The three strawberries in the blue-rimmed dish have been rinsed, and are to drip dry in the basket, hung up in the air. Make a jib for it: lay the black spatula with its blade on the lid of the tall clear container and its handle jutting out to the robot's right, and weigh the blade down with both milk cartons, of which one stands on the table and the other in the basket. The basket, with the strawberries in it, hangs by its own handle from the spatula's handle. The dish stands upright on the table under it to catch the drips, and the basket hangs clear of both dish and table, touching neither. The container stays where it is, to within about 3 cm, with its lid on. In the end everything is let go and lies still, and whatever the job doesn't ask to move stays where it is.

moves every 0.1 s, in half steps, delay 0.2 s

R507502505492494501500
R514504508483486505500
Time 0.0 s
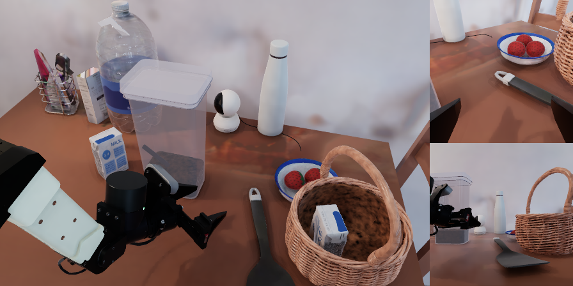C538 R499634374575530559562496422087

R532510517463468511487
R541518525444454516487
R546526526431442521482
R541534525425438524488
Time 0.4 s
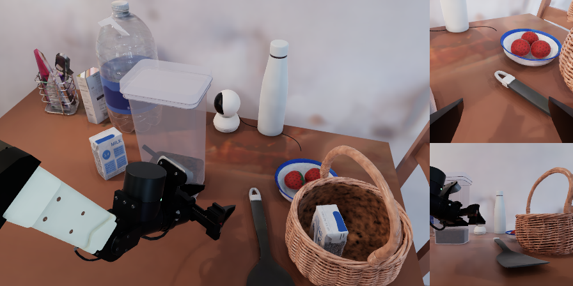C538 R506633377565544562573485434076

R538544519422436527483
R535546516420436527488
R526542507429444525486
R514540499437450524492
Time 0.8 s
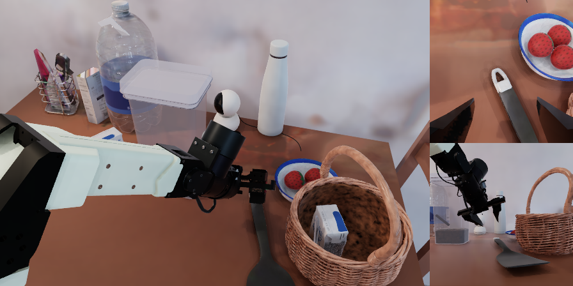C538 R519635384536577553593475474055

R501534494455464521493
R492528489468476516500
R488520490484488511500
R488516492491496508500
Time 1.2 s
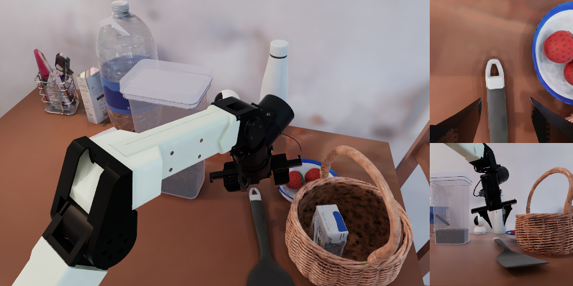C538 R524638385517592534598480504045

R493512495497498505500
R496510499
R496510499
R496506501
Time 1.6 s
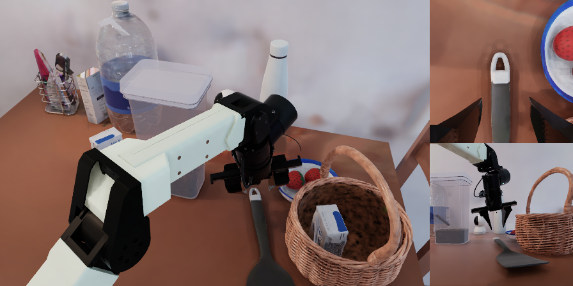C538 R522640384514594531598483506045

R496508501
R496504503
R498504502
hold
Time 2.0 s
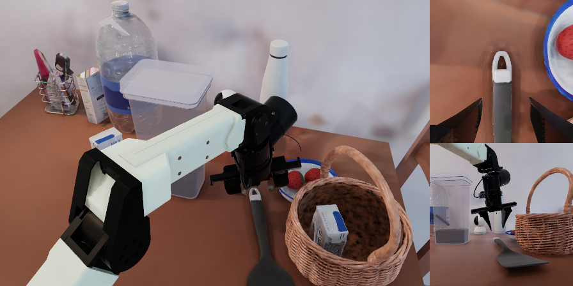C538 R522640384514594531598483507045

hold
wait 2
R501512504
R502522510498502502500
R503542514
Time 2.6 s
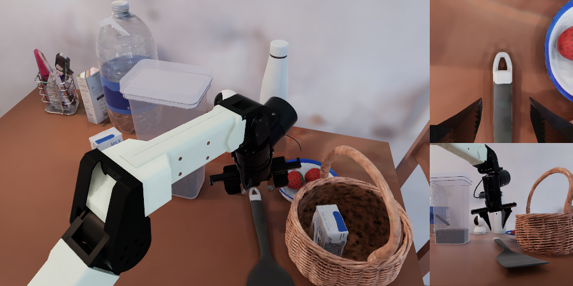C538 R522641384513594531598484507045

R499556514
R502544512
R504528509
R505508505
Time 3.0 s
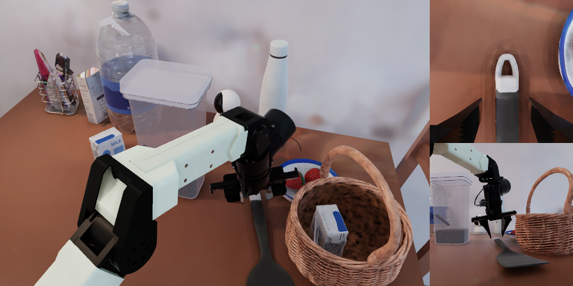C538 R522651386511595529599486507045

R505496505
R505490505504502497460
R505490503502502498460
R503490504502502498470
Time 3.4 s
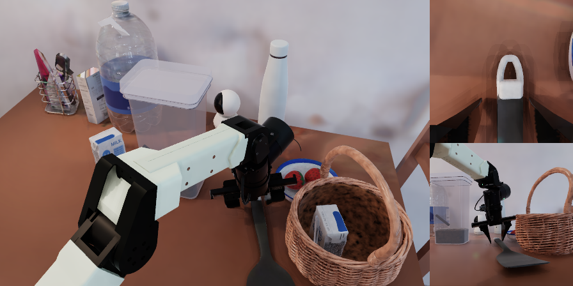C538 R522653386512595530599486507030

R503492504502502498476
R502496502500502500476
R504492501502502498476
R488498492500508500490
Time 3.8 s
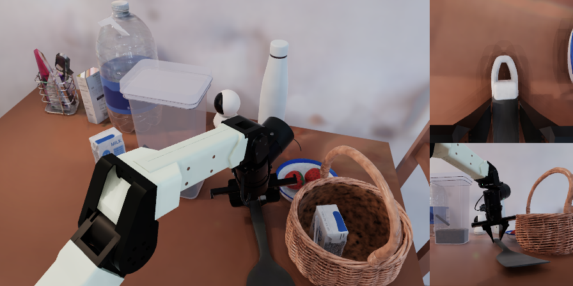C538 R522652387512594531599485506025

R475502486498514500490
R463492487502522498490
R456492484504526497490
R467492488504524497490
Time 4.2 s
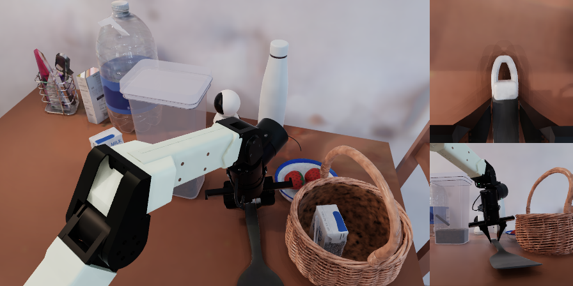C538 R517653384513595528599486499025

R480492493503520495490
R495494497503512495524
R500494502502504498524
R507494503502502498519
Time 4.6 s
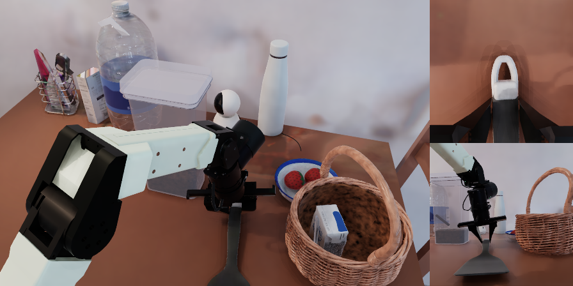C538 R511652381518595526598485487028

R504498501
hold
hold
hold
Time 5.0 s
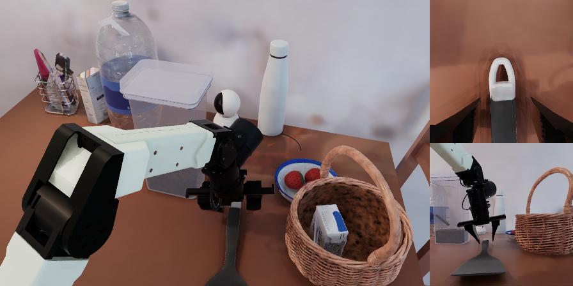C538 R512651382519594527598484486047

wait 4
R498498490511498502500
R497496482519498503500
R495486464545494502500
R495478452565490500500
R496470446581488499500
R496466446587486498500
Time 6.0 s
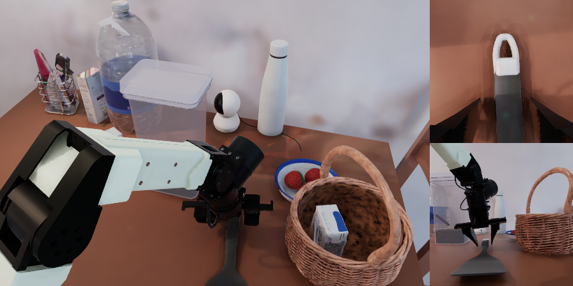C538 R509653372515587546598492484047

R494464456577486498500
R493464465566488496500
R493480473546490494500
R495498472530492496500
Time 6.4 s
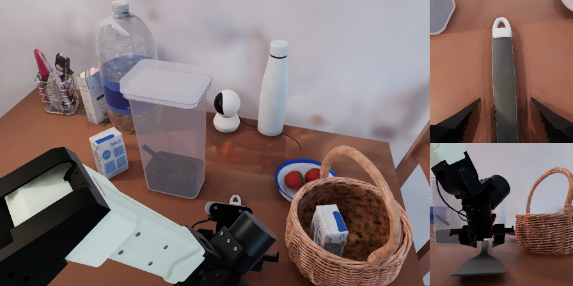C538 R508650361511557581599501486047

R495512487514496497500
R495518495506496499500
R496510503
R494502503
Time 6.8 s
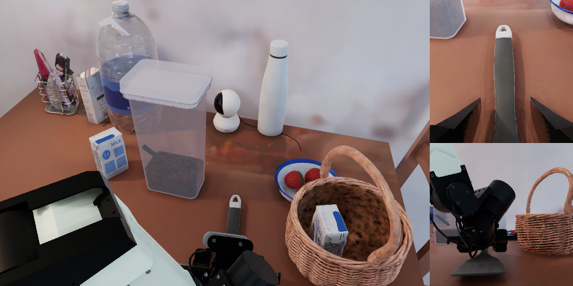C538 R508652357511547588599501488047

R496496503502498498460
R496498501502498498460
R496498501502498500467
R496498501502498500481
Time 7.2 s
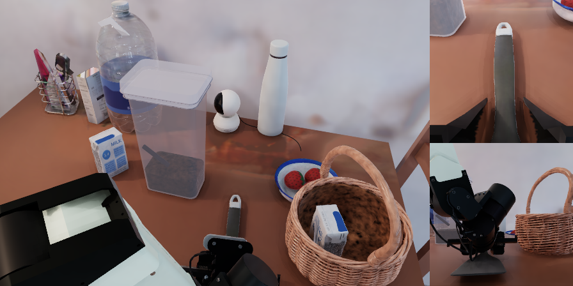C538 R508652357510546588599501488020

R496498501502498500481
R496498501502498500481
R496482501
R496466501
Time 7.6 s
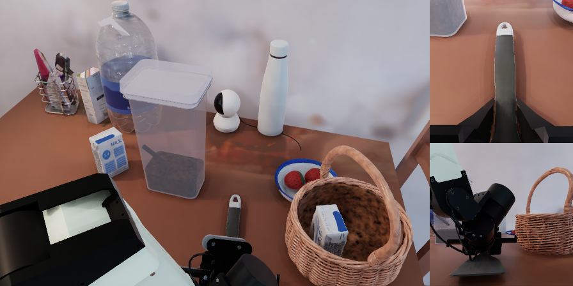C538 R508652357510546588599501488020

R493426505500502498490
R490396510
R490376520500510500490
R491376528499518504490
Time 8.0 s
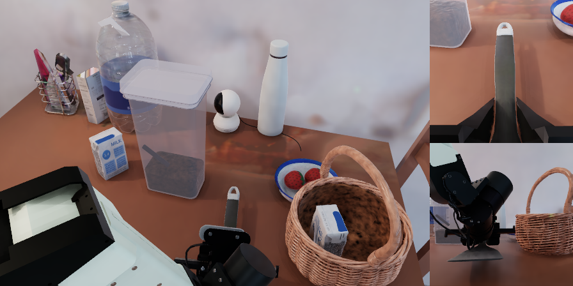C538 R506640358511545588599499489020

R490376534497524505490
R490376536497528505490
R492376536499530504490
R494376536499530504490
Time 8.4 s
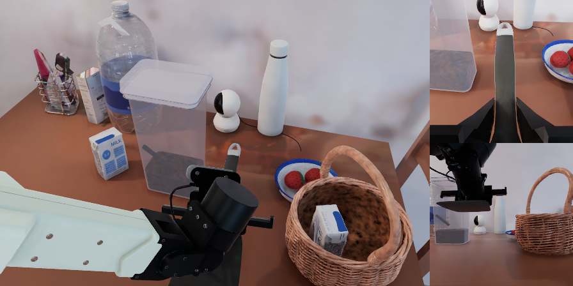C538 R504615365520546587598499478020

R495376538499532504490
R495376540498534502490
R491386552498544502490
R490394565500554502490
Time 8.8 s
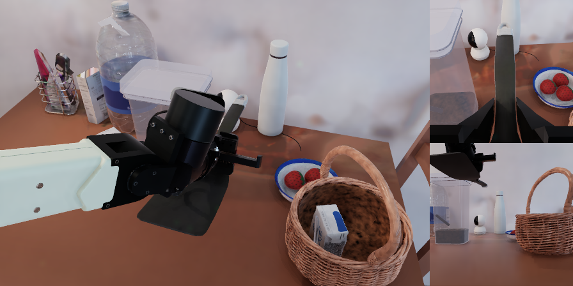C538 R502591374534546582592499462020

R487426584502570502490
R491450591502582502490
R493478583504580501490
R496494566504574499490
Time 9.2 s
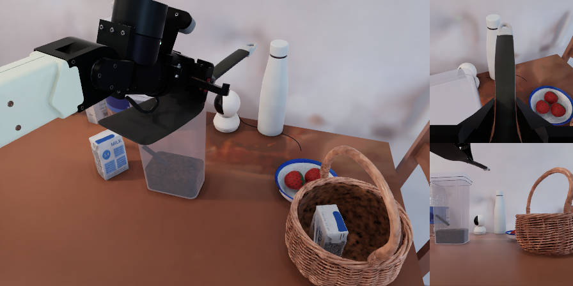C538 R497574393561545565574499432020

R503500538504556497490
R505502515502540498490
R506496499502524498490
R510494488502514498490
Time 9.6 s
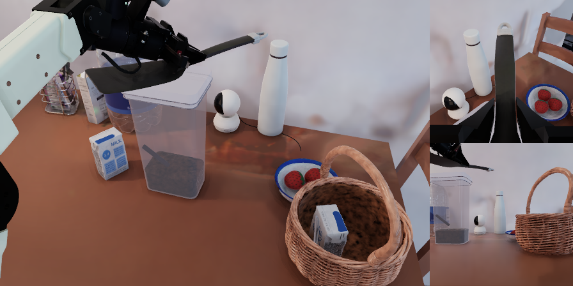C538 R495574406578544543548500413020

R506496489500508498490
R507492493502506498490
R507490493501506496490
R507496495501506496490
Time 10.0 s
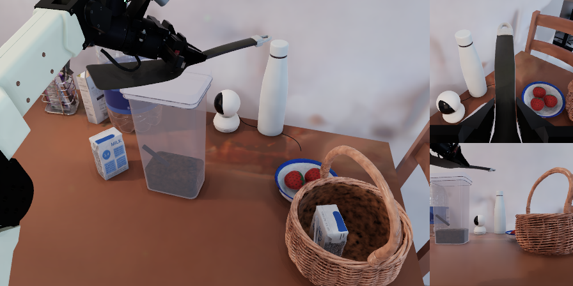C538 R496574405580544540545500411020

R505496495
R504492497
R502492498
R500492498
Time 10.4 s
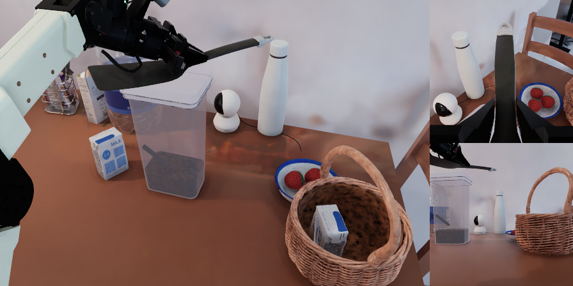C538 R496574404581543538543499410020

hold
hold
hold
hold
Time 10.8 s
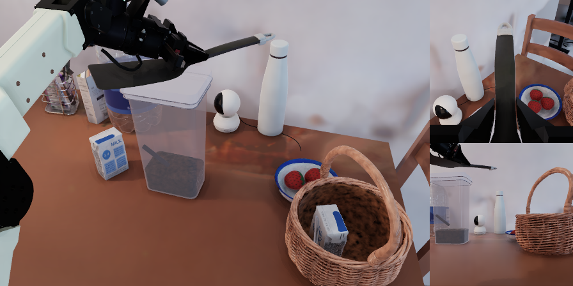C538 R496573404582543538542500409020

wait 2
R504512501
R509522502498502500490
R513532504
R515540505
R509536504
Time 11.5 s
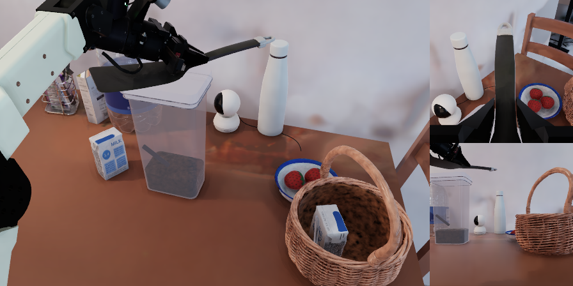C538 R497576404582543538542499409020

R505518503
R502502502502500500523
R500500502500498500523
R502502500500498500518
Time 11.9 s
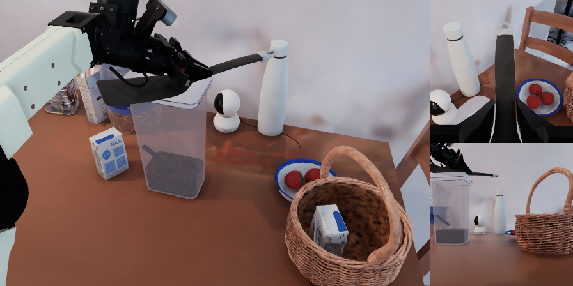C538 R498582405582543537541499409023

R500510500
R500508502
R500508502
R500510502
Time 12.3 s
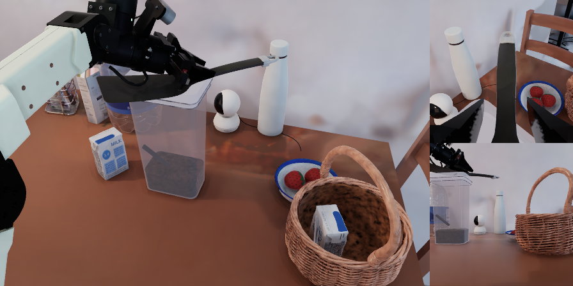C538 R498580405583542538541501409041

R500512502
R500510502
R500506500
hold
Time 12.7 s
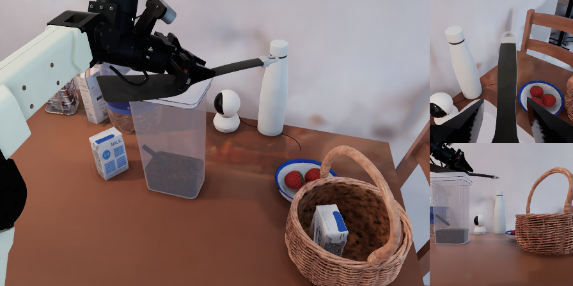C538 R498581405582543538542500409041

hold
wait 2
R489486496
R478476490
R458472473496484503495
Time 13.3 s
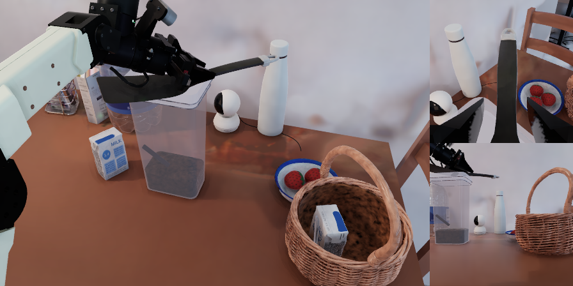C538 R498581405582543538542499409041

R447470455493468505495
R438474438489440508487
R432484429487422508489
R427492424485410509483
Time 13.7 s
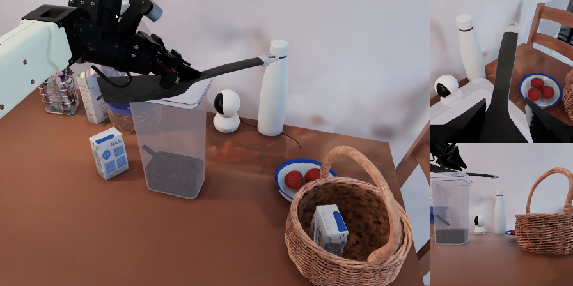C538 R488578396571550550559496419033

R421494423485406509488
R417498424483406509486
R418502422481408510491
R429506436483422507493
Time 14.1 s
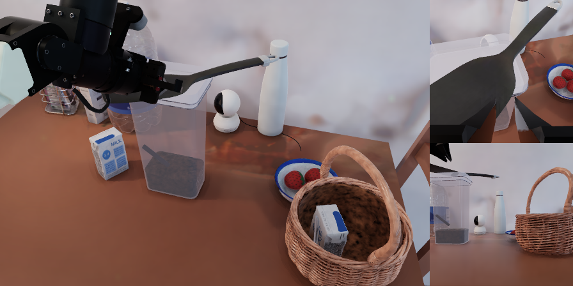C538 R477577380532560573593496463012

R439506446487436506500
R457520477493460503496
R470534504496478503500
R476524533500490500500
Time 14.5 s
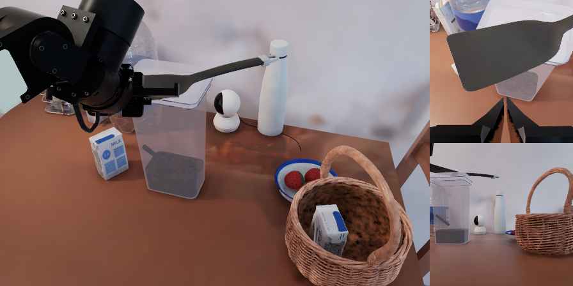C538 R467579370499568574600500502000

R473504552
R469494555506504499500
R469494551504512501500
R471492552504514501500
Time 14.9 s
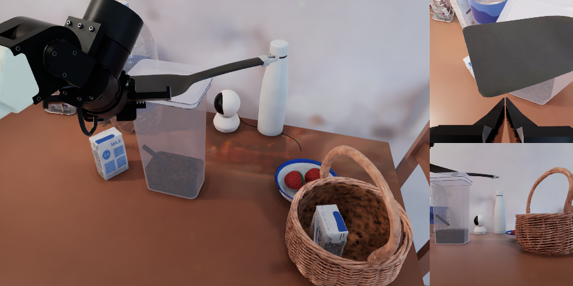C538 R461583378496569573600500506000

R473492554502514502500
R478492555502514502500
R480492557502514502500
R484492558502516500500
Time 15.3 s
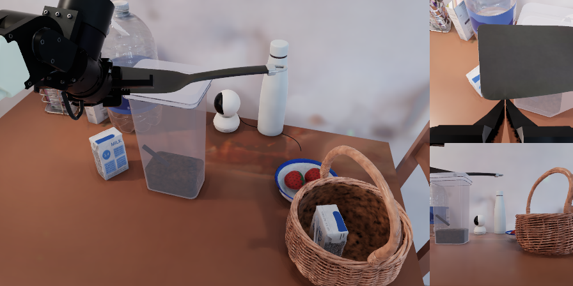C538 R456583388501568573600500499000

R487492559502516500500
R490494547502512502500
R494498534502510502500
R497496517502506502500
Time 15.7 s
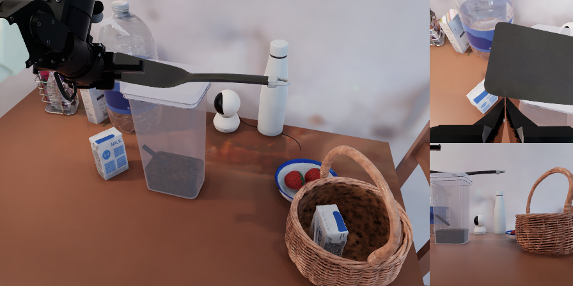C538 R453583399507568573600499492000

R499496506
R500494502
R500494502
R500494502
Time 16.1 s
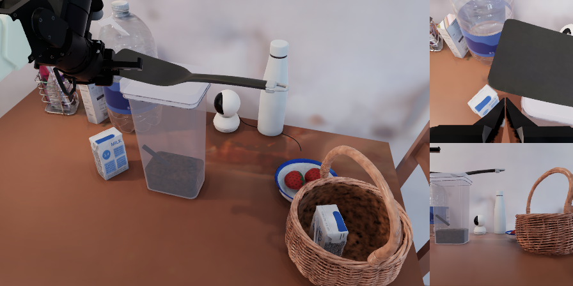C538 R452583401507568573599500490000

hold
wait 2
R497498484502500500514
R494500467500502500505
R485516462506506497510
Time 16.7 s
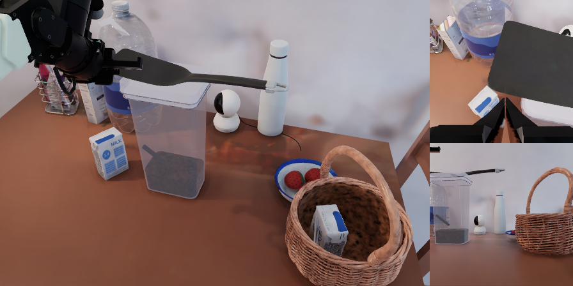C538 R452583400507568573599500490003

R476534468509510496507
R460572495515518495532
R453594521523524492527
R450606538528534489535
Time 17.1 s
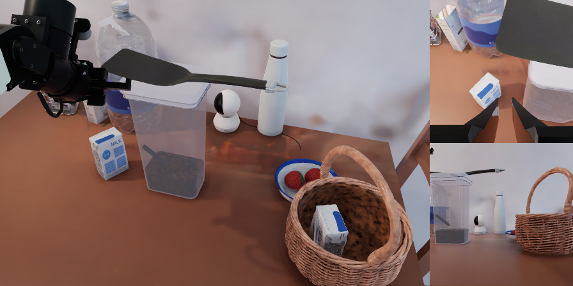C538 R447592393513566574599499484023

R453604543534542488522
R460602546540552486520
R464604545544560486510
R473586540542560486506
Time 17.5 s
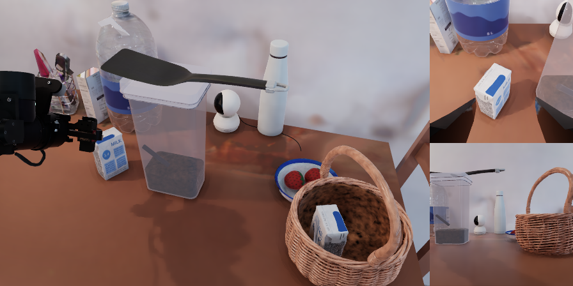C538 R436617400536552578592494462061

R482570534540558486500
R492542522531544490500
R496528511521530494500
R503508504512516498500
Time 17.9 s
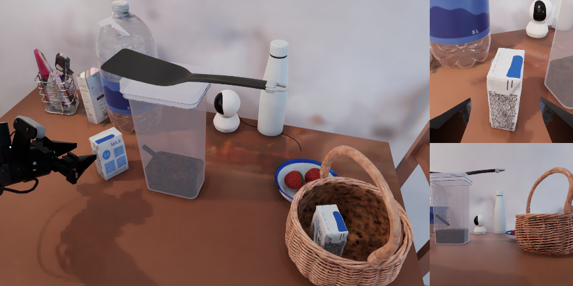C538 R430633407564530571575497433067

R504504497504508499500
R503502495
R502502498
R501504496
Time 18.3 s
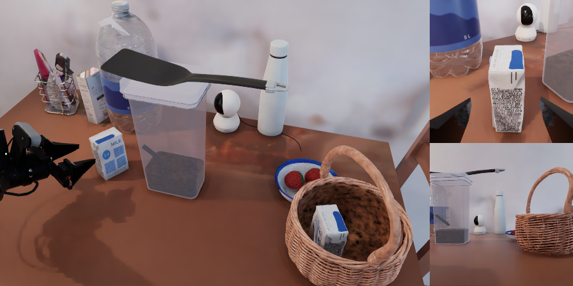C538 R430634408569526568570501429067

R501506496
R501506496
hold
hold
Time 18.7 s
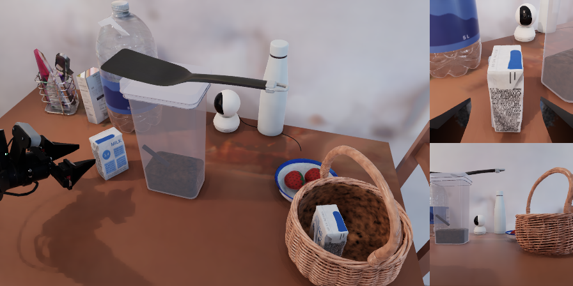C538 R430634408569526567570500428067

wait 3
R512502512
R525506526
R544510541
R554510551
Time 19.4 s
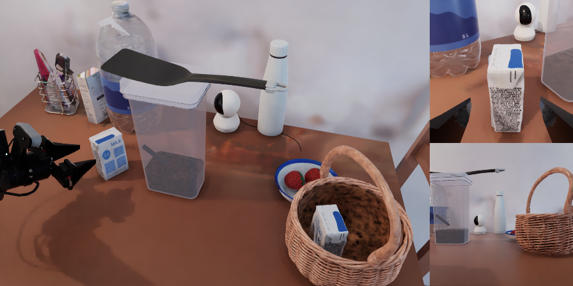C538 R432635410570526567569500428067

R543508545
R531504533500496498500
R510502519
R504500509
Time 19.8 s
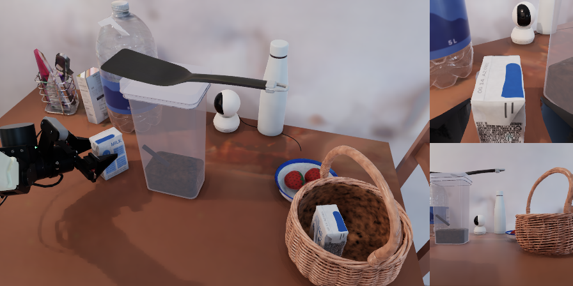C538 R441637417570526566569500427067

R499498504500496500460
R499498504500496500460
R499498504500498500470
R500496502500500500488
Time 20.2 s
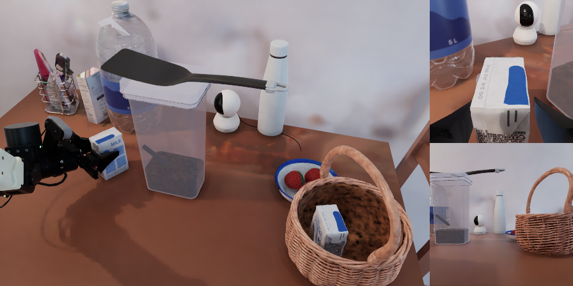C538 R441637418569526567570499428037

R500496502502500500488
R502496502502500500489
R498480498
R495462493
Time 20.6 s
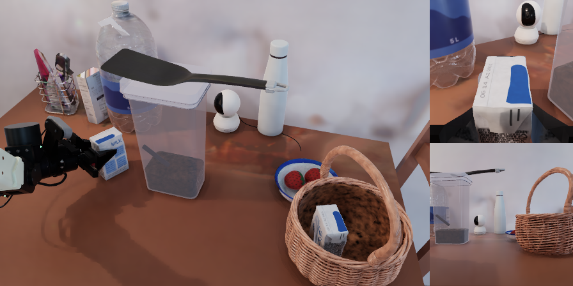C538 R441637418569526567570499429036

R485418483502498502490
R477376476
R476352468508496501490
R478352459506494499490
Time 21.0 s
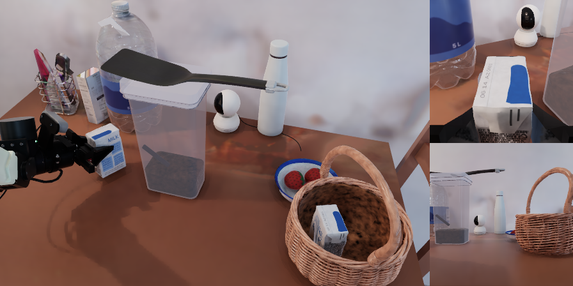C538 R439626415568528568572497430036

R483358454504492497490
R483358454504490497490
R480358457502490498490
R478356457502488498490
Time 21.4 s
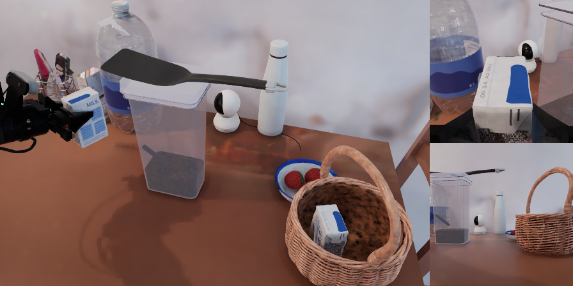C538 R435600408564525573575499434036

R479356455504488499490
R481356453504488499490
R492360459502488498490
R501364463502486498490
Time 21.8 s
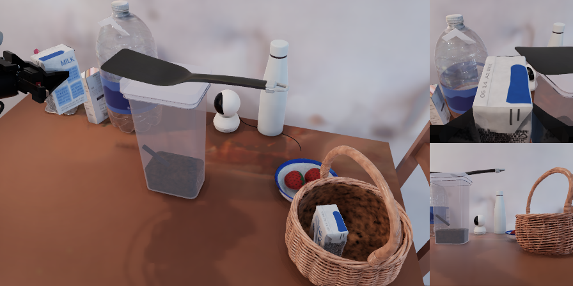C538 R432573400558524578580500440036

R534392486500480498490
R560418503500476500490
R593456531498474500490
R605478550498470500490
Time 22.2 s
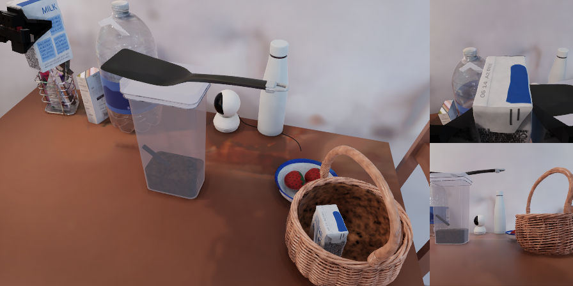C538 R437553398549524584587499450036

R608496565500468500490
R606500568500468498490
R574498572504476499490
R548498574506482499490
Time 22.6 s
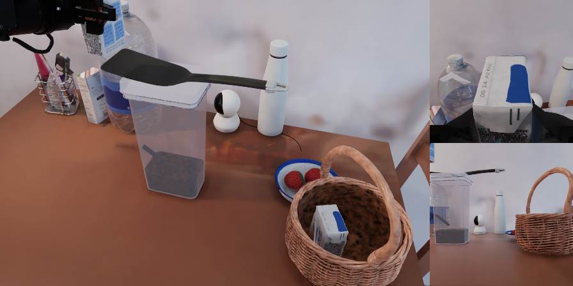C538 R461554409535529589593499464036

R517498558506488499490
R507494539506494499490
R499480516508498499490
R499472504510498498490
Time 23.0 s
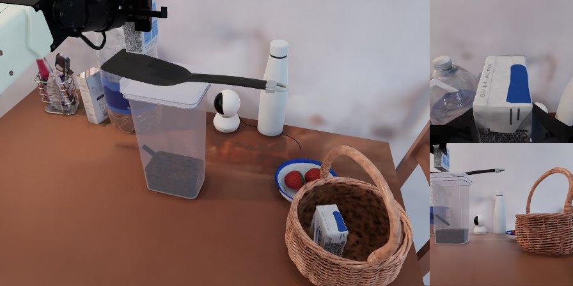C538 R468559420528531591596499470036

R496472501510498498490
R498472500509498496490
R498472500509498496490
R498470500510500498490
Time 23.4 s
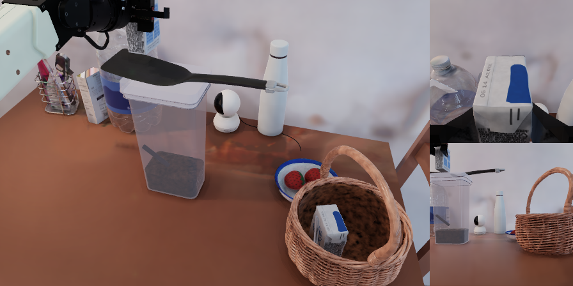C538 R468560421528531591596499470036

R498474498508500499490
R498480498
R498490498
hold
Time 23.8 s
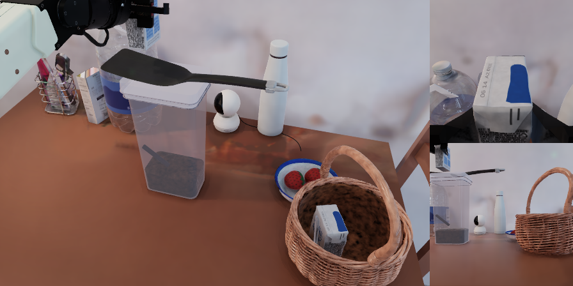C538 R468556421528527592596499471036

hold
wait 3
R500518502
R498534502500502500490
R499546504
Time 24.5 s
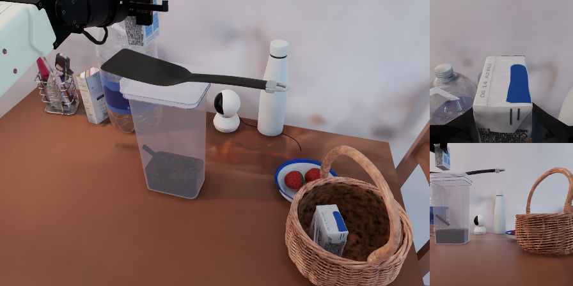C538 R468557421528527592596499471036

R499546504502504500490
R502532502
R504520499
R504510499502502500538
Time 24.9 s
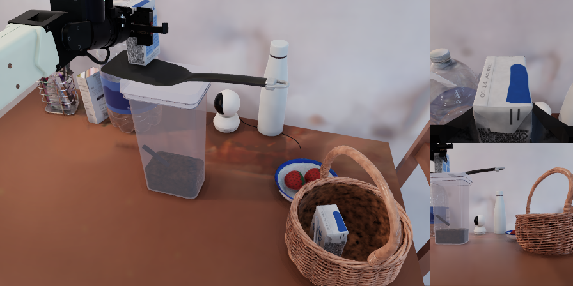C538 R467566421529527592595499470036

R504508499500502500538
R502514500496500501527
R502528500490500502508
R502532500491500504500
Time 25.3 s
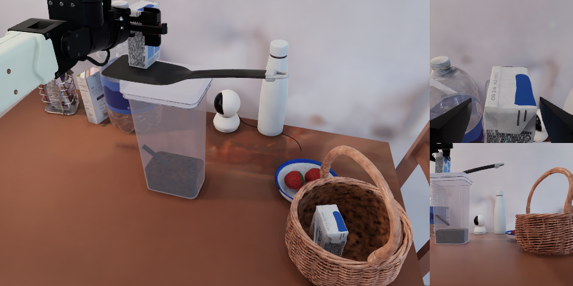C538 R467563421530521593595499470071

R502534500489500504500
R502528500490500502500
R502518502
R502510502
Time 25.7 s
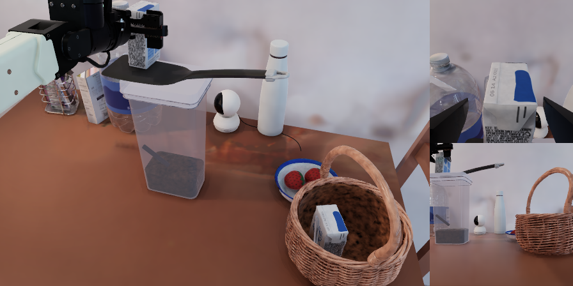C538 R468566421530525592595499470072

R500506500
hold
hold
hold
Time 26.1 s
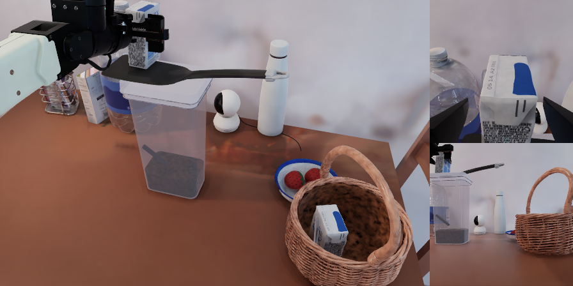C538 R468567421530526592595499469072

hold
R495498483
R490496467
R490492437504502499500
R493490416506502499500
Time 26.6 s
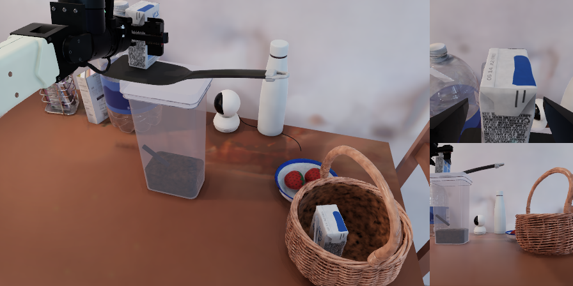C538 R467569418530528591595499469072

R530504407508502499500
R562518409509500496500
R586534407507502497506
R587534409508502499506
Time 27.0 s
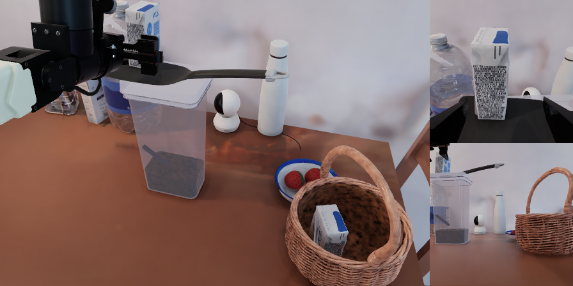C538 R472572400532526591595499467072

R590534414505510503505
R595540419499518506500
R601550428493532516500
R606556434488542521500
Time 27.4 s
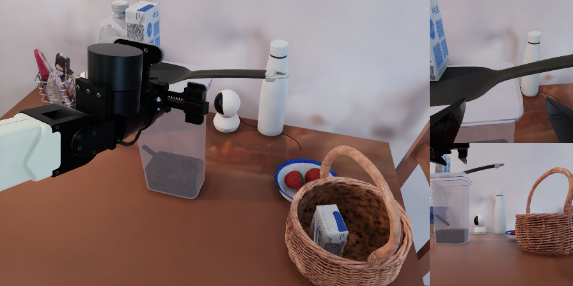C538 R491581383538527588592501460078

R611566441481552530500
R617574442476562535500
R617578440474566537500
R615580438472566538500
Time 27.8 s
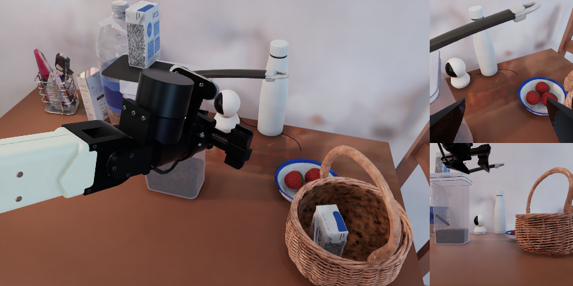C538 R512592372557544570574508434079

R612580436472566538500
R610580435472568538500
R593574440476560533500
R575566445479552528500
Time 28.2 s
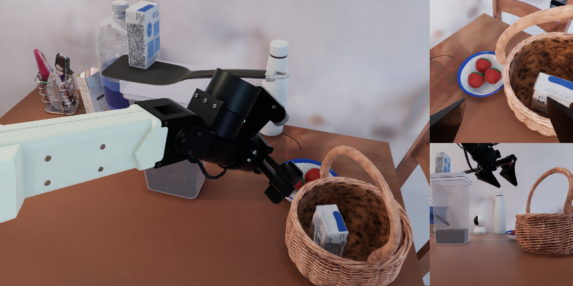C538 R534606362566567534539507408079

R550544460486536521500
R531530470488526514500
R511516484493514507500
R502510489496508503500
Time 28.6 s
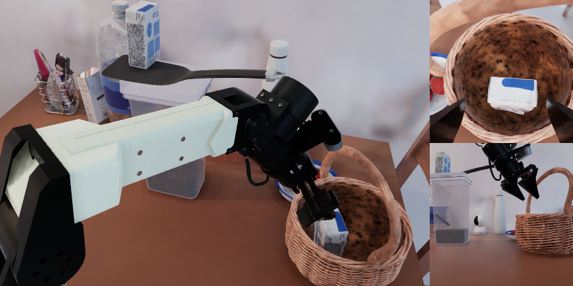C538 R546615355562578510515501401079

R501504494
R501502496
R501502496
R501504496
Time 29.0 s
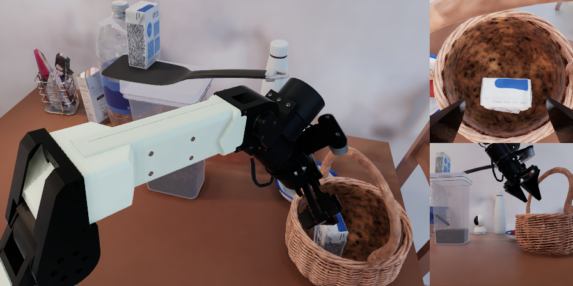C538 R546616354561579508513500401079

hold
hold
hold
hold
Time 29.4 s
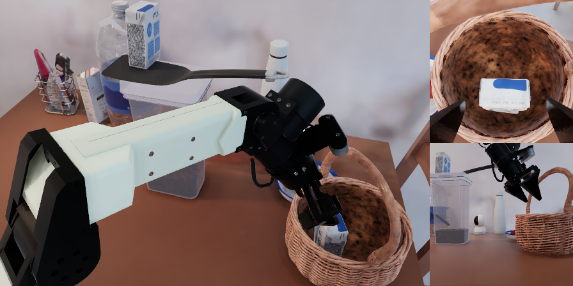C538 R546616354561579507512500401079

hold
R508514501
R517530503
R530548507
R538558507500502500500
R532548508
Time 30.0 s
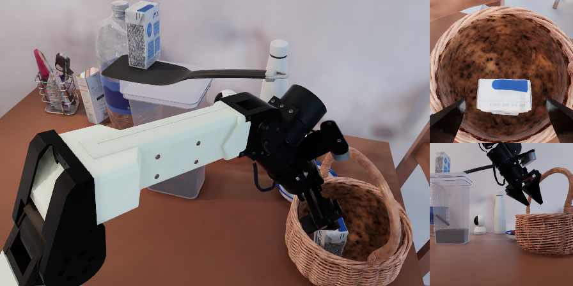C538 R549621354561579506511499401079

R524534508
R514512508
R505506503
R498504502500498502467
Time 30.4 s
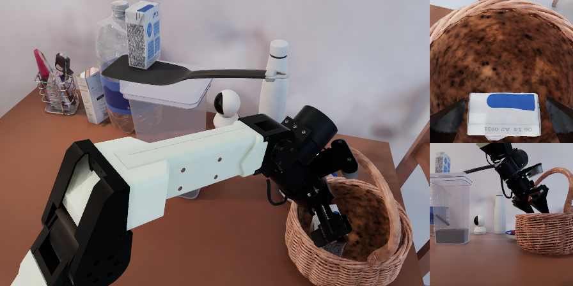C538 R553628355561579505509499400079

R498504502500498502467
R500504502500498502479
R500504500500498502484
R498502502500498502485
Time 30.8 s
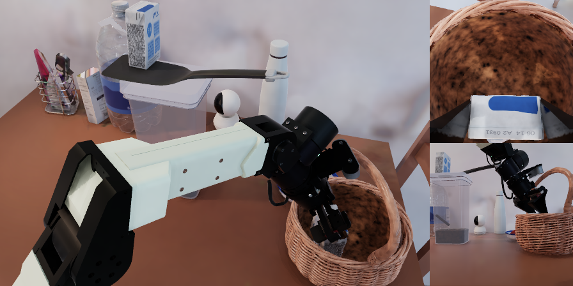C538 R554628355561579505510499400062

R498502502500498502485
R496486501
R494470499
R487434498
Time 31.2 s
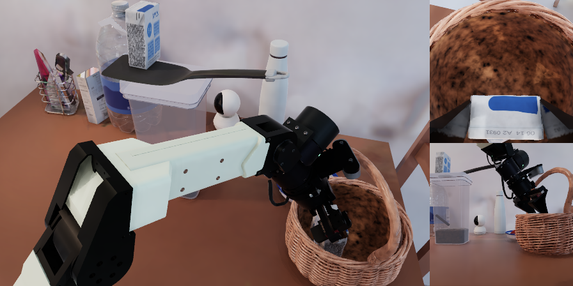C538 R554628355560580506510499401062

R486398499
R488366500503502485490
R485358497502502479490
R489356494503504473490
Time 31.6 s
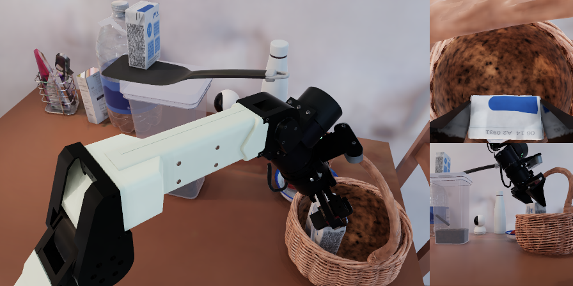C538 R551615355559580507512500401061

R490356492502504469490
R479388498501498473490
R466418502500492480490
R435458522500480490490
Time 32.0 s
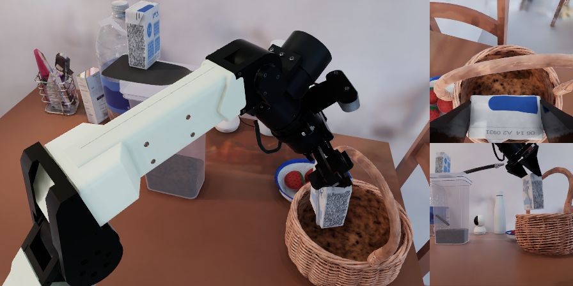C538 R547594355569572508512499401061

R413480536500470498490
R393504550501454504490
R390520555501446504490
R404540552502436502490
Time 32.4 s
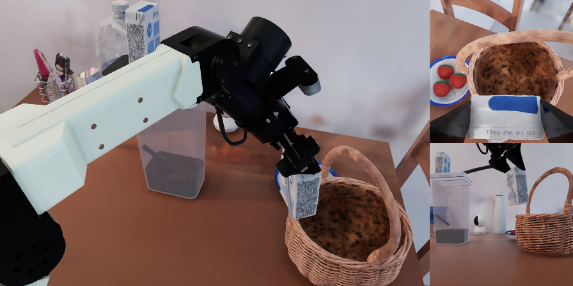C538 R530596360563576518531496405061

R416556552504430499490
R434566549506426499490
R444570547506424497490
R465556541509444492490
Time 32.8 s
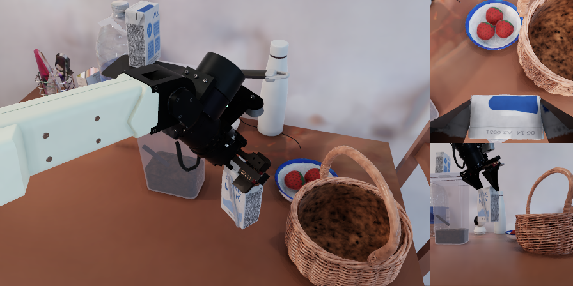C538 R511613366543582538568499426061

R483544532510464490490
R502530524510484490490
R508526519509492492490
R511514516509498492490
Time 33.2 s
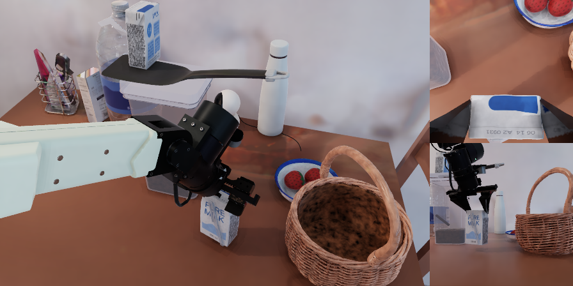C538 R505628370530583548584500446061

R511504514509498492490
R508504509505500495522
R505502503502500498522
R502500502502500498516
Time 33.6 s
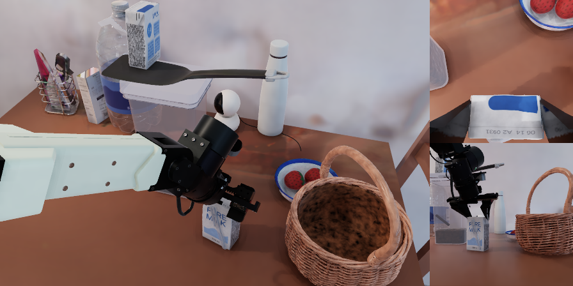C538 R506631371532580551585500447066

R503490504
R503490504
R505488503
R503490504
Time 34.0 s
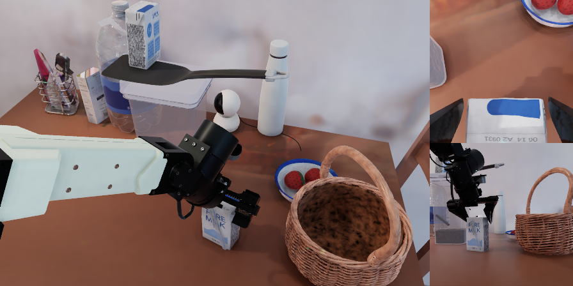C538 R506633371531580551585500447082

R502492502
R500496500
hold
hold
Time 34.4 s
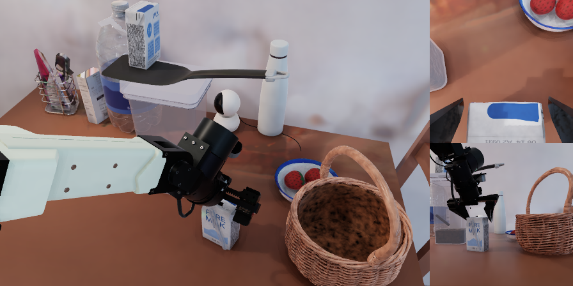C538 R506631372532579552585500447082

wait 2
R500504500511500494500
R500508498522500486500
R500510498540500474500
R500508502557500465500
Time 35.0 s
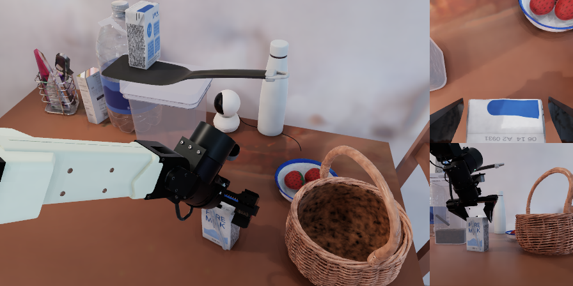C538 R505633370535576555585499447082

R503502506564500462500
R503494507566500461500
R505486507553500468500
R503484504538500477500
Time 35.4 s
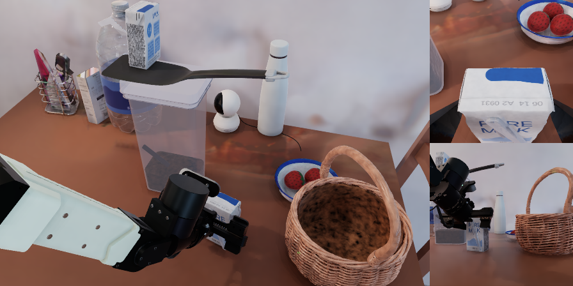C538 R504639369548545575585499447082

R503480504522498488500
R500490502509498496500
R500498502504500501464
R498502500502500502464
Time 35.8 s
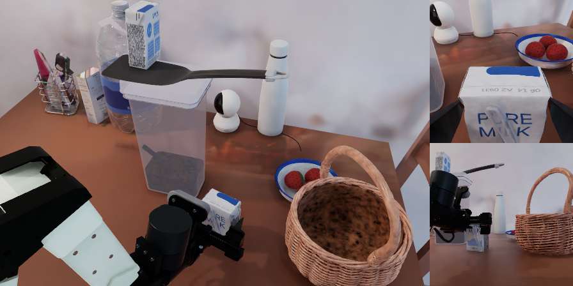C538 R505636370552527581585498447082

R498504498500500502477
R498506498500500502484
R498506498500500502485
R500504500500500502485
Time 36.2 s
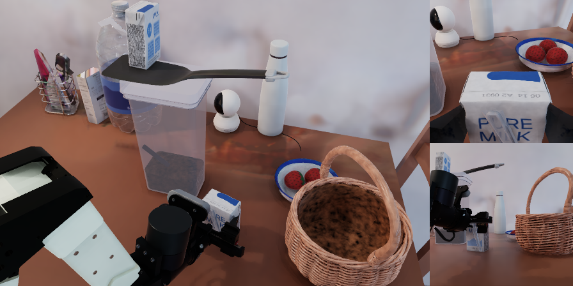C538 R505636370552526582585499447062

R497486494
R492468491
R481420487
R476374490504496497490
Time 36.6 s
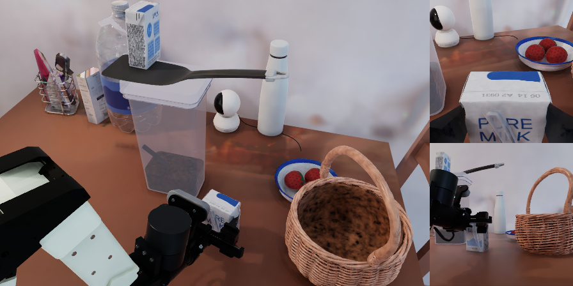C538 R504636368551529581584500446061

R462344501505494493490
R449350510501492496490
R439358513498490498490
R441358513498492498490
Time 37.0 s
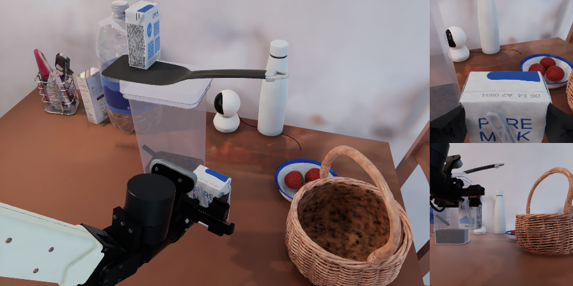C538 R496612368549529583586500449061

R439358520500492498490
R436360528502492498490
R430366539504492497490
R426370548506492497490
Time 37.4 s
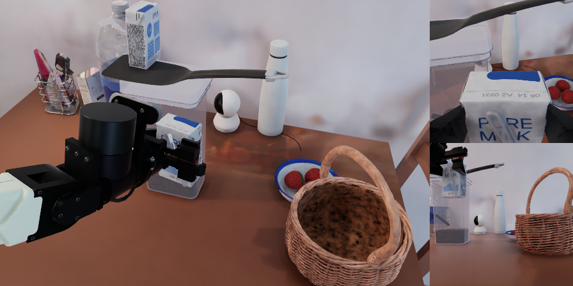C538 R484587372543531585589500455061

R422376561506490497490
R423382569507490497490
R430396570507492497490
R437404569509494496490
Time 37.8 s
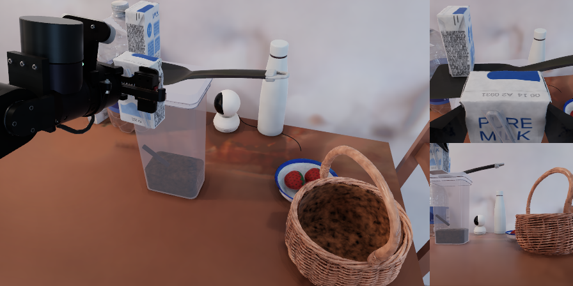C538 R469566385535531588593500463061

R466434569509498496490
R493460572507500497490
R510482555507502497490
R513486536507502497490
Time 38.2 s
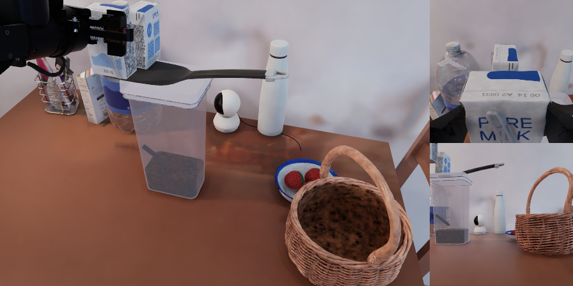C538 R460557399532530590594500467061

R507472517511502496490
R505460507513502495490
R504458501513502495490
R502462502512500498490
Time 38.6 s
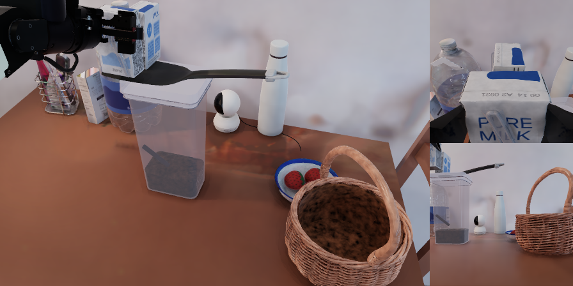C538 R462560404532532589594499466061

R504466501512500498490
R502466500511500496490
R502472500509500496490
R500480498506500497490
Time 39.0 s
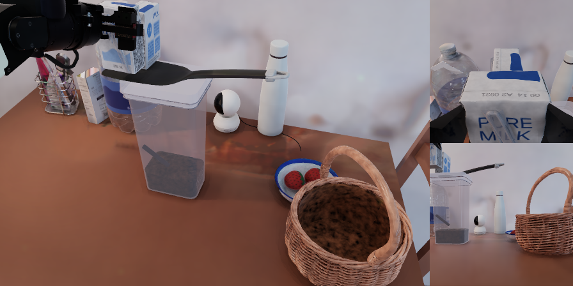C538 R462558404533530590594500466061

R500488500
R500494500
hold
hold
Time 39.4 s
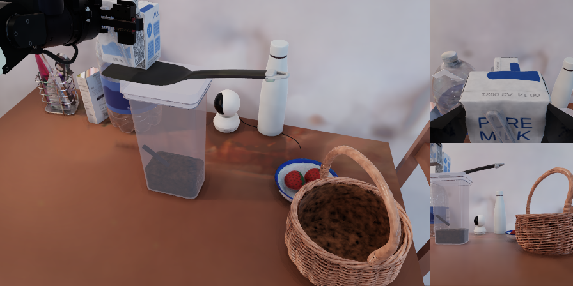C538 R462556404533527591594500466061

hold
R503514506
R504526511
R507540515500500498490
R507546517
R507542515
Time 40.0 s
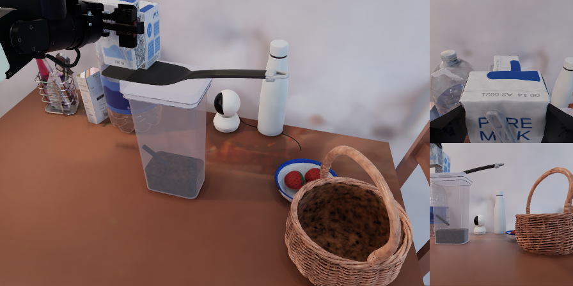C538 R462559405533526591594499466061

R506532511
R505514505502502500526
R503506504502500500526
R500510502498500500519
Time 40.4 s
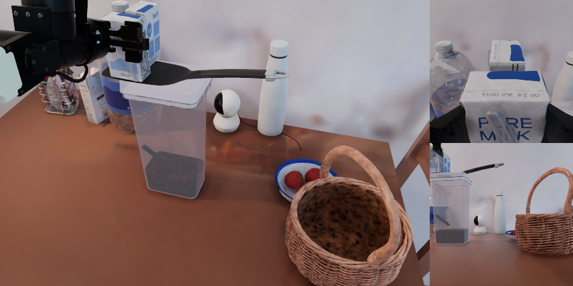C538 R463564407533525591594499466068

R500528500490500502500
R500534500488500502500
R500534500489500504500
R500528500491500504500
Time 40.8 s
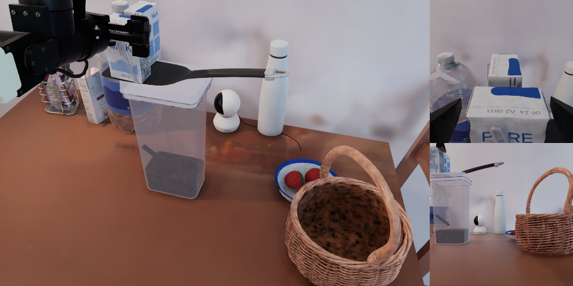C538 R463562407534522592594499466086

R500520500494500501500
R500510500
hold
hold
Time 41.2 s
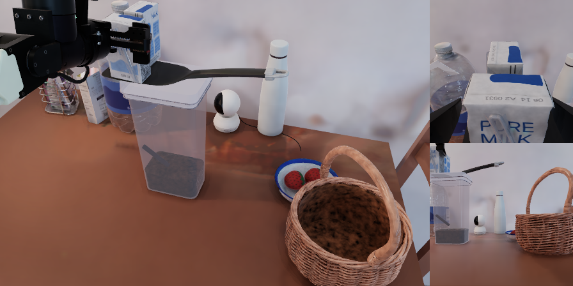C538 R463565407533526591594499466086

hold
R495498483
R488496466
R487500439497498496496
R488506423495496493500
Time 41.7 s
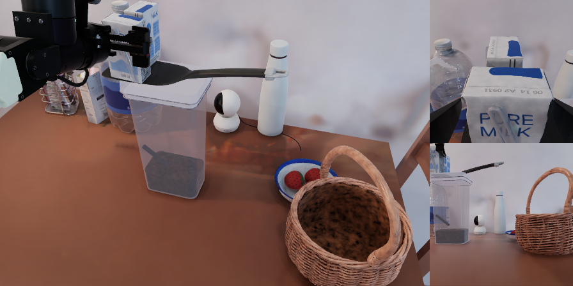C538 R462566405533526591594498466086

R516542422480490479479
R541570427470484469481
R559598432460478461469
R563604433457474457477
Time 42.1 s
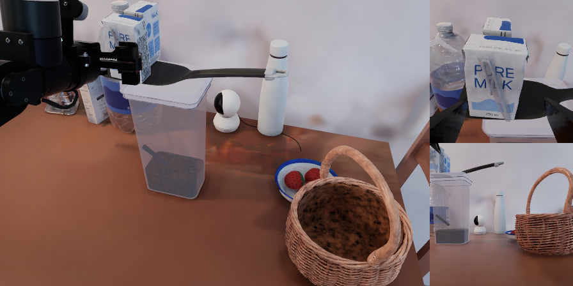C538 R466573390533533589594485471066

R573602446455472455474
R582600458455472457485
R594598479454474462487
R600596492455476466493
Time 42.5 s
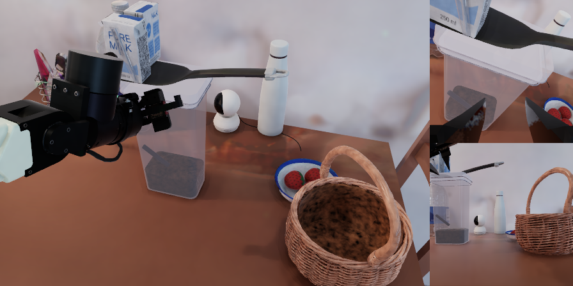C538 R481593379531549581589456493031

R607588507456478470500
R611584516456478472500
R611584518456480474500
R611586516457480475500
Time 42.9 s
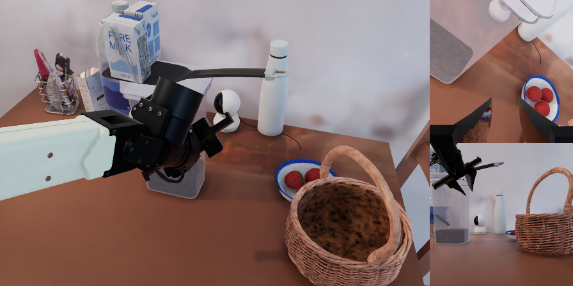C538 R502610380532565569579441519025

R612586514455482476500
R612586514455482476500
R596578511460484481500
R581570507465488484500
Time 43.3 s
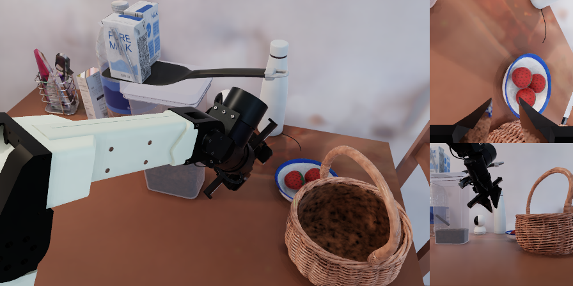C538 R525625384538576553565437543025

R551550503474490491500
R532536498483494495500
R511520496492496499500
R503512495
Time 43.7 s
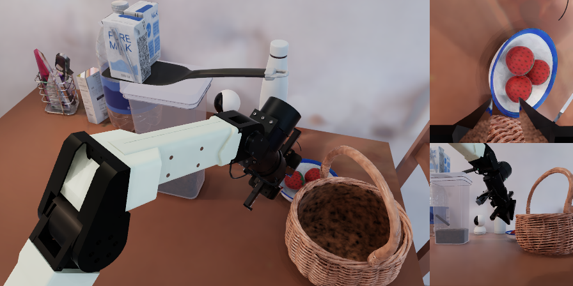C538 R538635386541580543556441557025

R497508496
R498508498
R498508498
R497510496
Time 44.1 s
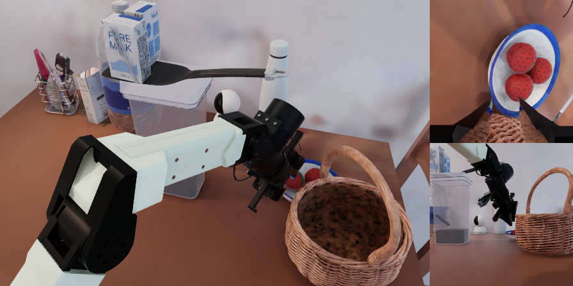C538 R538635386542581542556441558025

R497508496
R498504500
hold
hold
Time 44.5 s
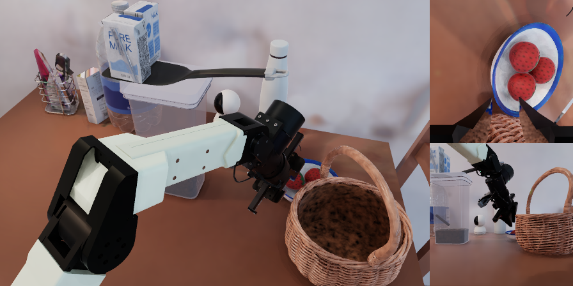C538 R538636385541581541556442559025

hold
hold
R503516504
R506530509
R511548516
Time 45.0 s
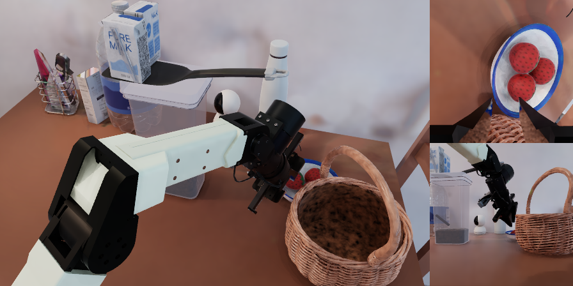C538 R538637385541581541556442559025

R516556521500500500500
R514544520
R508530513
R506508509
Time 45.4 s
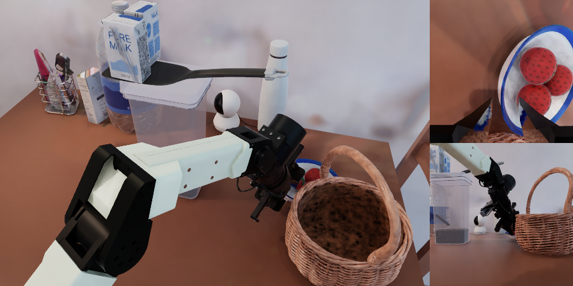C538 R540648388539583540557444560025

R505498507
R503496504502500498475
R502498502500500498475
R502498502500500498488
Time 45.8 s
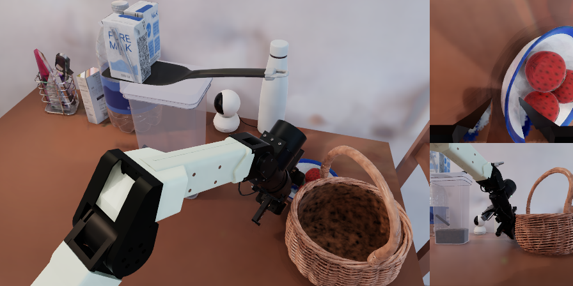C538 R541649389540582541557443560012

R500496502500500498493
R502496502500500498493
R502496502500500498493
R497482505
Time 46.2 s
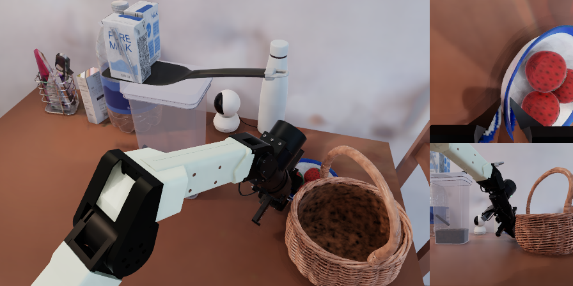C538 R541649389540582541557443560007

R491468506
R476454504502498500493
R467440500504496497493
R448446485506490497493
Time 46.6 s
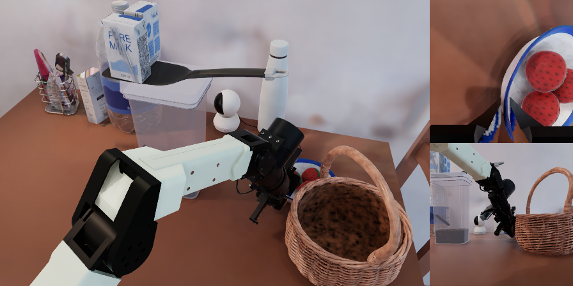C538 R538648389538584539557446562007

R434464474507484495493
R425478469507478495493
R426478473509478494493
R437476481509480494493
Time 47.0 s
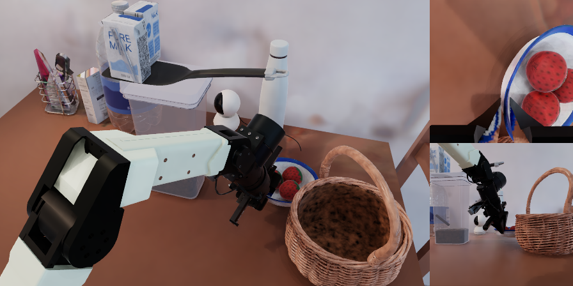C538 R524644382534585541553447567007

R448480485509482494493
R473500495507488495493
R491518504507494495493
R504518509507496495493
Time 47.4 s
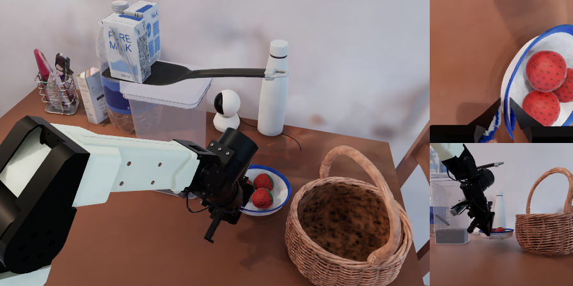C538 R513645376529584545545446571007

R506516511507498495493
R506502511507498495517
R503498506504498497518
R500498502502498500514
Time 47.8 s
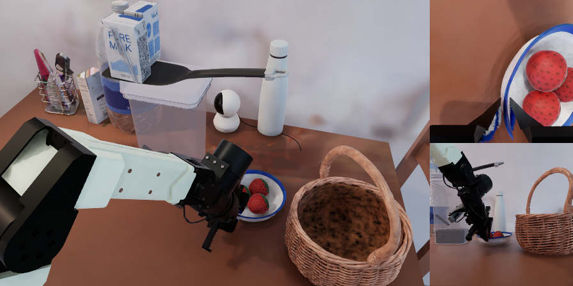C538 R513649377531582548543443570010

hold
hold
hold
hold
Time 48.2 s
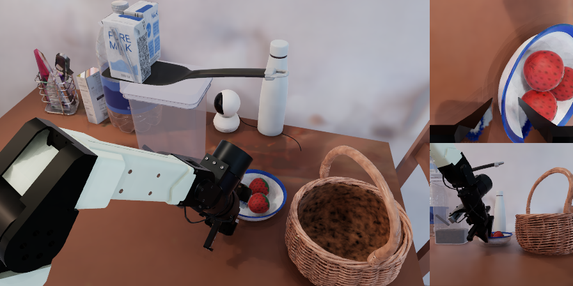C538 R513649378531582549543442570023

hold
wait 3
R497484494
R494468489
R490436481501510506517
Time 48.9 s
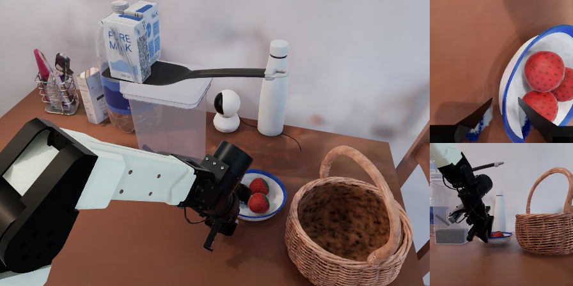C538 R513648377531582548543443570023

R485416476502518512517
R495434483504532522523
R505462493505540528515
R521498506503556540508
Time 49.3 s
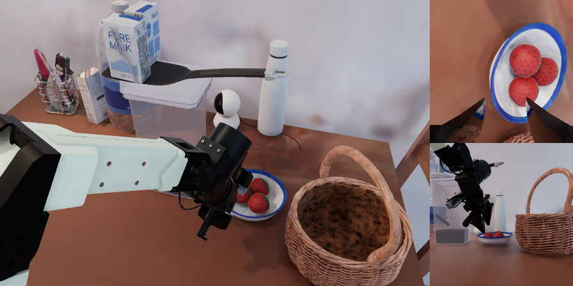C538 R512634375531582548551443564045

R534514516503568548500
R535522516501568549500
R531520513500564545500
R520516507500546533500
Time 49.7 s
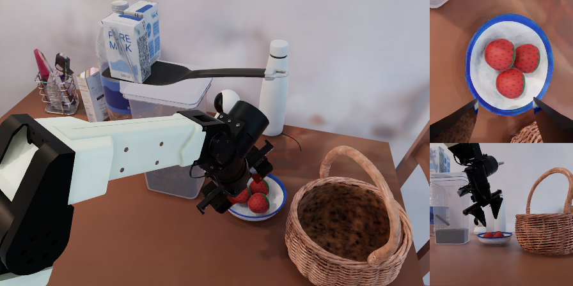C538 R518634379525588541583458538053

R509514502500532522500
R500508500500516512500
R500504500499508506500
hold
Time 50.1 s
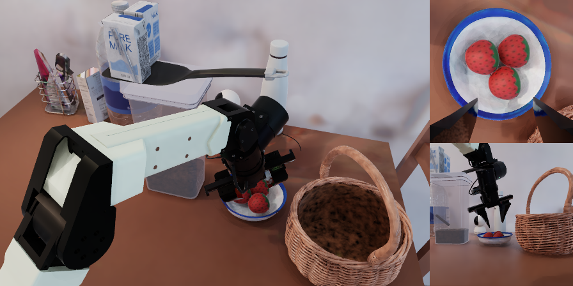C538 R521636380521591536594471518053

R500504498
R500506498
R500506498
hold
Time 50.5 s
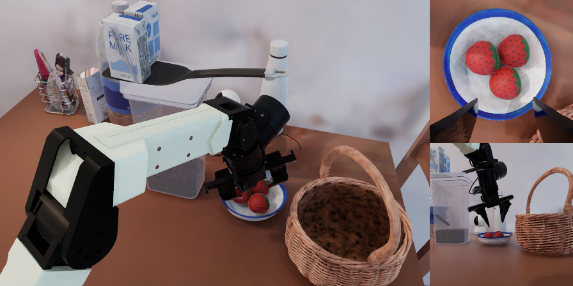C538 R521636380520591536594472518053

hold
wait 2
R505514507
R508530513
R510550521502502500500
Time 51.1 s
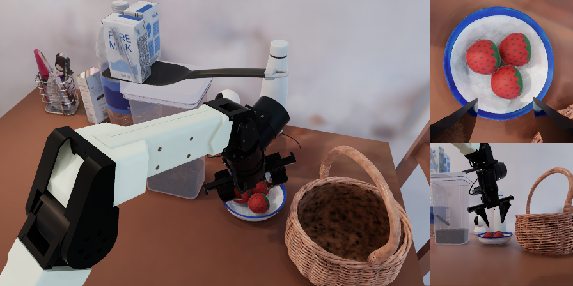C538 R521637380520591536595473517053

R513560528
R511550526504502497500
R508534519
R506512511
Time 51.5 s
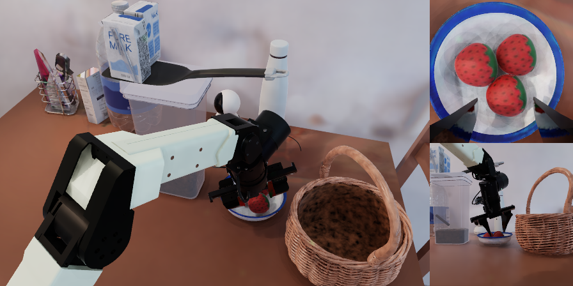C538 R523648384520591536595473516053

R503502506
R501500504500500498477
R500498502500500498477
R500500502500500498487
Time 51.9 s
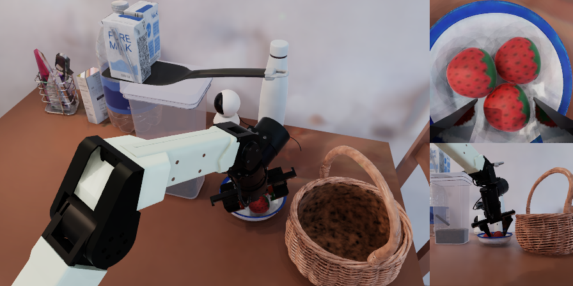C538 R523649385521591537595472515044

hold
hold
hold
R498480498500500500506
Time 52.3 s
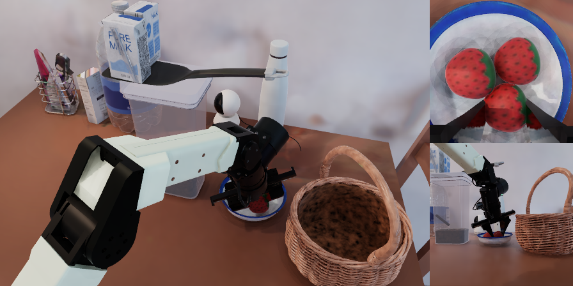C538 R523649385521591537595472515035

R497462494
R496428480506512497500
R498402470511522492500
R510394455523548483500
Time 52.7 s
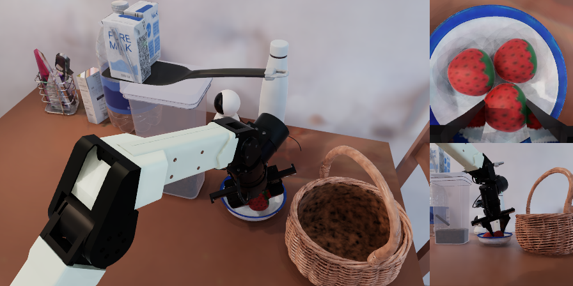C538 R522644384522590536595472513035

R520402443534568475500
R531410435541582470500
R538406432547588467500
R545416426550588464500
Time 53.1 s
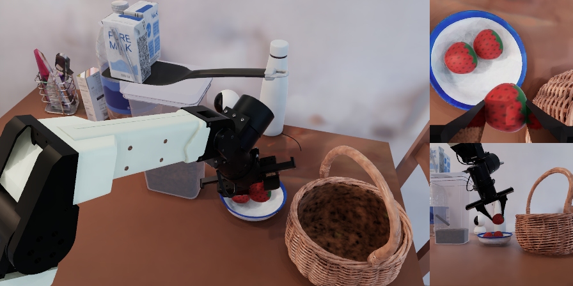C538 R524627373547580537588460474035

R552428421550588462500
R563442413550588462500
R568450406550588460500
R563458411544578463500
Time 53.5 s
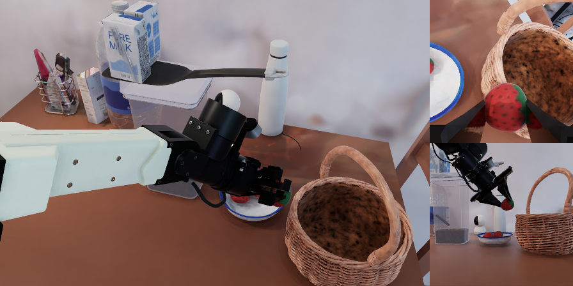C538 R531616359579557522551459424035

R554462421539568466500
R536474444528548476500
R523484461519532484500
R510488480510516490500
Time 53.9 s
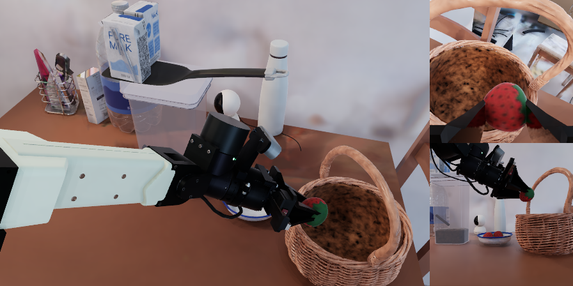C538 R541611345592538496507473404035

R506490489505508495500
R503492493
R503494495
R503496493
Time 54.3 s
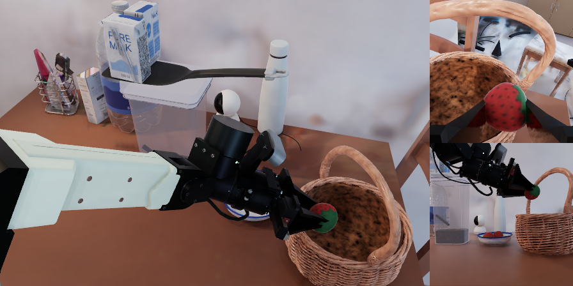C538 R542610343593535492500478403035

R501496494
R501496494
hold
hold
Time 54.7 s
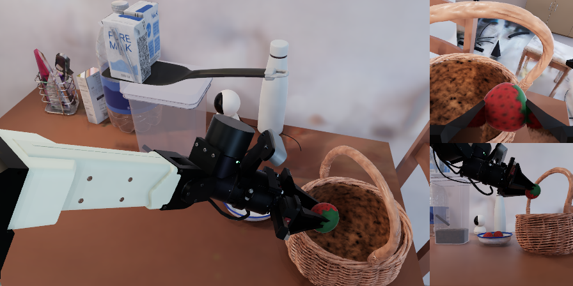C538 R543610343593535491499478403035

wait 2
R516498499489502498500
R534498498477502498500
R564502496455502498500
R588504492438504497500
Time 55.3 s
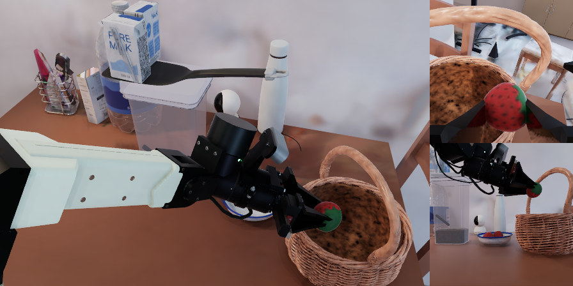C538 R545609343594533488498473404035

R589506498430502497500
R580506505430500497500
R556520518444490504500
R539536525456482512500
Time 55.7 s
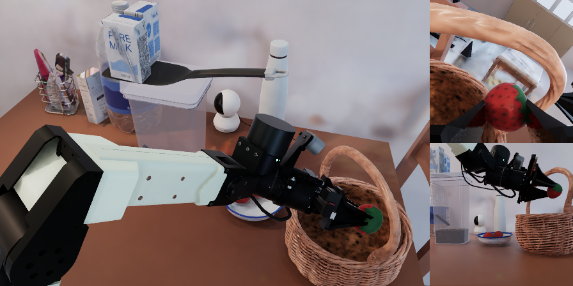C538 R562609342594524475495438421035

R527552525471476520500
R523566524480472526500
R520574523487470531500
R520576521490470532500
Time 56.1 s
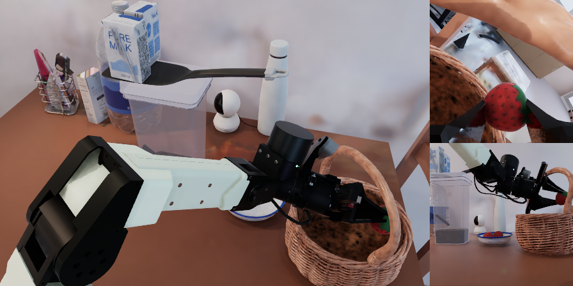C538 R568617346594529481510424436035

R518576521490470532500
R516576521490470532500
R515578524490470532500
R515578524490470532500
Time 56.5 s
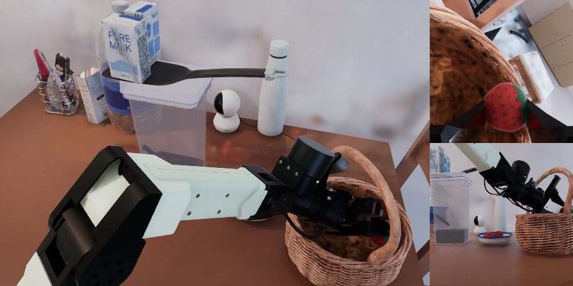C538 R572629348589546494535425444035

R510566519491476526500
R505552513491480520500
R502532510496488511516
R499520508499494506516
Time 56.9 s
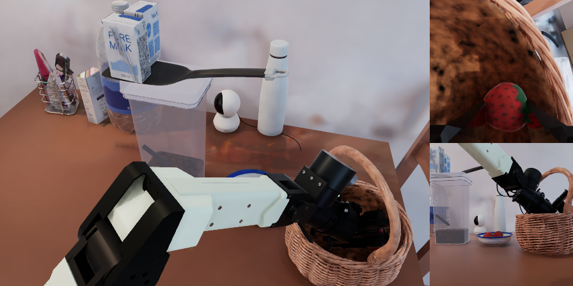C538 R575639351581559503553429454035

R499512506499496504510
R497512507
R497512505
R497512505
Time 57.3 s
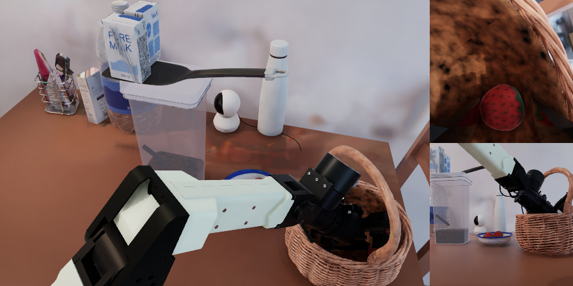C538 R575640351579561504556430455049

R499510504
R501504504
R500500502
hold
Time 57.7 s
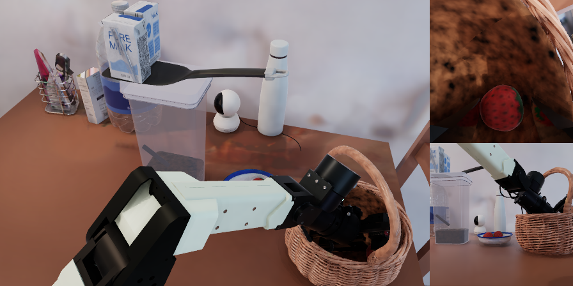C538 R575642351579562505557431456049

hold
hold
hold
R495482497503504493500
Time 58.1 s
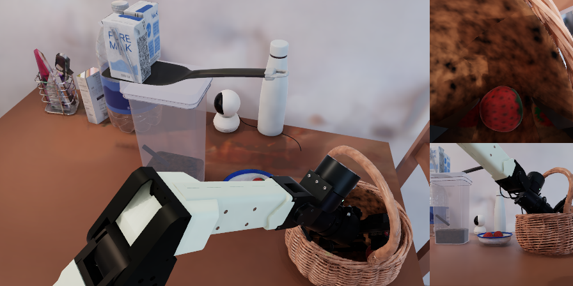C538 R575642351578562505557431456049

R491466494504510489500
R486434490508520478500
R483416485513526469500
R480404481515534461500
R480398477518538454500
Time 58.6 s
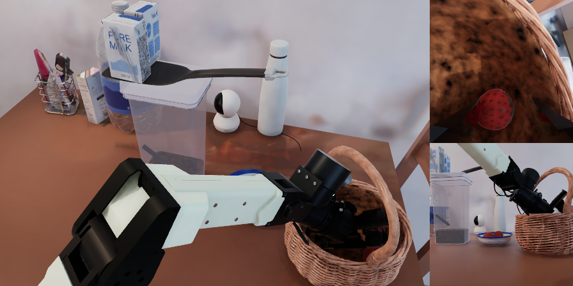C538 R571634350584554499546427450049

R477394476519544450500
R475392474521546449500
R469420467534538465500
R462450462547526479500
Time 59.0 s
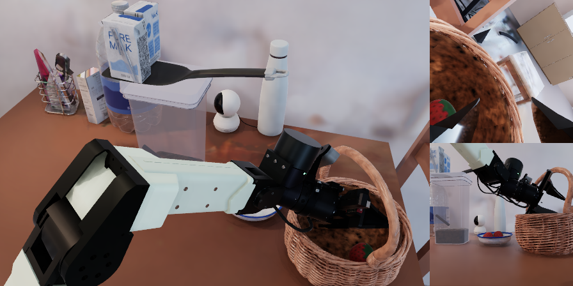C538 R567616346594529481511423437049

R432476474564514492500
R406488487575506498500
R384500522576494506500
R378512543573486509500
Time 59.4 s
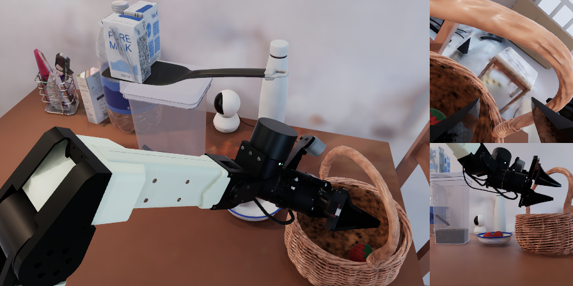C538 R554610341594529480498448414049

R390534573552478515505
R407546592532472518505
R424558608520462531500
R435564612516456540500
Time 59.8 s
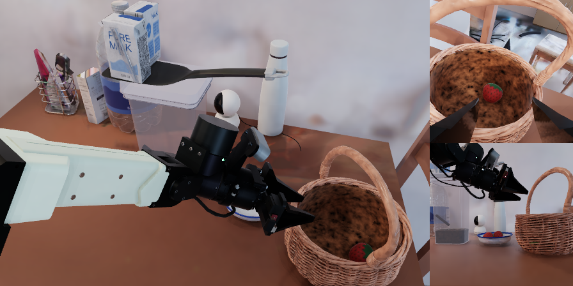C538 R533615354591540505514480403053

R453574617512450555500
R459582618508446566500
R466576600506450564500
R470570581503456558500
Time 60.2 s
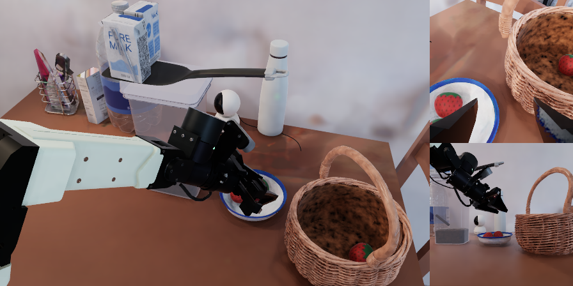C538 R524627378568564536548499412053

R479550553502470542500
R483534530499480529500
R490516512498490513500
R494508503499496504500
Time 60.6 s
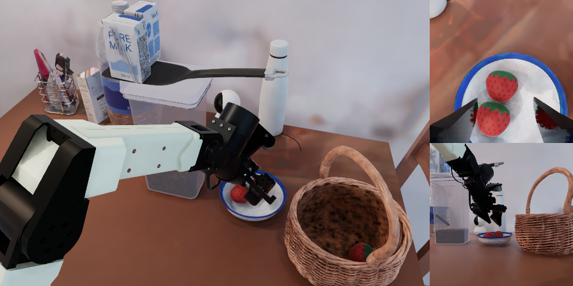C538 R520637390538578550562518424053

R500504498
R502504498
R501504496
R502504498
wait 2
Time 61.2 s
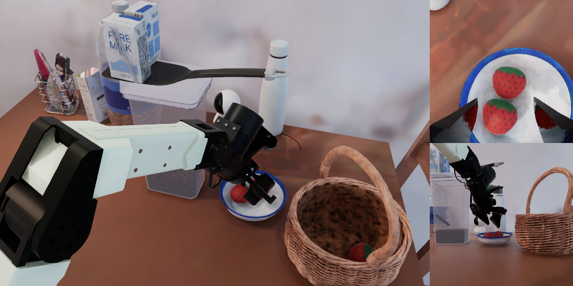C538 R519638390536579550563519425053

hold
R507514507
R515526514
R523546524500504498500
R528552531
R524542528
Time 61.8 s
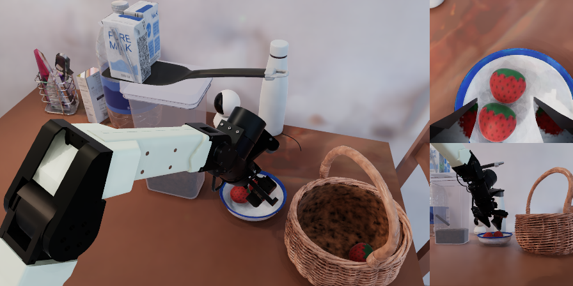C538 R522643392536579549563518425053

R516528521502504498500
R510510512
R503502507
R501498504502502500476
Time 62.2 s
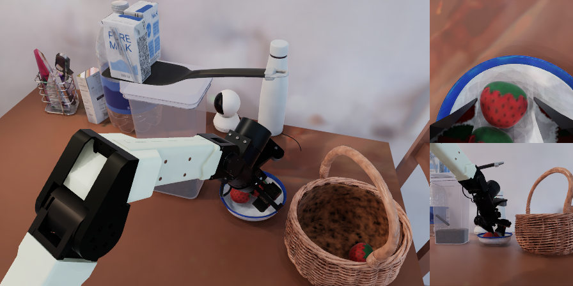C538 R525650396537579549562517424053

R501498504502502500476
R500498502502502500486
R500500502500502500494
R500500500500500500494
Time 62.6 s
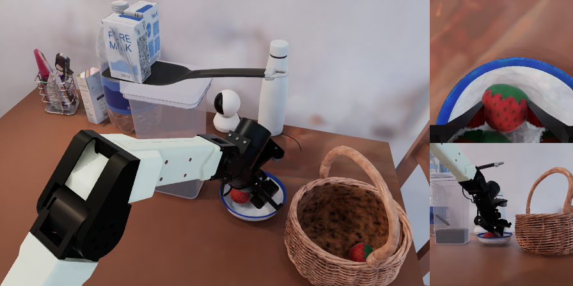C538 R525649396538578549562518424036

R500500500500500500494
R497484494500500500504
R495466493
R496428476502506491500
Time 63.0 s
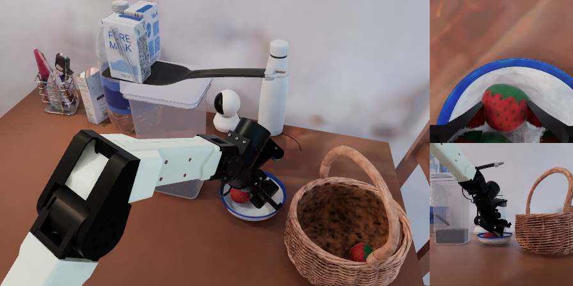C538 R525649396538579549562518423036

R497398462505512483500
R515382436511528461500
R529380417518540446500
R548388406518544444500
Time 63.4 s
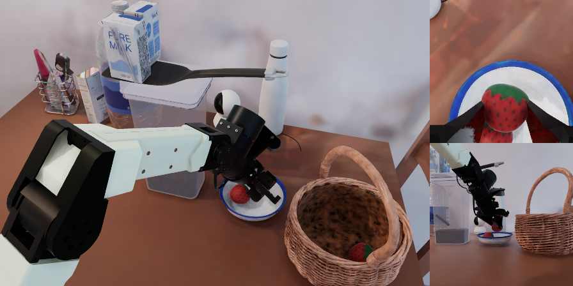C538 R524634389549573547557513419036

R559388404518542446500
R559406414513532459500
R557424422508524468500
R539448448504514479500
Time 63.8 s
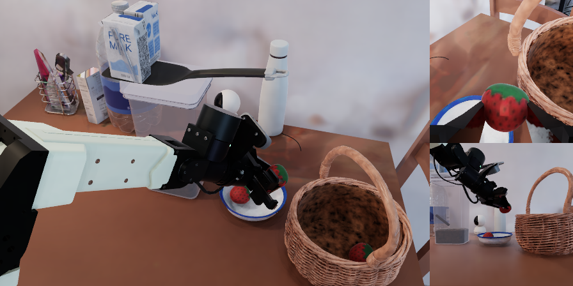C538 R533617371580548536538506408036

R524464467504510487500
R512478486501504494500
R505486493
R502488498
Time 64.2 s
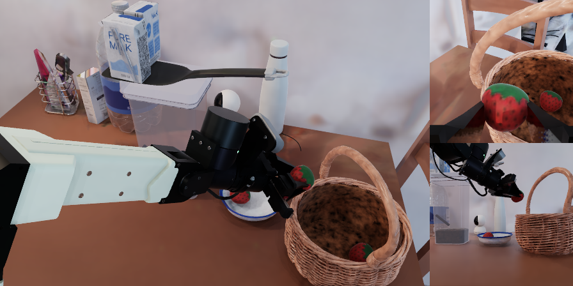C538 R539611364586541531531505405036

R502490498
R502490498
R502490498
R502492498
R500496498
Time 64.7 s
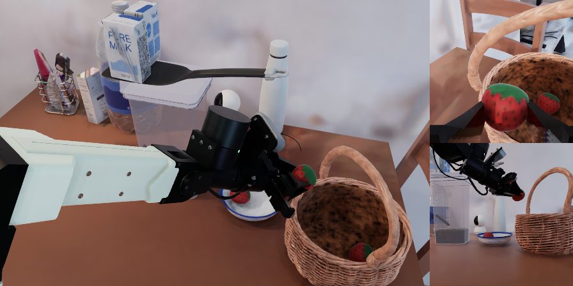C538 R539610364586540531532504405036

hold
hold
hold
hold
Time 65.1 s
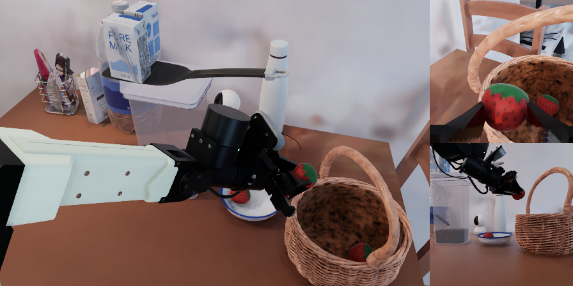C538 R539609364587540530531504405036

R517508505507496505500
R534516510514490512500
R563530519532486518500
R580542526543484523500
R585546529553492521500
R580546528557500520500
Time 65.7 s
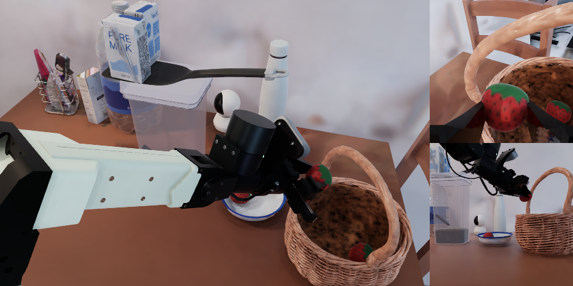C538 R550613366581541542536522409036

R557552522548508526500
R539560515535512534500
R526566507524514540500
R519576503519514545500
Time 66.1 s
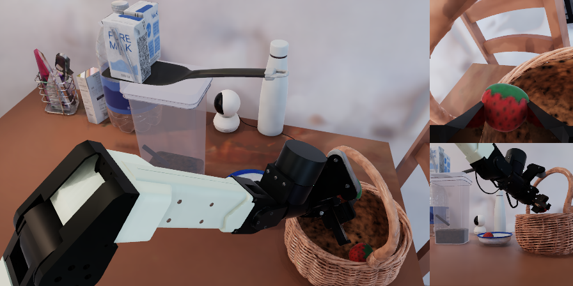C538 R563623369577540549526551418036

R514582499515514548500
R514584497515516548500
R509572496511514539500
R504560497508510531500
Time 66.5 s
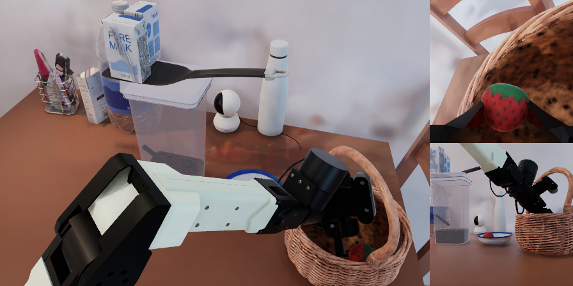C538 R567634369569554547503564423036

R500536500506504519514
R498520502504502509514
R498512502501500504510
R498510502
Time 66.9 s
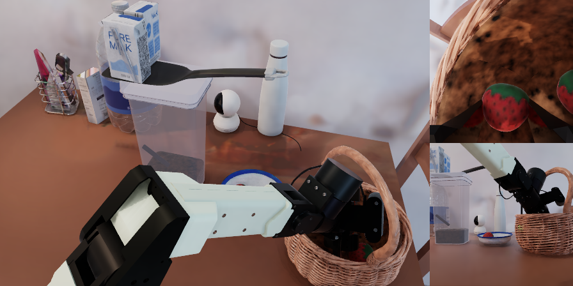C538 R568641368565561546491566426048

R496512501
R496514501
R496512501
R498506502
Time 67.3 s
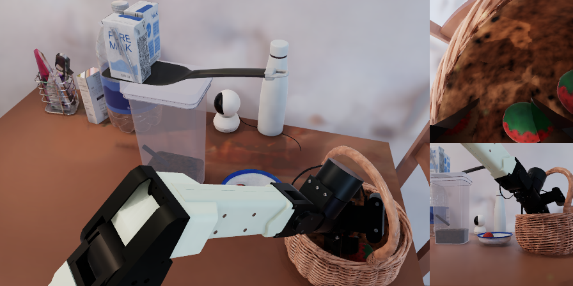C538 R568641368564561546491566426049

hold
hold
hold
hold
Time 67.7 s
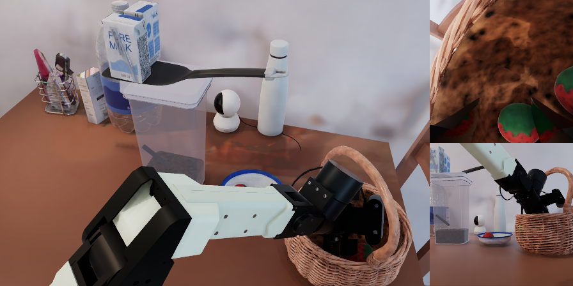C538 R568642369564561546491566426049

R494484501499498492500
R490468500495494485500
R484436503490488469500
R482412503488486456500
R485392505485482442500
R485390505482480436500
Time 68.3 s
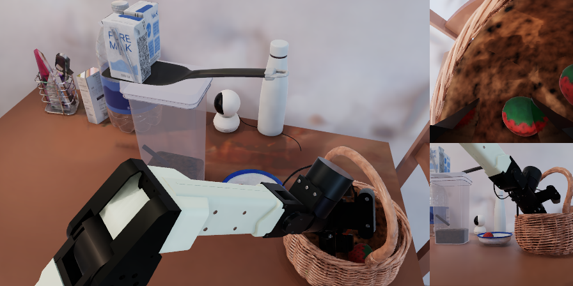C538 R564635369568555548504563422049

R463402497467478445500
R439414489453480454500
R413428480442492464500
R401444472439504469500
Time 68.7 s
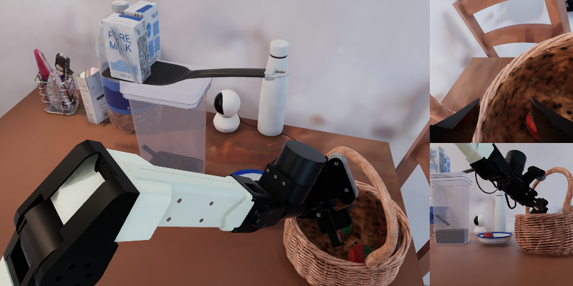C538 R556619369576541550533542415049

R403474481448504485500
R415492493461498497500
R417528522471478528505
R411554547477462551505
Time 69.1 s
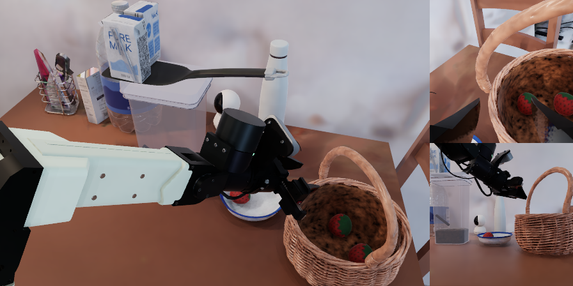C538 R537612367581546538538510408049

R410580563480450569500
R408600566477446575500
R425594555480452569500
R437580544482458558500
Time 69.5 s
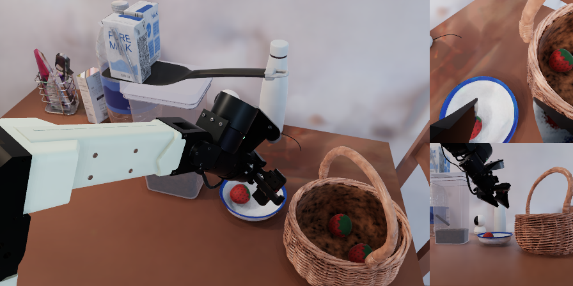C538 R523624379546575548557516420053

R456552528489470539500
R468534514493480526500
R485512505496490513500
R494502501499494504500
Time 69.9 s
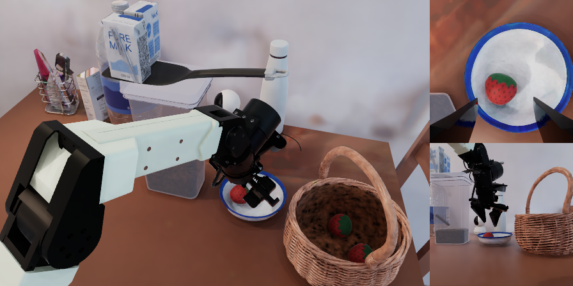C538 R514636385513588546566527430053

hold
hold
hold
hold
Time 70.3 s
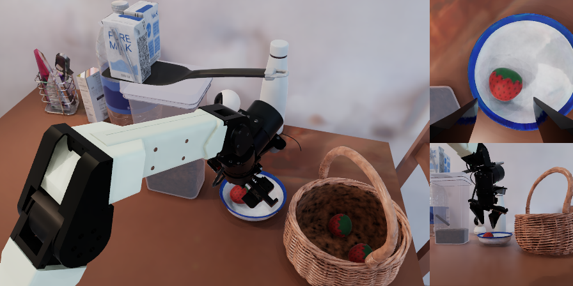C538 R513637386510588546567528431053

hold
R501512506
R503526516
R505546528502496502500
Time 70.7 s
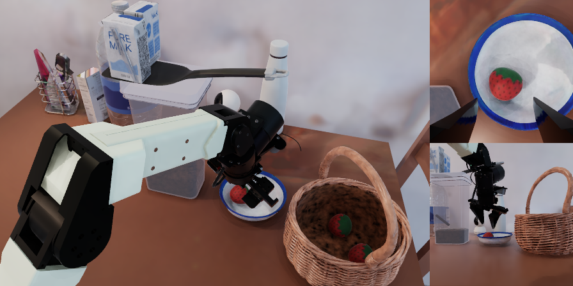C538 R513637386510588546567528432053

R505558536
R505548529
R502534524502498500500
R503512516
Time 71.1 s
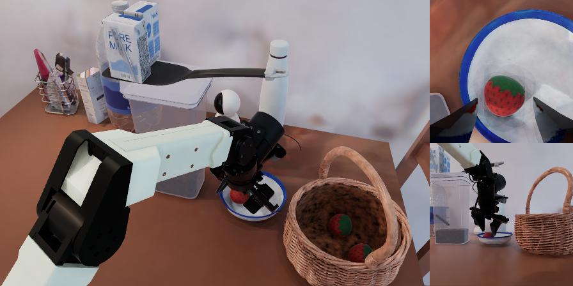C538 R514647390508588546568529433053

R501502508
R501500504500500500477
R501500504500500500477
R498502502500500500486
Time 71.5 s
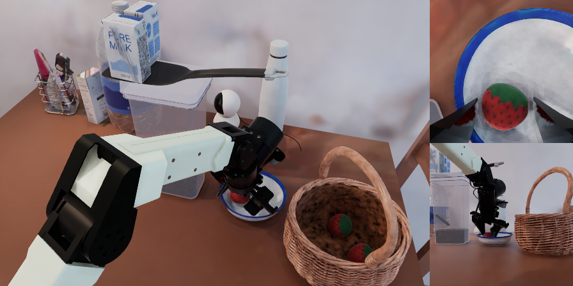C538 R515649392508588547569529433044

R498502500500500500495
R498500502500500500495
R498500500500500500495
R500482498500500500505
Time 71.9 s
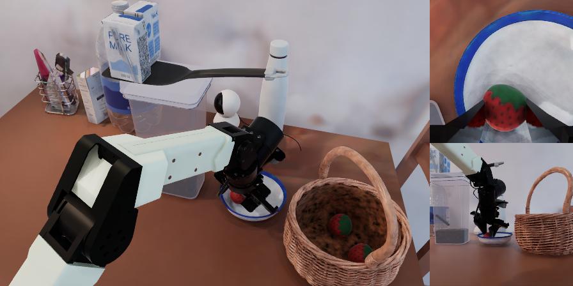C538 R515649392508588547569529434036

R499464494
R508428478502508491500
R520400464503516481500
R550388440506538456500
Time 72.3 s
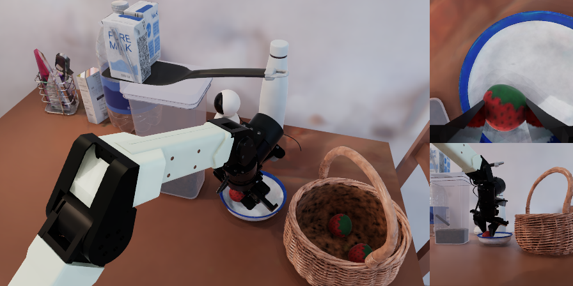C538 R514644391508588546568529433036

R575394421511556439500
R592394416513566428500
R596386417516568424500
R584396425514560432500
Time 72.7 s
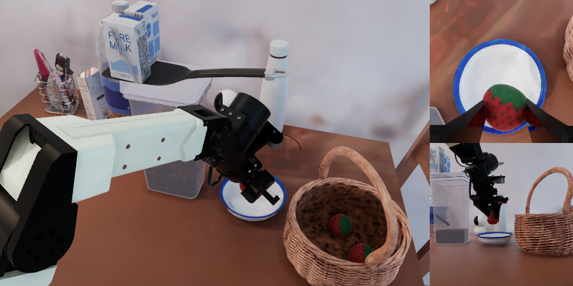C538 R523626377547578541554512417036

R569406434513552441500
R548432454511536459500
R533450467509526472500
R517468483505514485500
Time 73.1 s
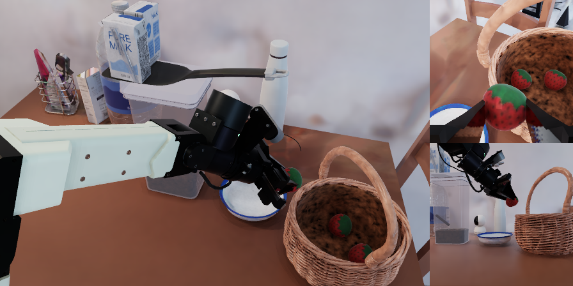C538 R536611365582552524528501404036

R510478490504508491500
R505484495503504495500
R504486497
R503486495
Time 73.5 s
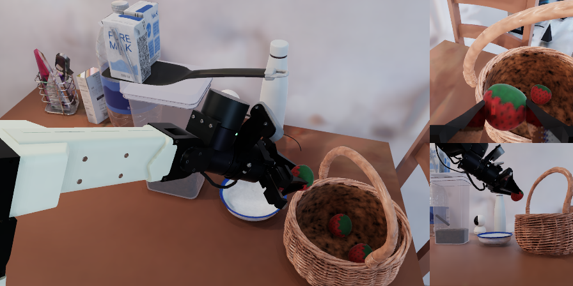C538 R537609363585547521523501403036

R503486495
R504490497
R504494497
hold
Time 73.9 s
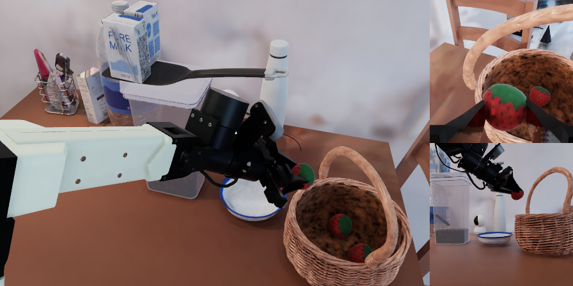C538 R538608363586546521523501403036

hold
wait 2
R515506505501490496500
R530514509503482493500
R556528518515474493500
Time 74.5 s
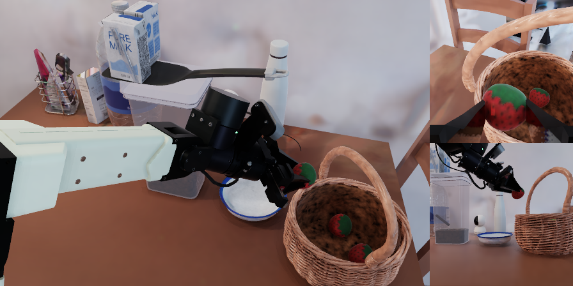C538 R538607363587545522523502403036

R576542527525470493500
R585544531541478503500
R583540531550490509500
R567542522548502519500
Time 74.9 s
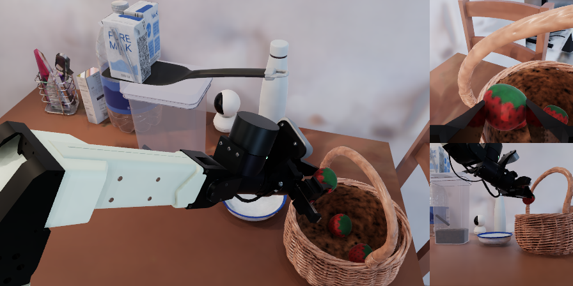C538 R553614365584538539536516408036

R555554512541510525500
R540562499530518531500
R532568488521522535500
R525572483517524536500
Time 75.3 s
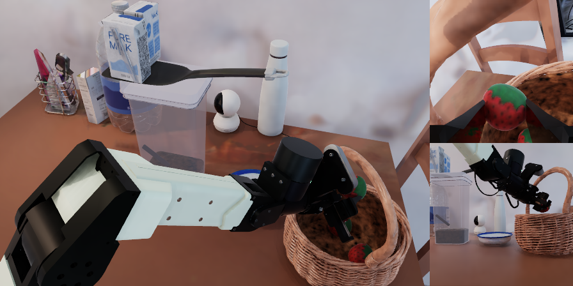C538 R565622367582537544526544414036

R525574479515524536500
R525578479513526536500
R525578479513526536500
R519566480510522531500
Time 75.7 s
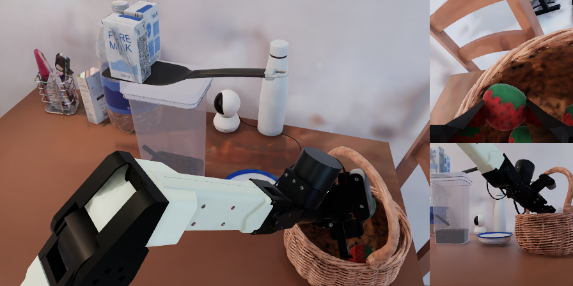C538 R570632365580549536502557418036

R511556484507516525500
R502536491503508514514
R497524496499502508514
R496518499499500504510
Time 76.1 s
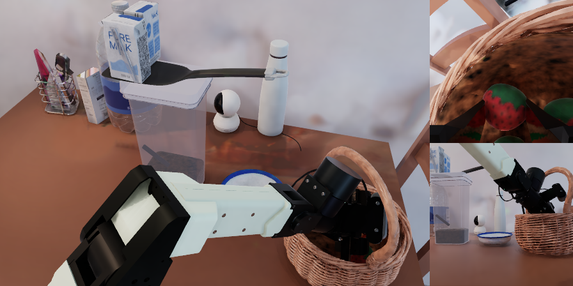C538 R574639362576557530485561422040

R496518499
R496518499
R498514500
R498512500
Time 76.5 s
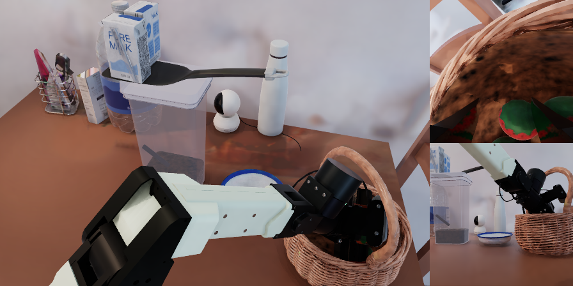C538 R574640361576558530484561422049

R498510500
R498506500
R498504498
hold
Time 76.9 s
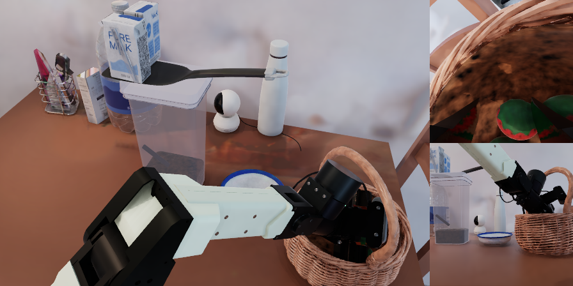C538 R574641361576558530484561422049

hold
hold
hold
R493484505497494494500
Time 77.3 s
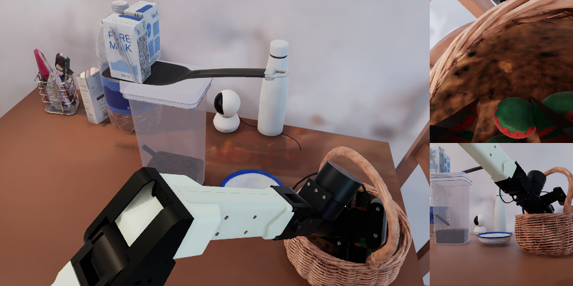C538 R573642361575559530483560422049

R485472509494490489500
R473444521489482476500
R467422531488474466500
R466404535484466456500
R467398533481462451500
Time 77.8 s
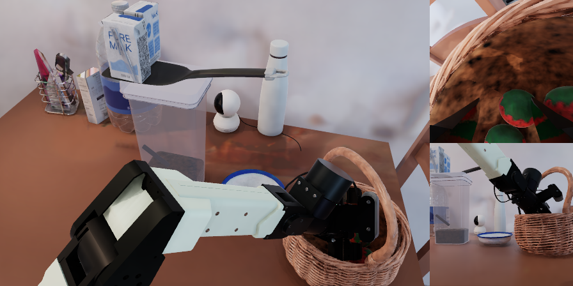C538 R568636363577554534497556417049

R454404525470462449500
R439408520460464450500
R415418504446476459500
R402430488437490467500
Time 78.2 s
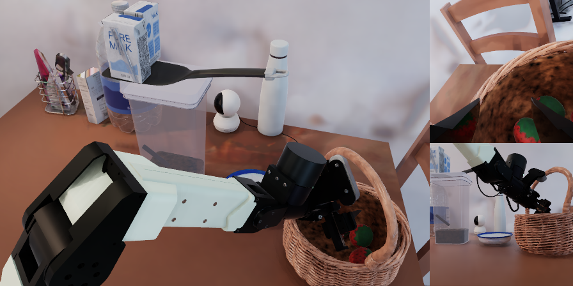C538 R559621367580539544531536412049

R406444477451514489500
R413454471469532506500
R450466462505530517500
R482472457535522522500
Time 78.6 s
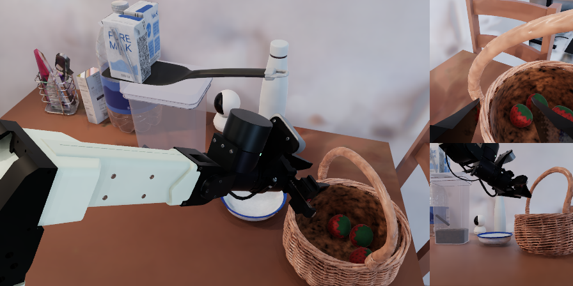C538 R541609365585543530531504405049

R511472449564516529500
R516468452583512531500
R518462454591508532500
R518458456595508531500
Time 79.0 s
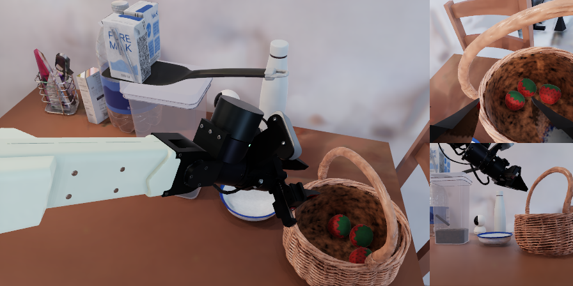C538 R541605356581548534516537409049

R519454460595506531500
R519452460595506529500
R519450458595506529500
R517448458595506529500
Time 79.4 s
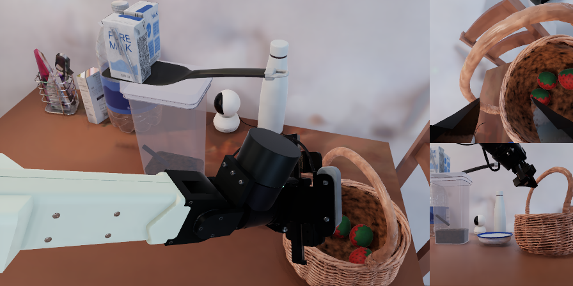C538 R545601345575539554497582444049

R514450465584504525500
R511454470571504521500
R507464480551502513500
R504474489534502508500
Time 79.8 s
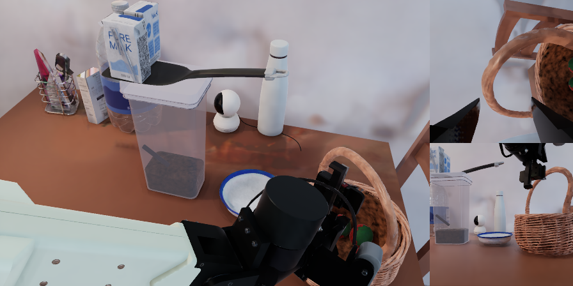C538 R549595337573521565479597492049

R502482498519500503500
R500484500508498499500
R498488502
R498488502
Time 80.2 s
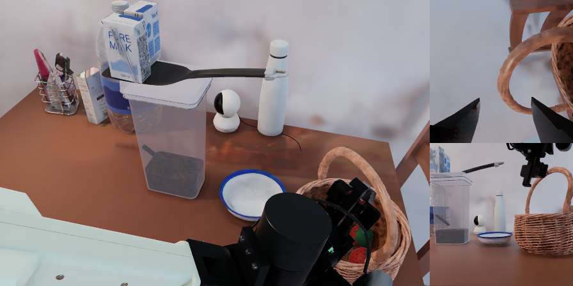C538 R550593335573516566474596506049

R498490502
R498490502
R498492502
R498494502
R498494500
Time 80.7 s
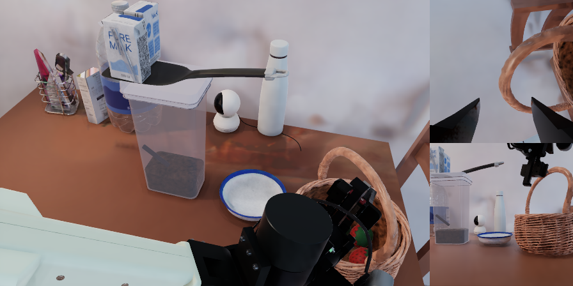C538 R549592335573515567475597506049

R498496500
hold
hold
hold
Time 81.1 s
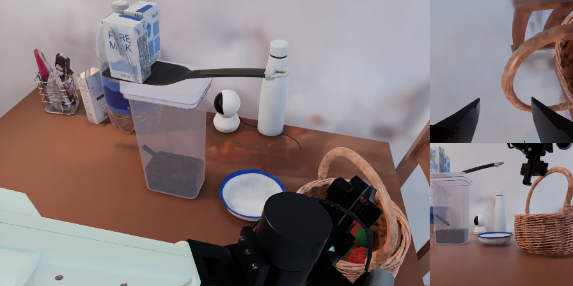C538 R549592335573514567475597506049

R512502512
R527506524
R542514541
R552518547500500502500
R544516539
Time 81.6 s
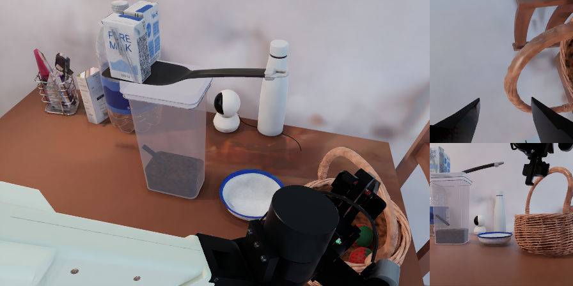C538 R553591340572513568476597506049

R533516524
R520512510
R509512502
R504512499499500504460
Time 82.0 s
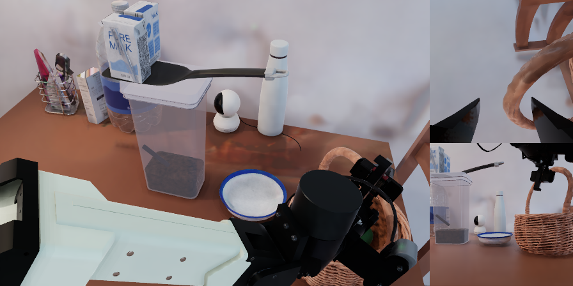C538 R560593346572512568477597507049

R504510499500500502460
R504510499500500502464
R504502497500502500483
R502500498500500500485
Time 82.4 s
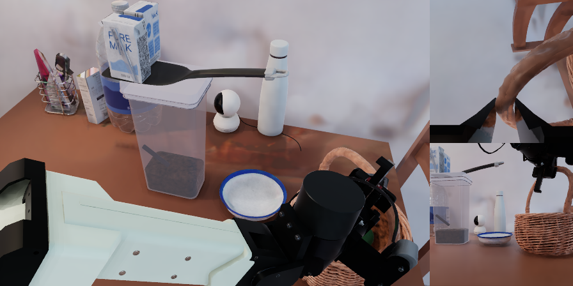C538 R560594346572514568475597507015

R502500500500500500485
R502500500500500500486
R502482500
R500466500
R493428507502502498490
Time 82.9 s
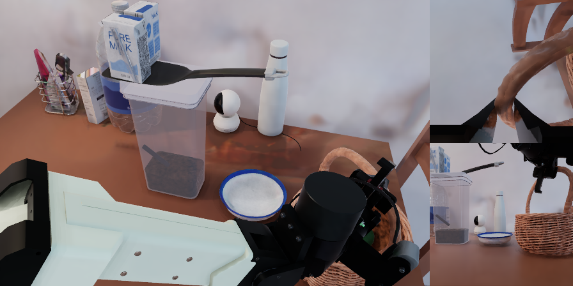C538 R560594346572514568474596507015

R484394515503504493490
R460382546508514486490
R440398572510522486490
R429424590509534492490
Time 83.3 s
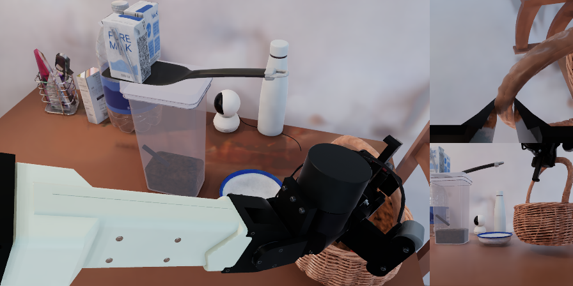C538 R558582349575515564475597507015

R429436590508546499490
R442438572504554501490
R451438556504556501490
R469460530502544502490
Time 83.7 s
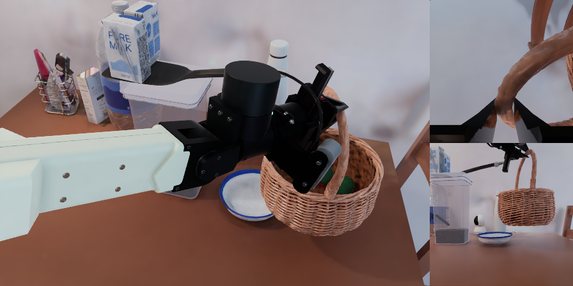C538 R544572369588513546479597512015

R482480512501532504490
R494488499502516502490
R501484492506510499490
R501482494506504497490
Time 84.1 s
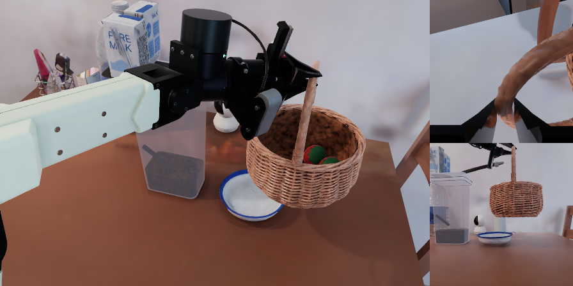C538 R539569375595516527479597514015

R499482496506502497490
R499482496506502497490
R500482498506502497490
R500482498506502497490
R500488498
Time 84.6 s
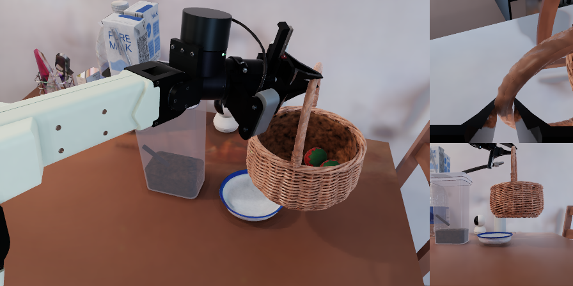C538 R540568374595516526480597515015

R498494500
R498494500
R498496500
hold
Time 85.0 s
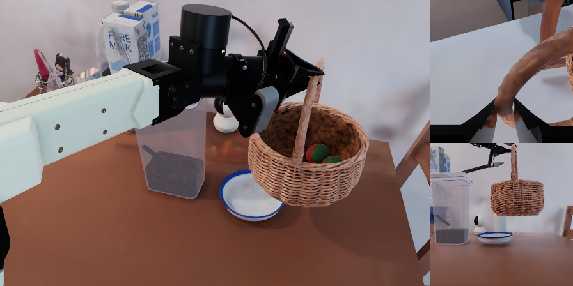C538 R540567374596515525480597517015

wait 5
R487498506
R476496511
R455496521500502500490
R444500525
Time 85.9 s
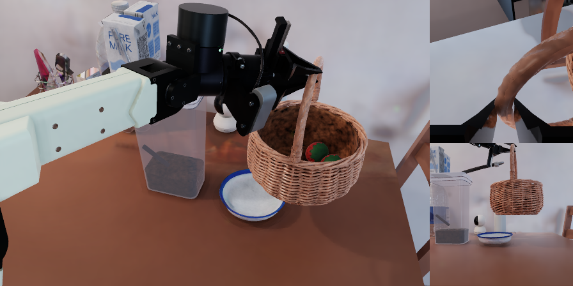C538 R537566375596514525481597517015

R436508526
R437510522
R454520513
R469530508
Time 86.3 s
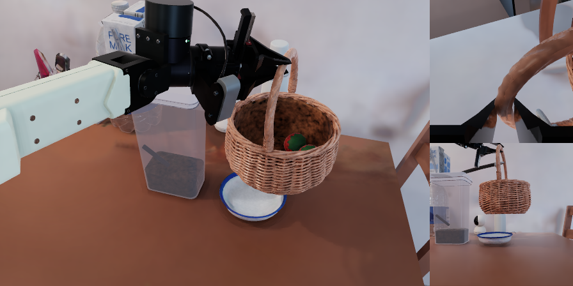C538 R525566380596514526481597518015

R488536502
R498536498
R502532498
R502532498
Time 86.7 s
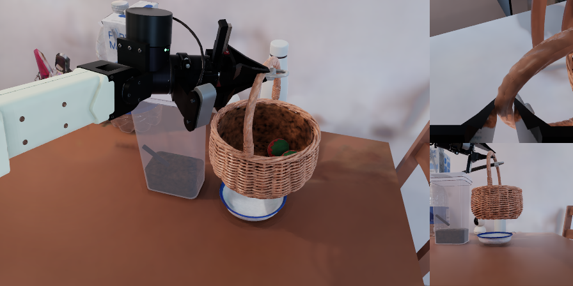C538 R521572381596514525481597517015

R502534500
R502536500
R502530500494502503490
R500524502493500503490
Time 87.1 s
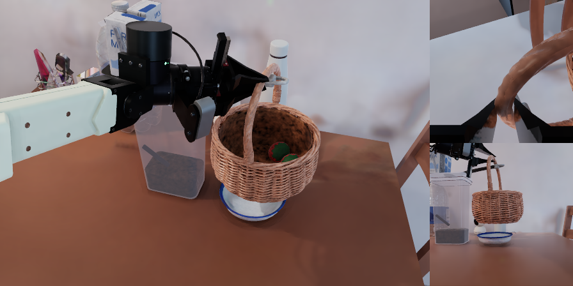C538 R521574381596512525483596520015

R502522502493500503490
R502522502493500503490
R502522502493500503490
R502522502493500503490
R500520500493500503490
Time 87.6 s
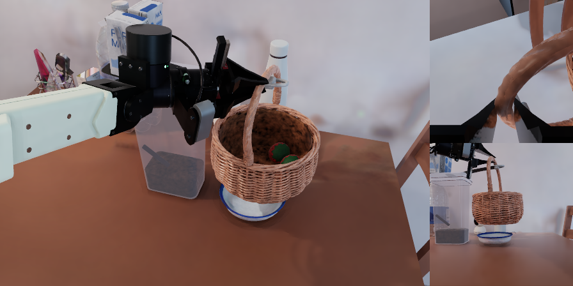C538 R521575381596512525483596521015

R500514500494500503490
R500508500
R500504500
hold
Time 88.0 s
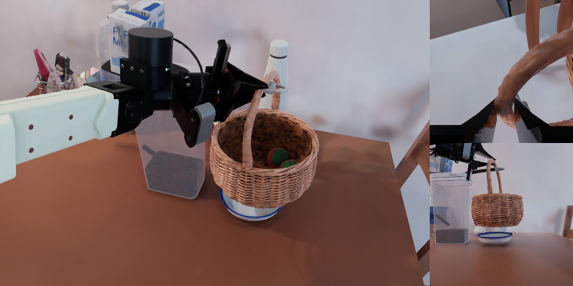C538 R521577381596514524482597518015

R500502500500500500532
R500502500500500500532
R500502500498500500525
R500504500498500500506
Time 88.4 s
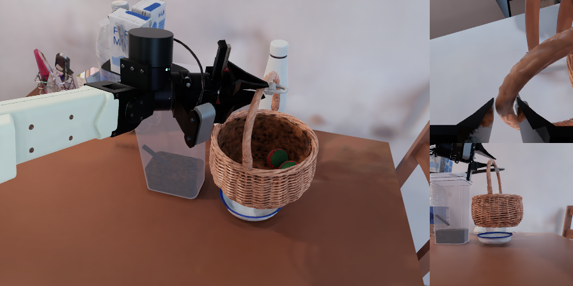C538 R521577381596513524482597519040

R500504500
R500504500
hold
R483502497
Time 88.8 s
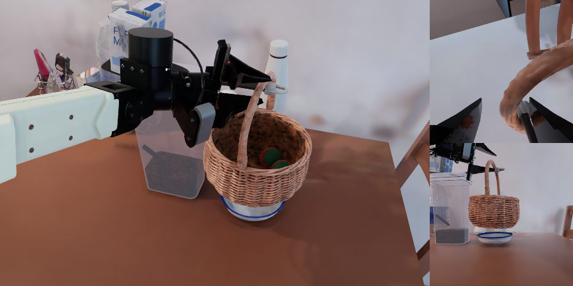C538 R521577381596513524482597519045

R468498492
R433488480
R409480470
R407482460
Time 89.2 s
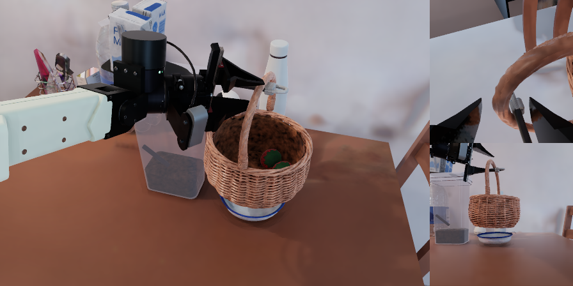C538 R515578379596514524481597517045

R418488454
R444492462
R463492474
R484498489
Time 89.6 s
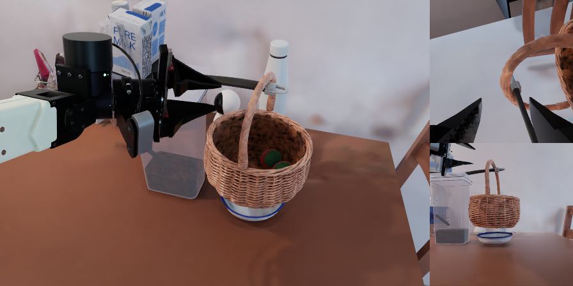C538 R499575372596513524482597517045

R493498495
R498498498
R498496498
R498496498
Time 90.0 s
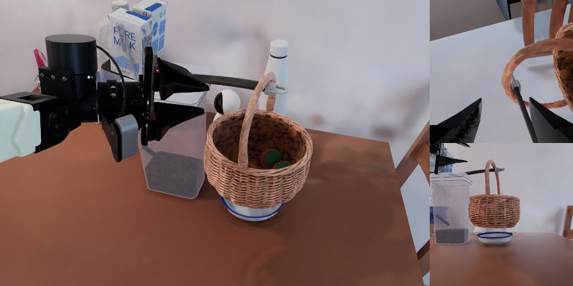C538 R498575371596514524482597518045

R498496498
R498496498
hold
hold
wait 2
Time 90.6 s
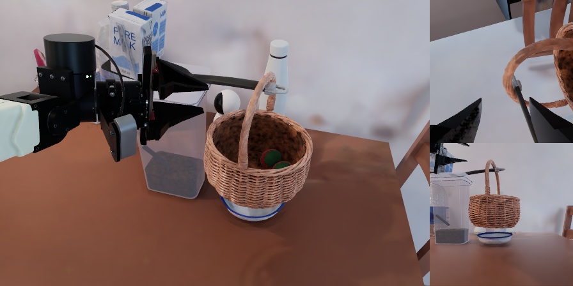C538 R497574371596513524482597518045

hold
hold
hold
hold
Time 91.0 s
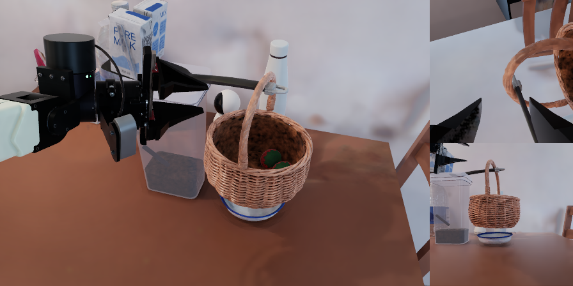C538 R497574371596513524482597518045

hold
hold
hold
hold
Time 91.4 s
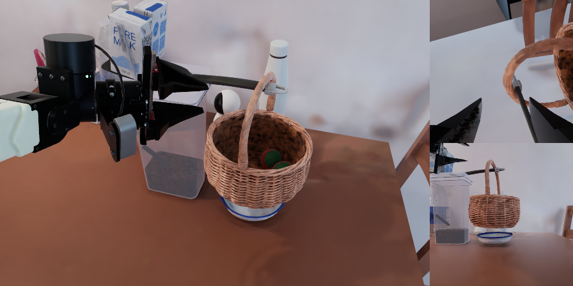C538 R497574371596513524482597518045

hold
hold
hold
hold
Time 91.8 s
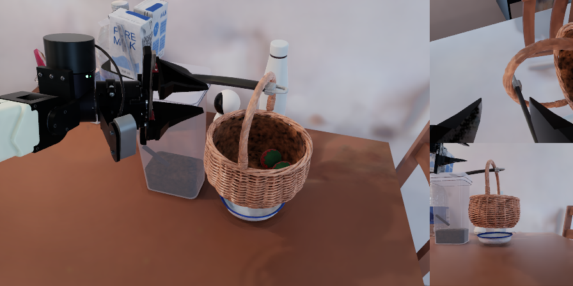C538 R497574371596513524482597518045

done
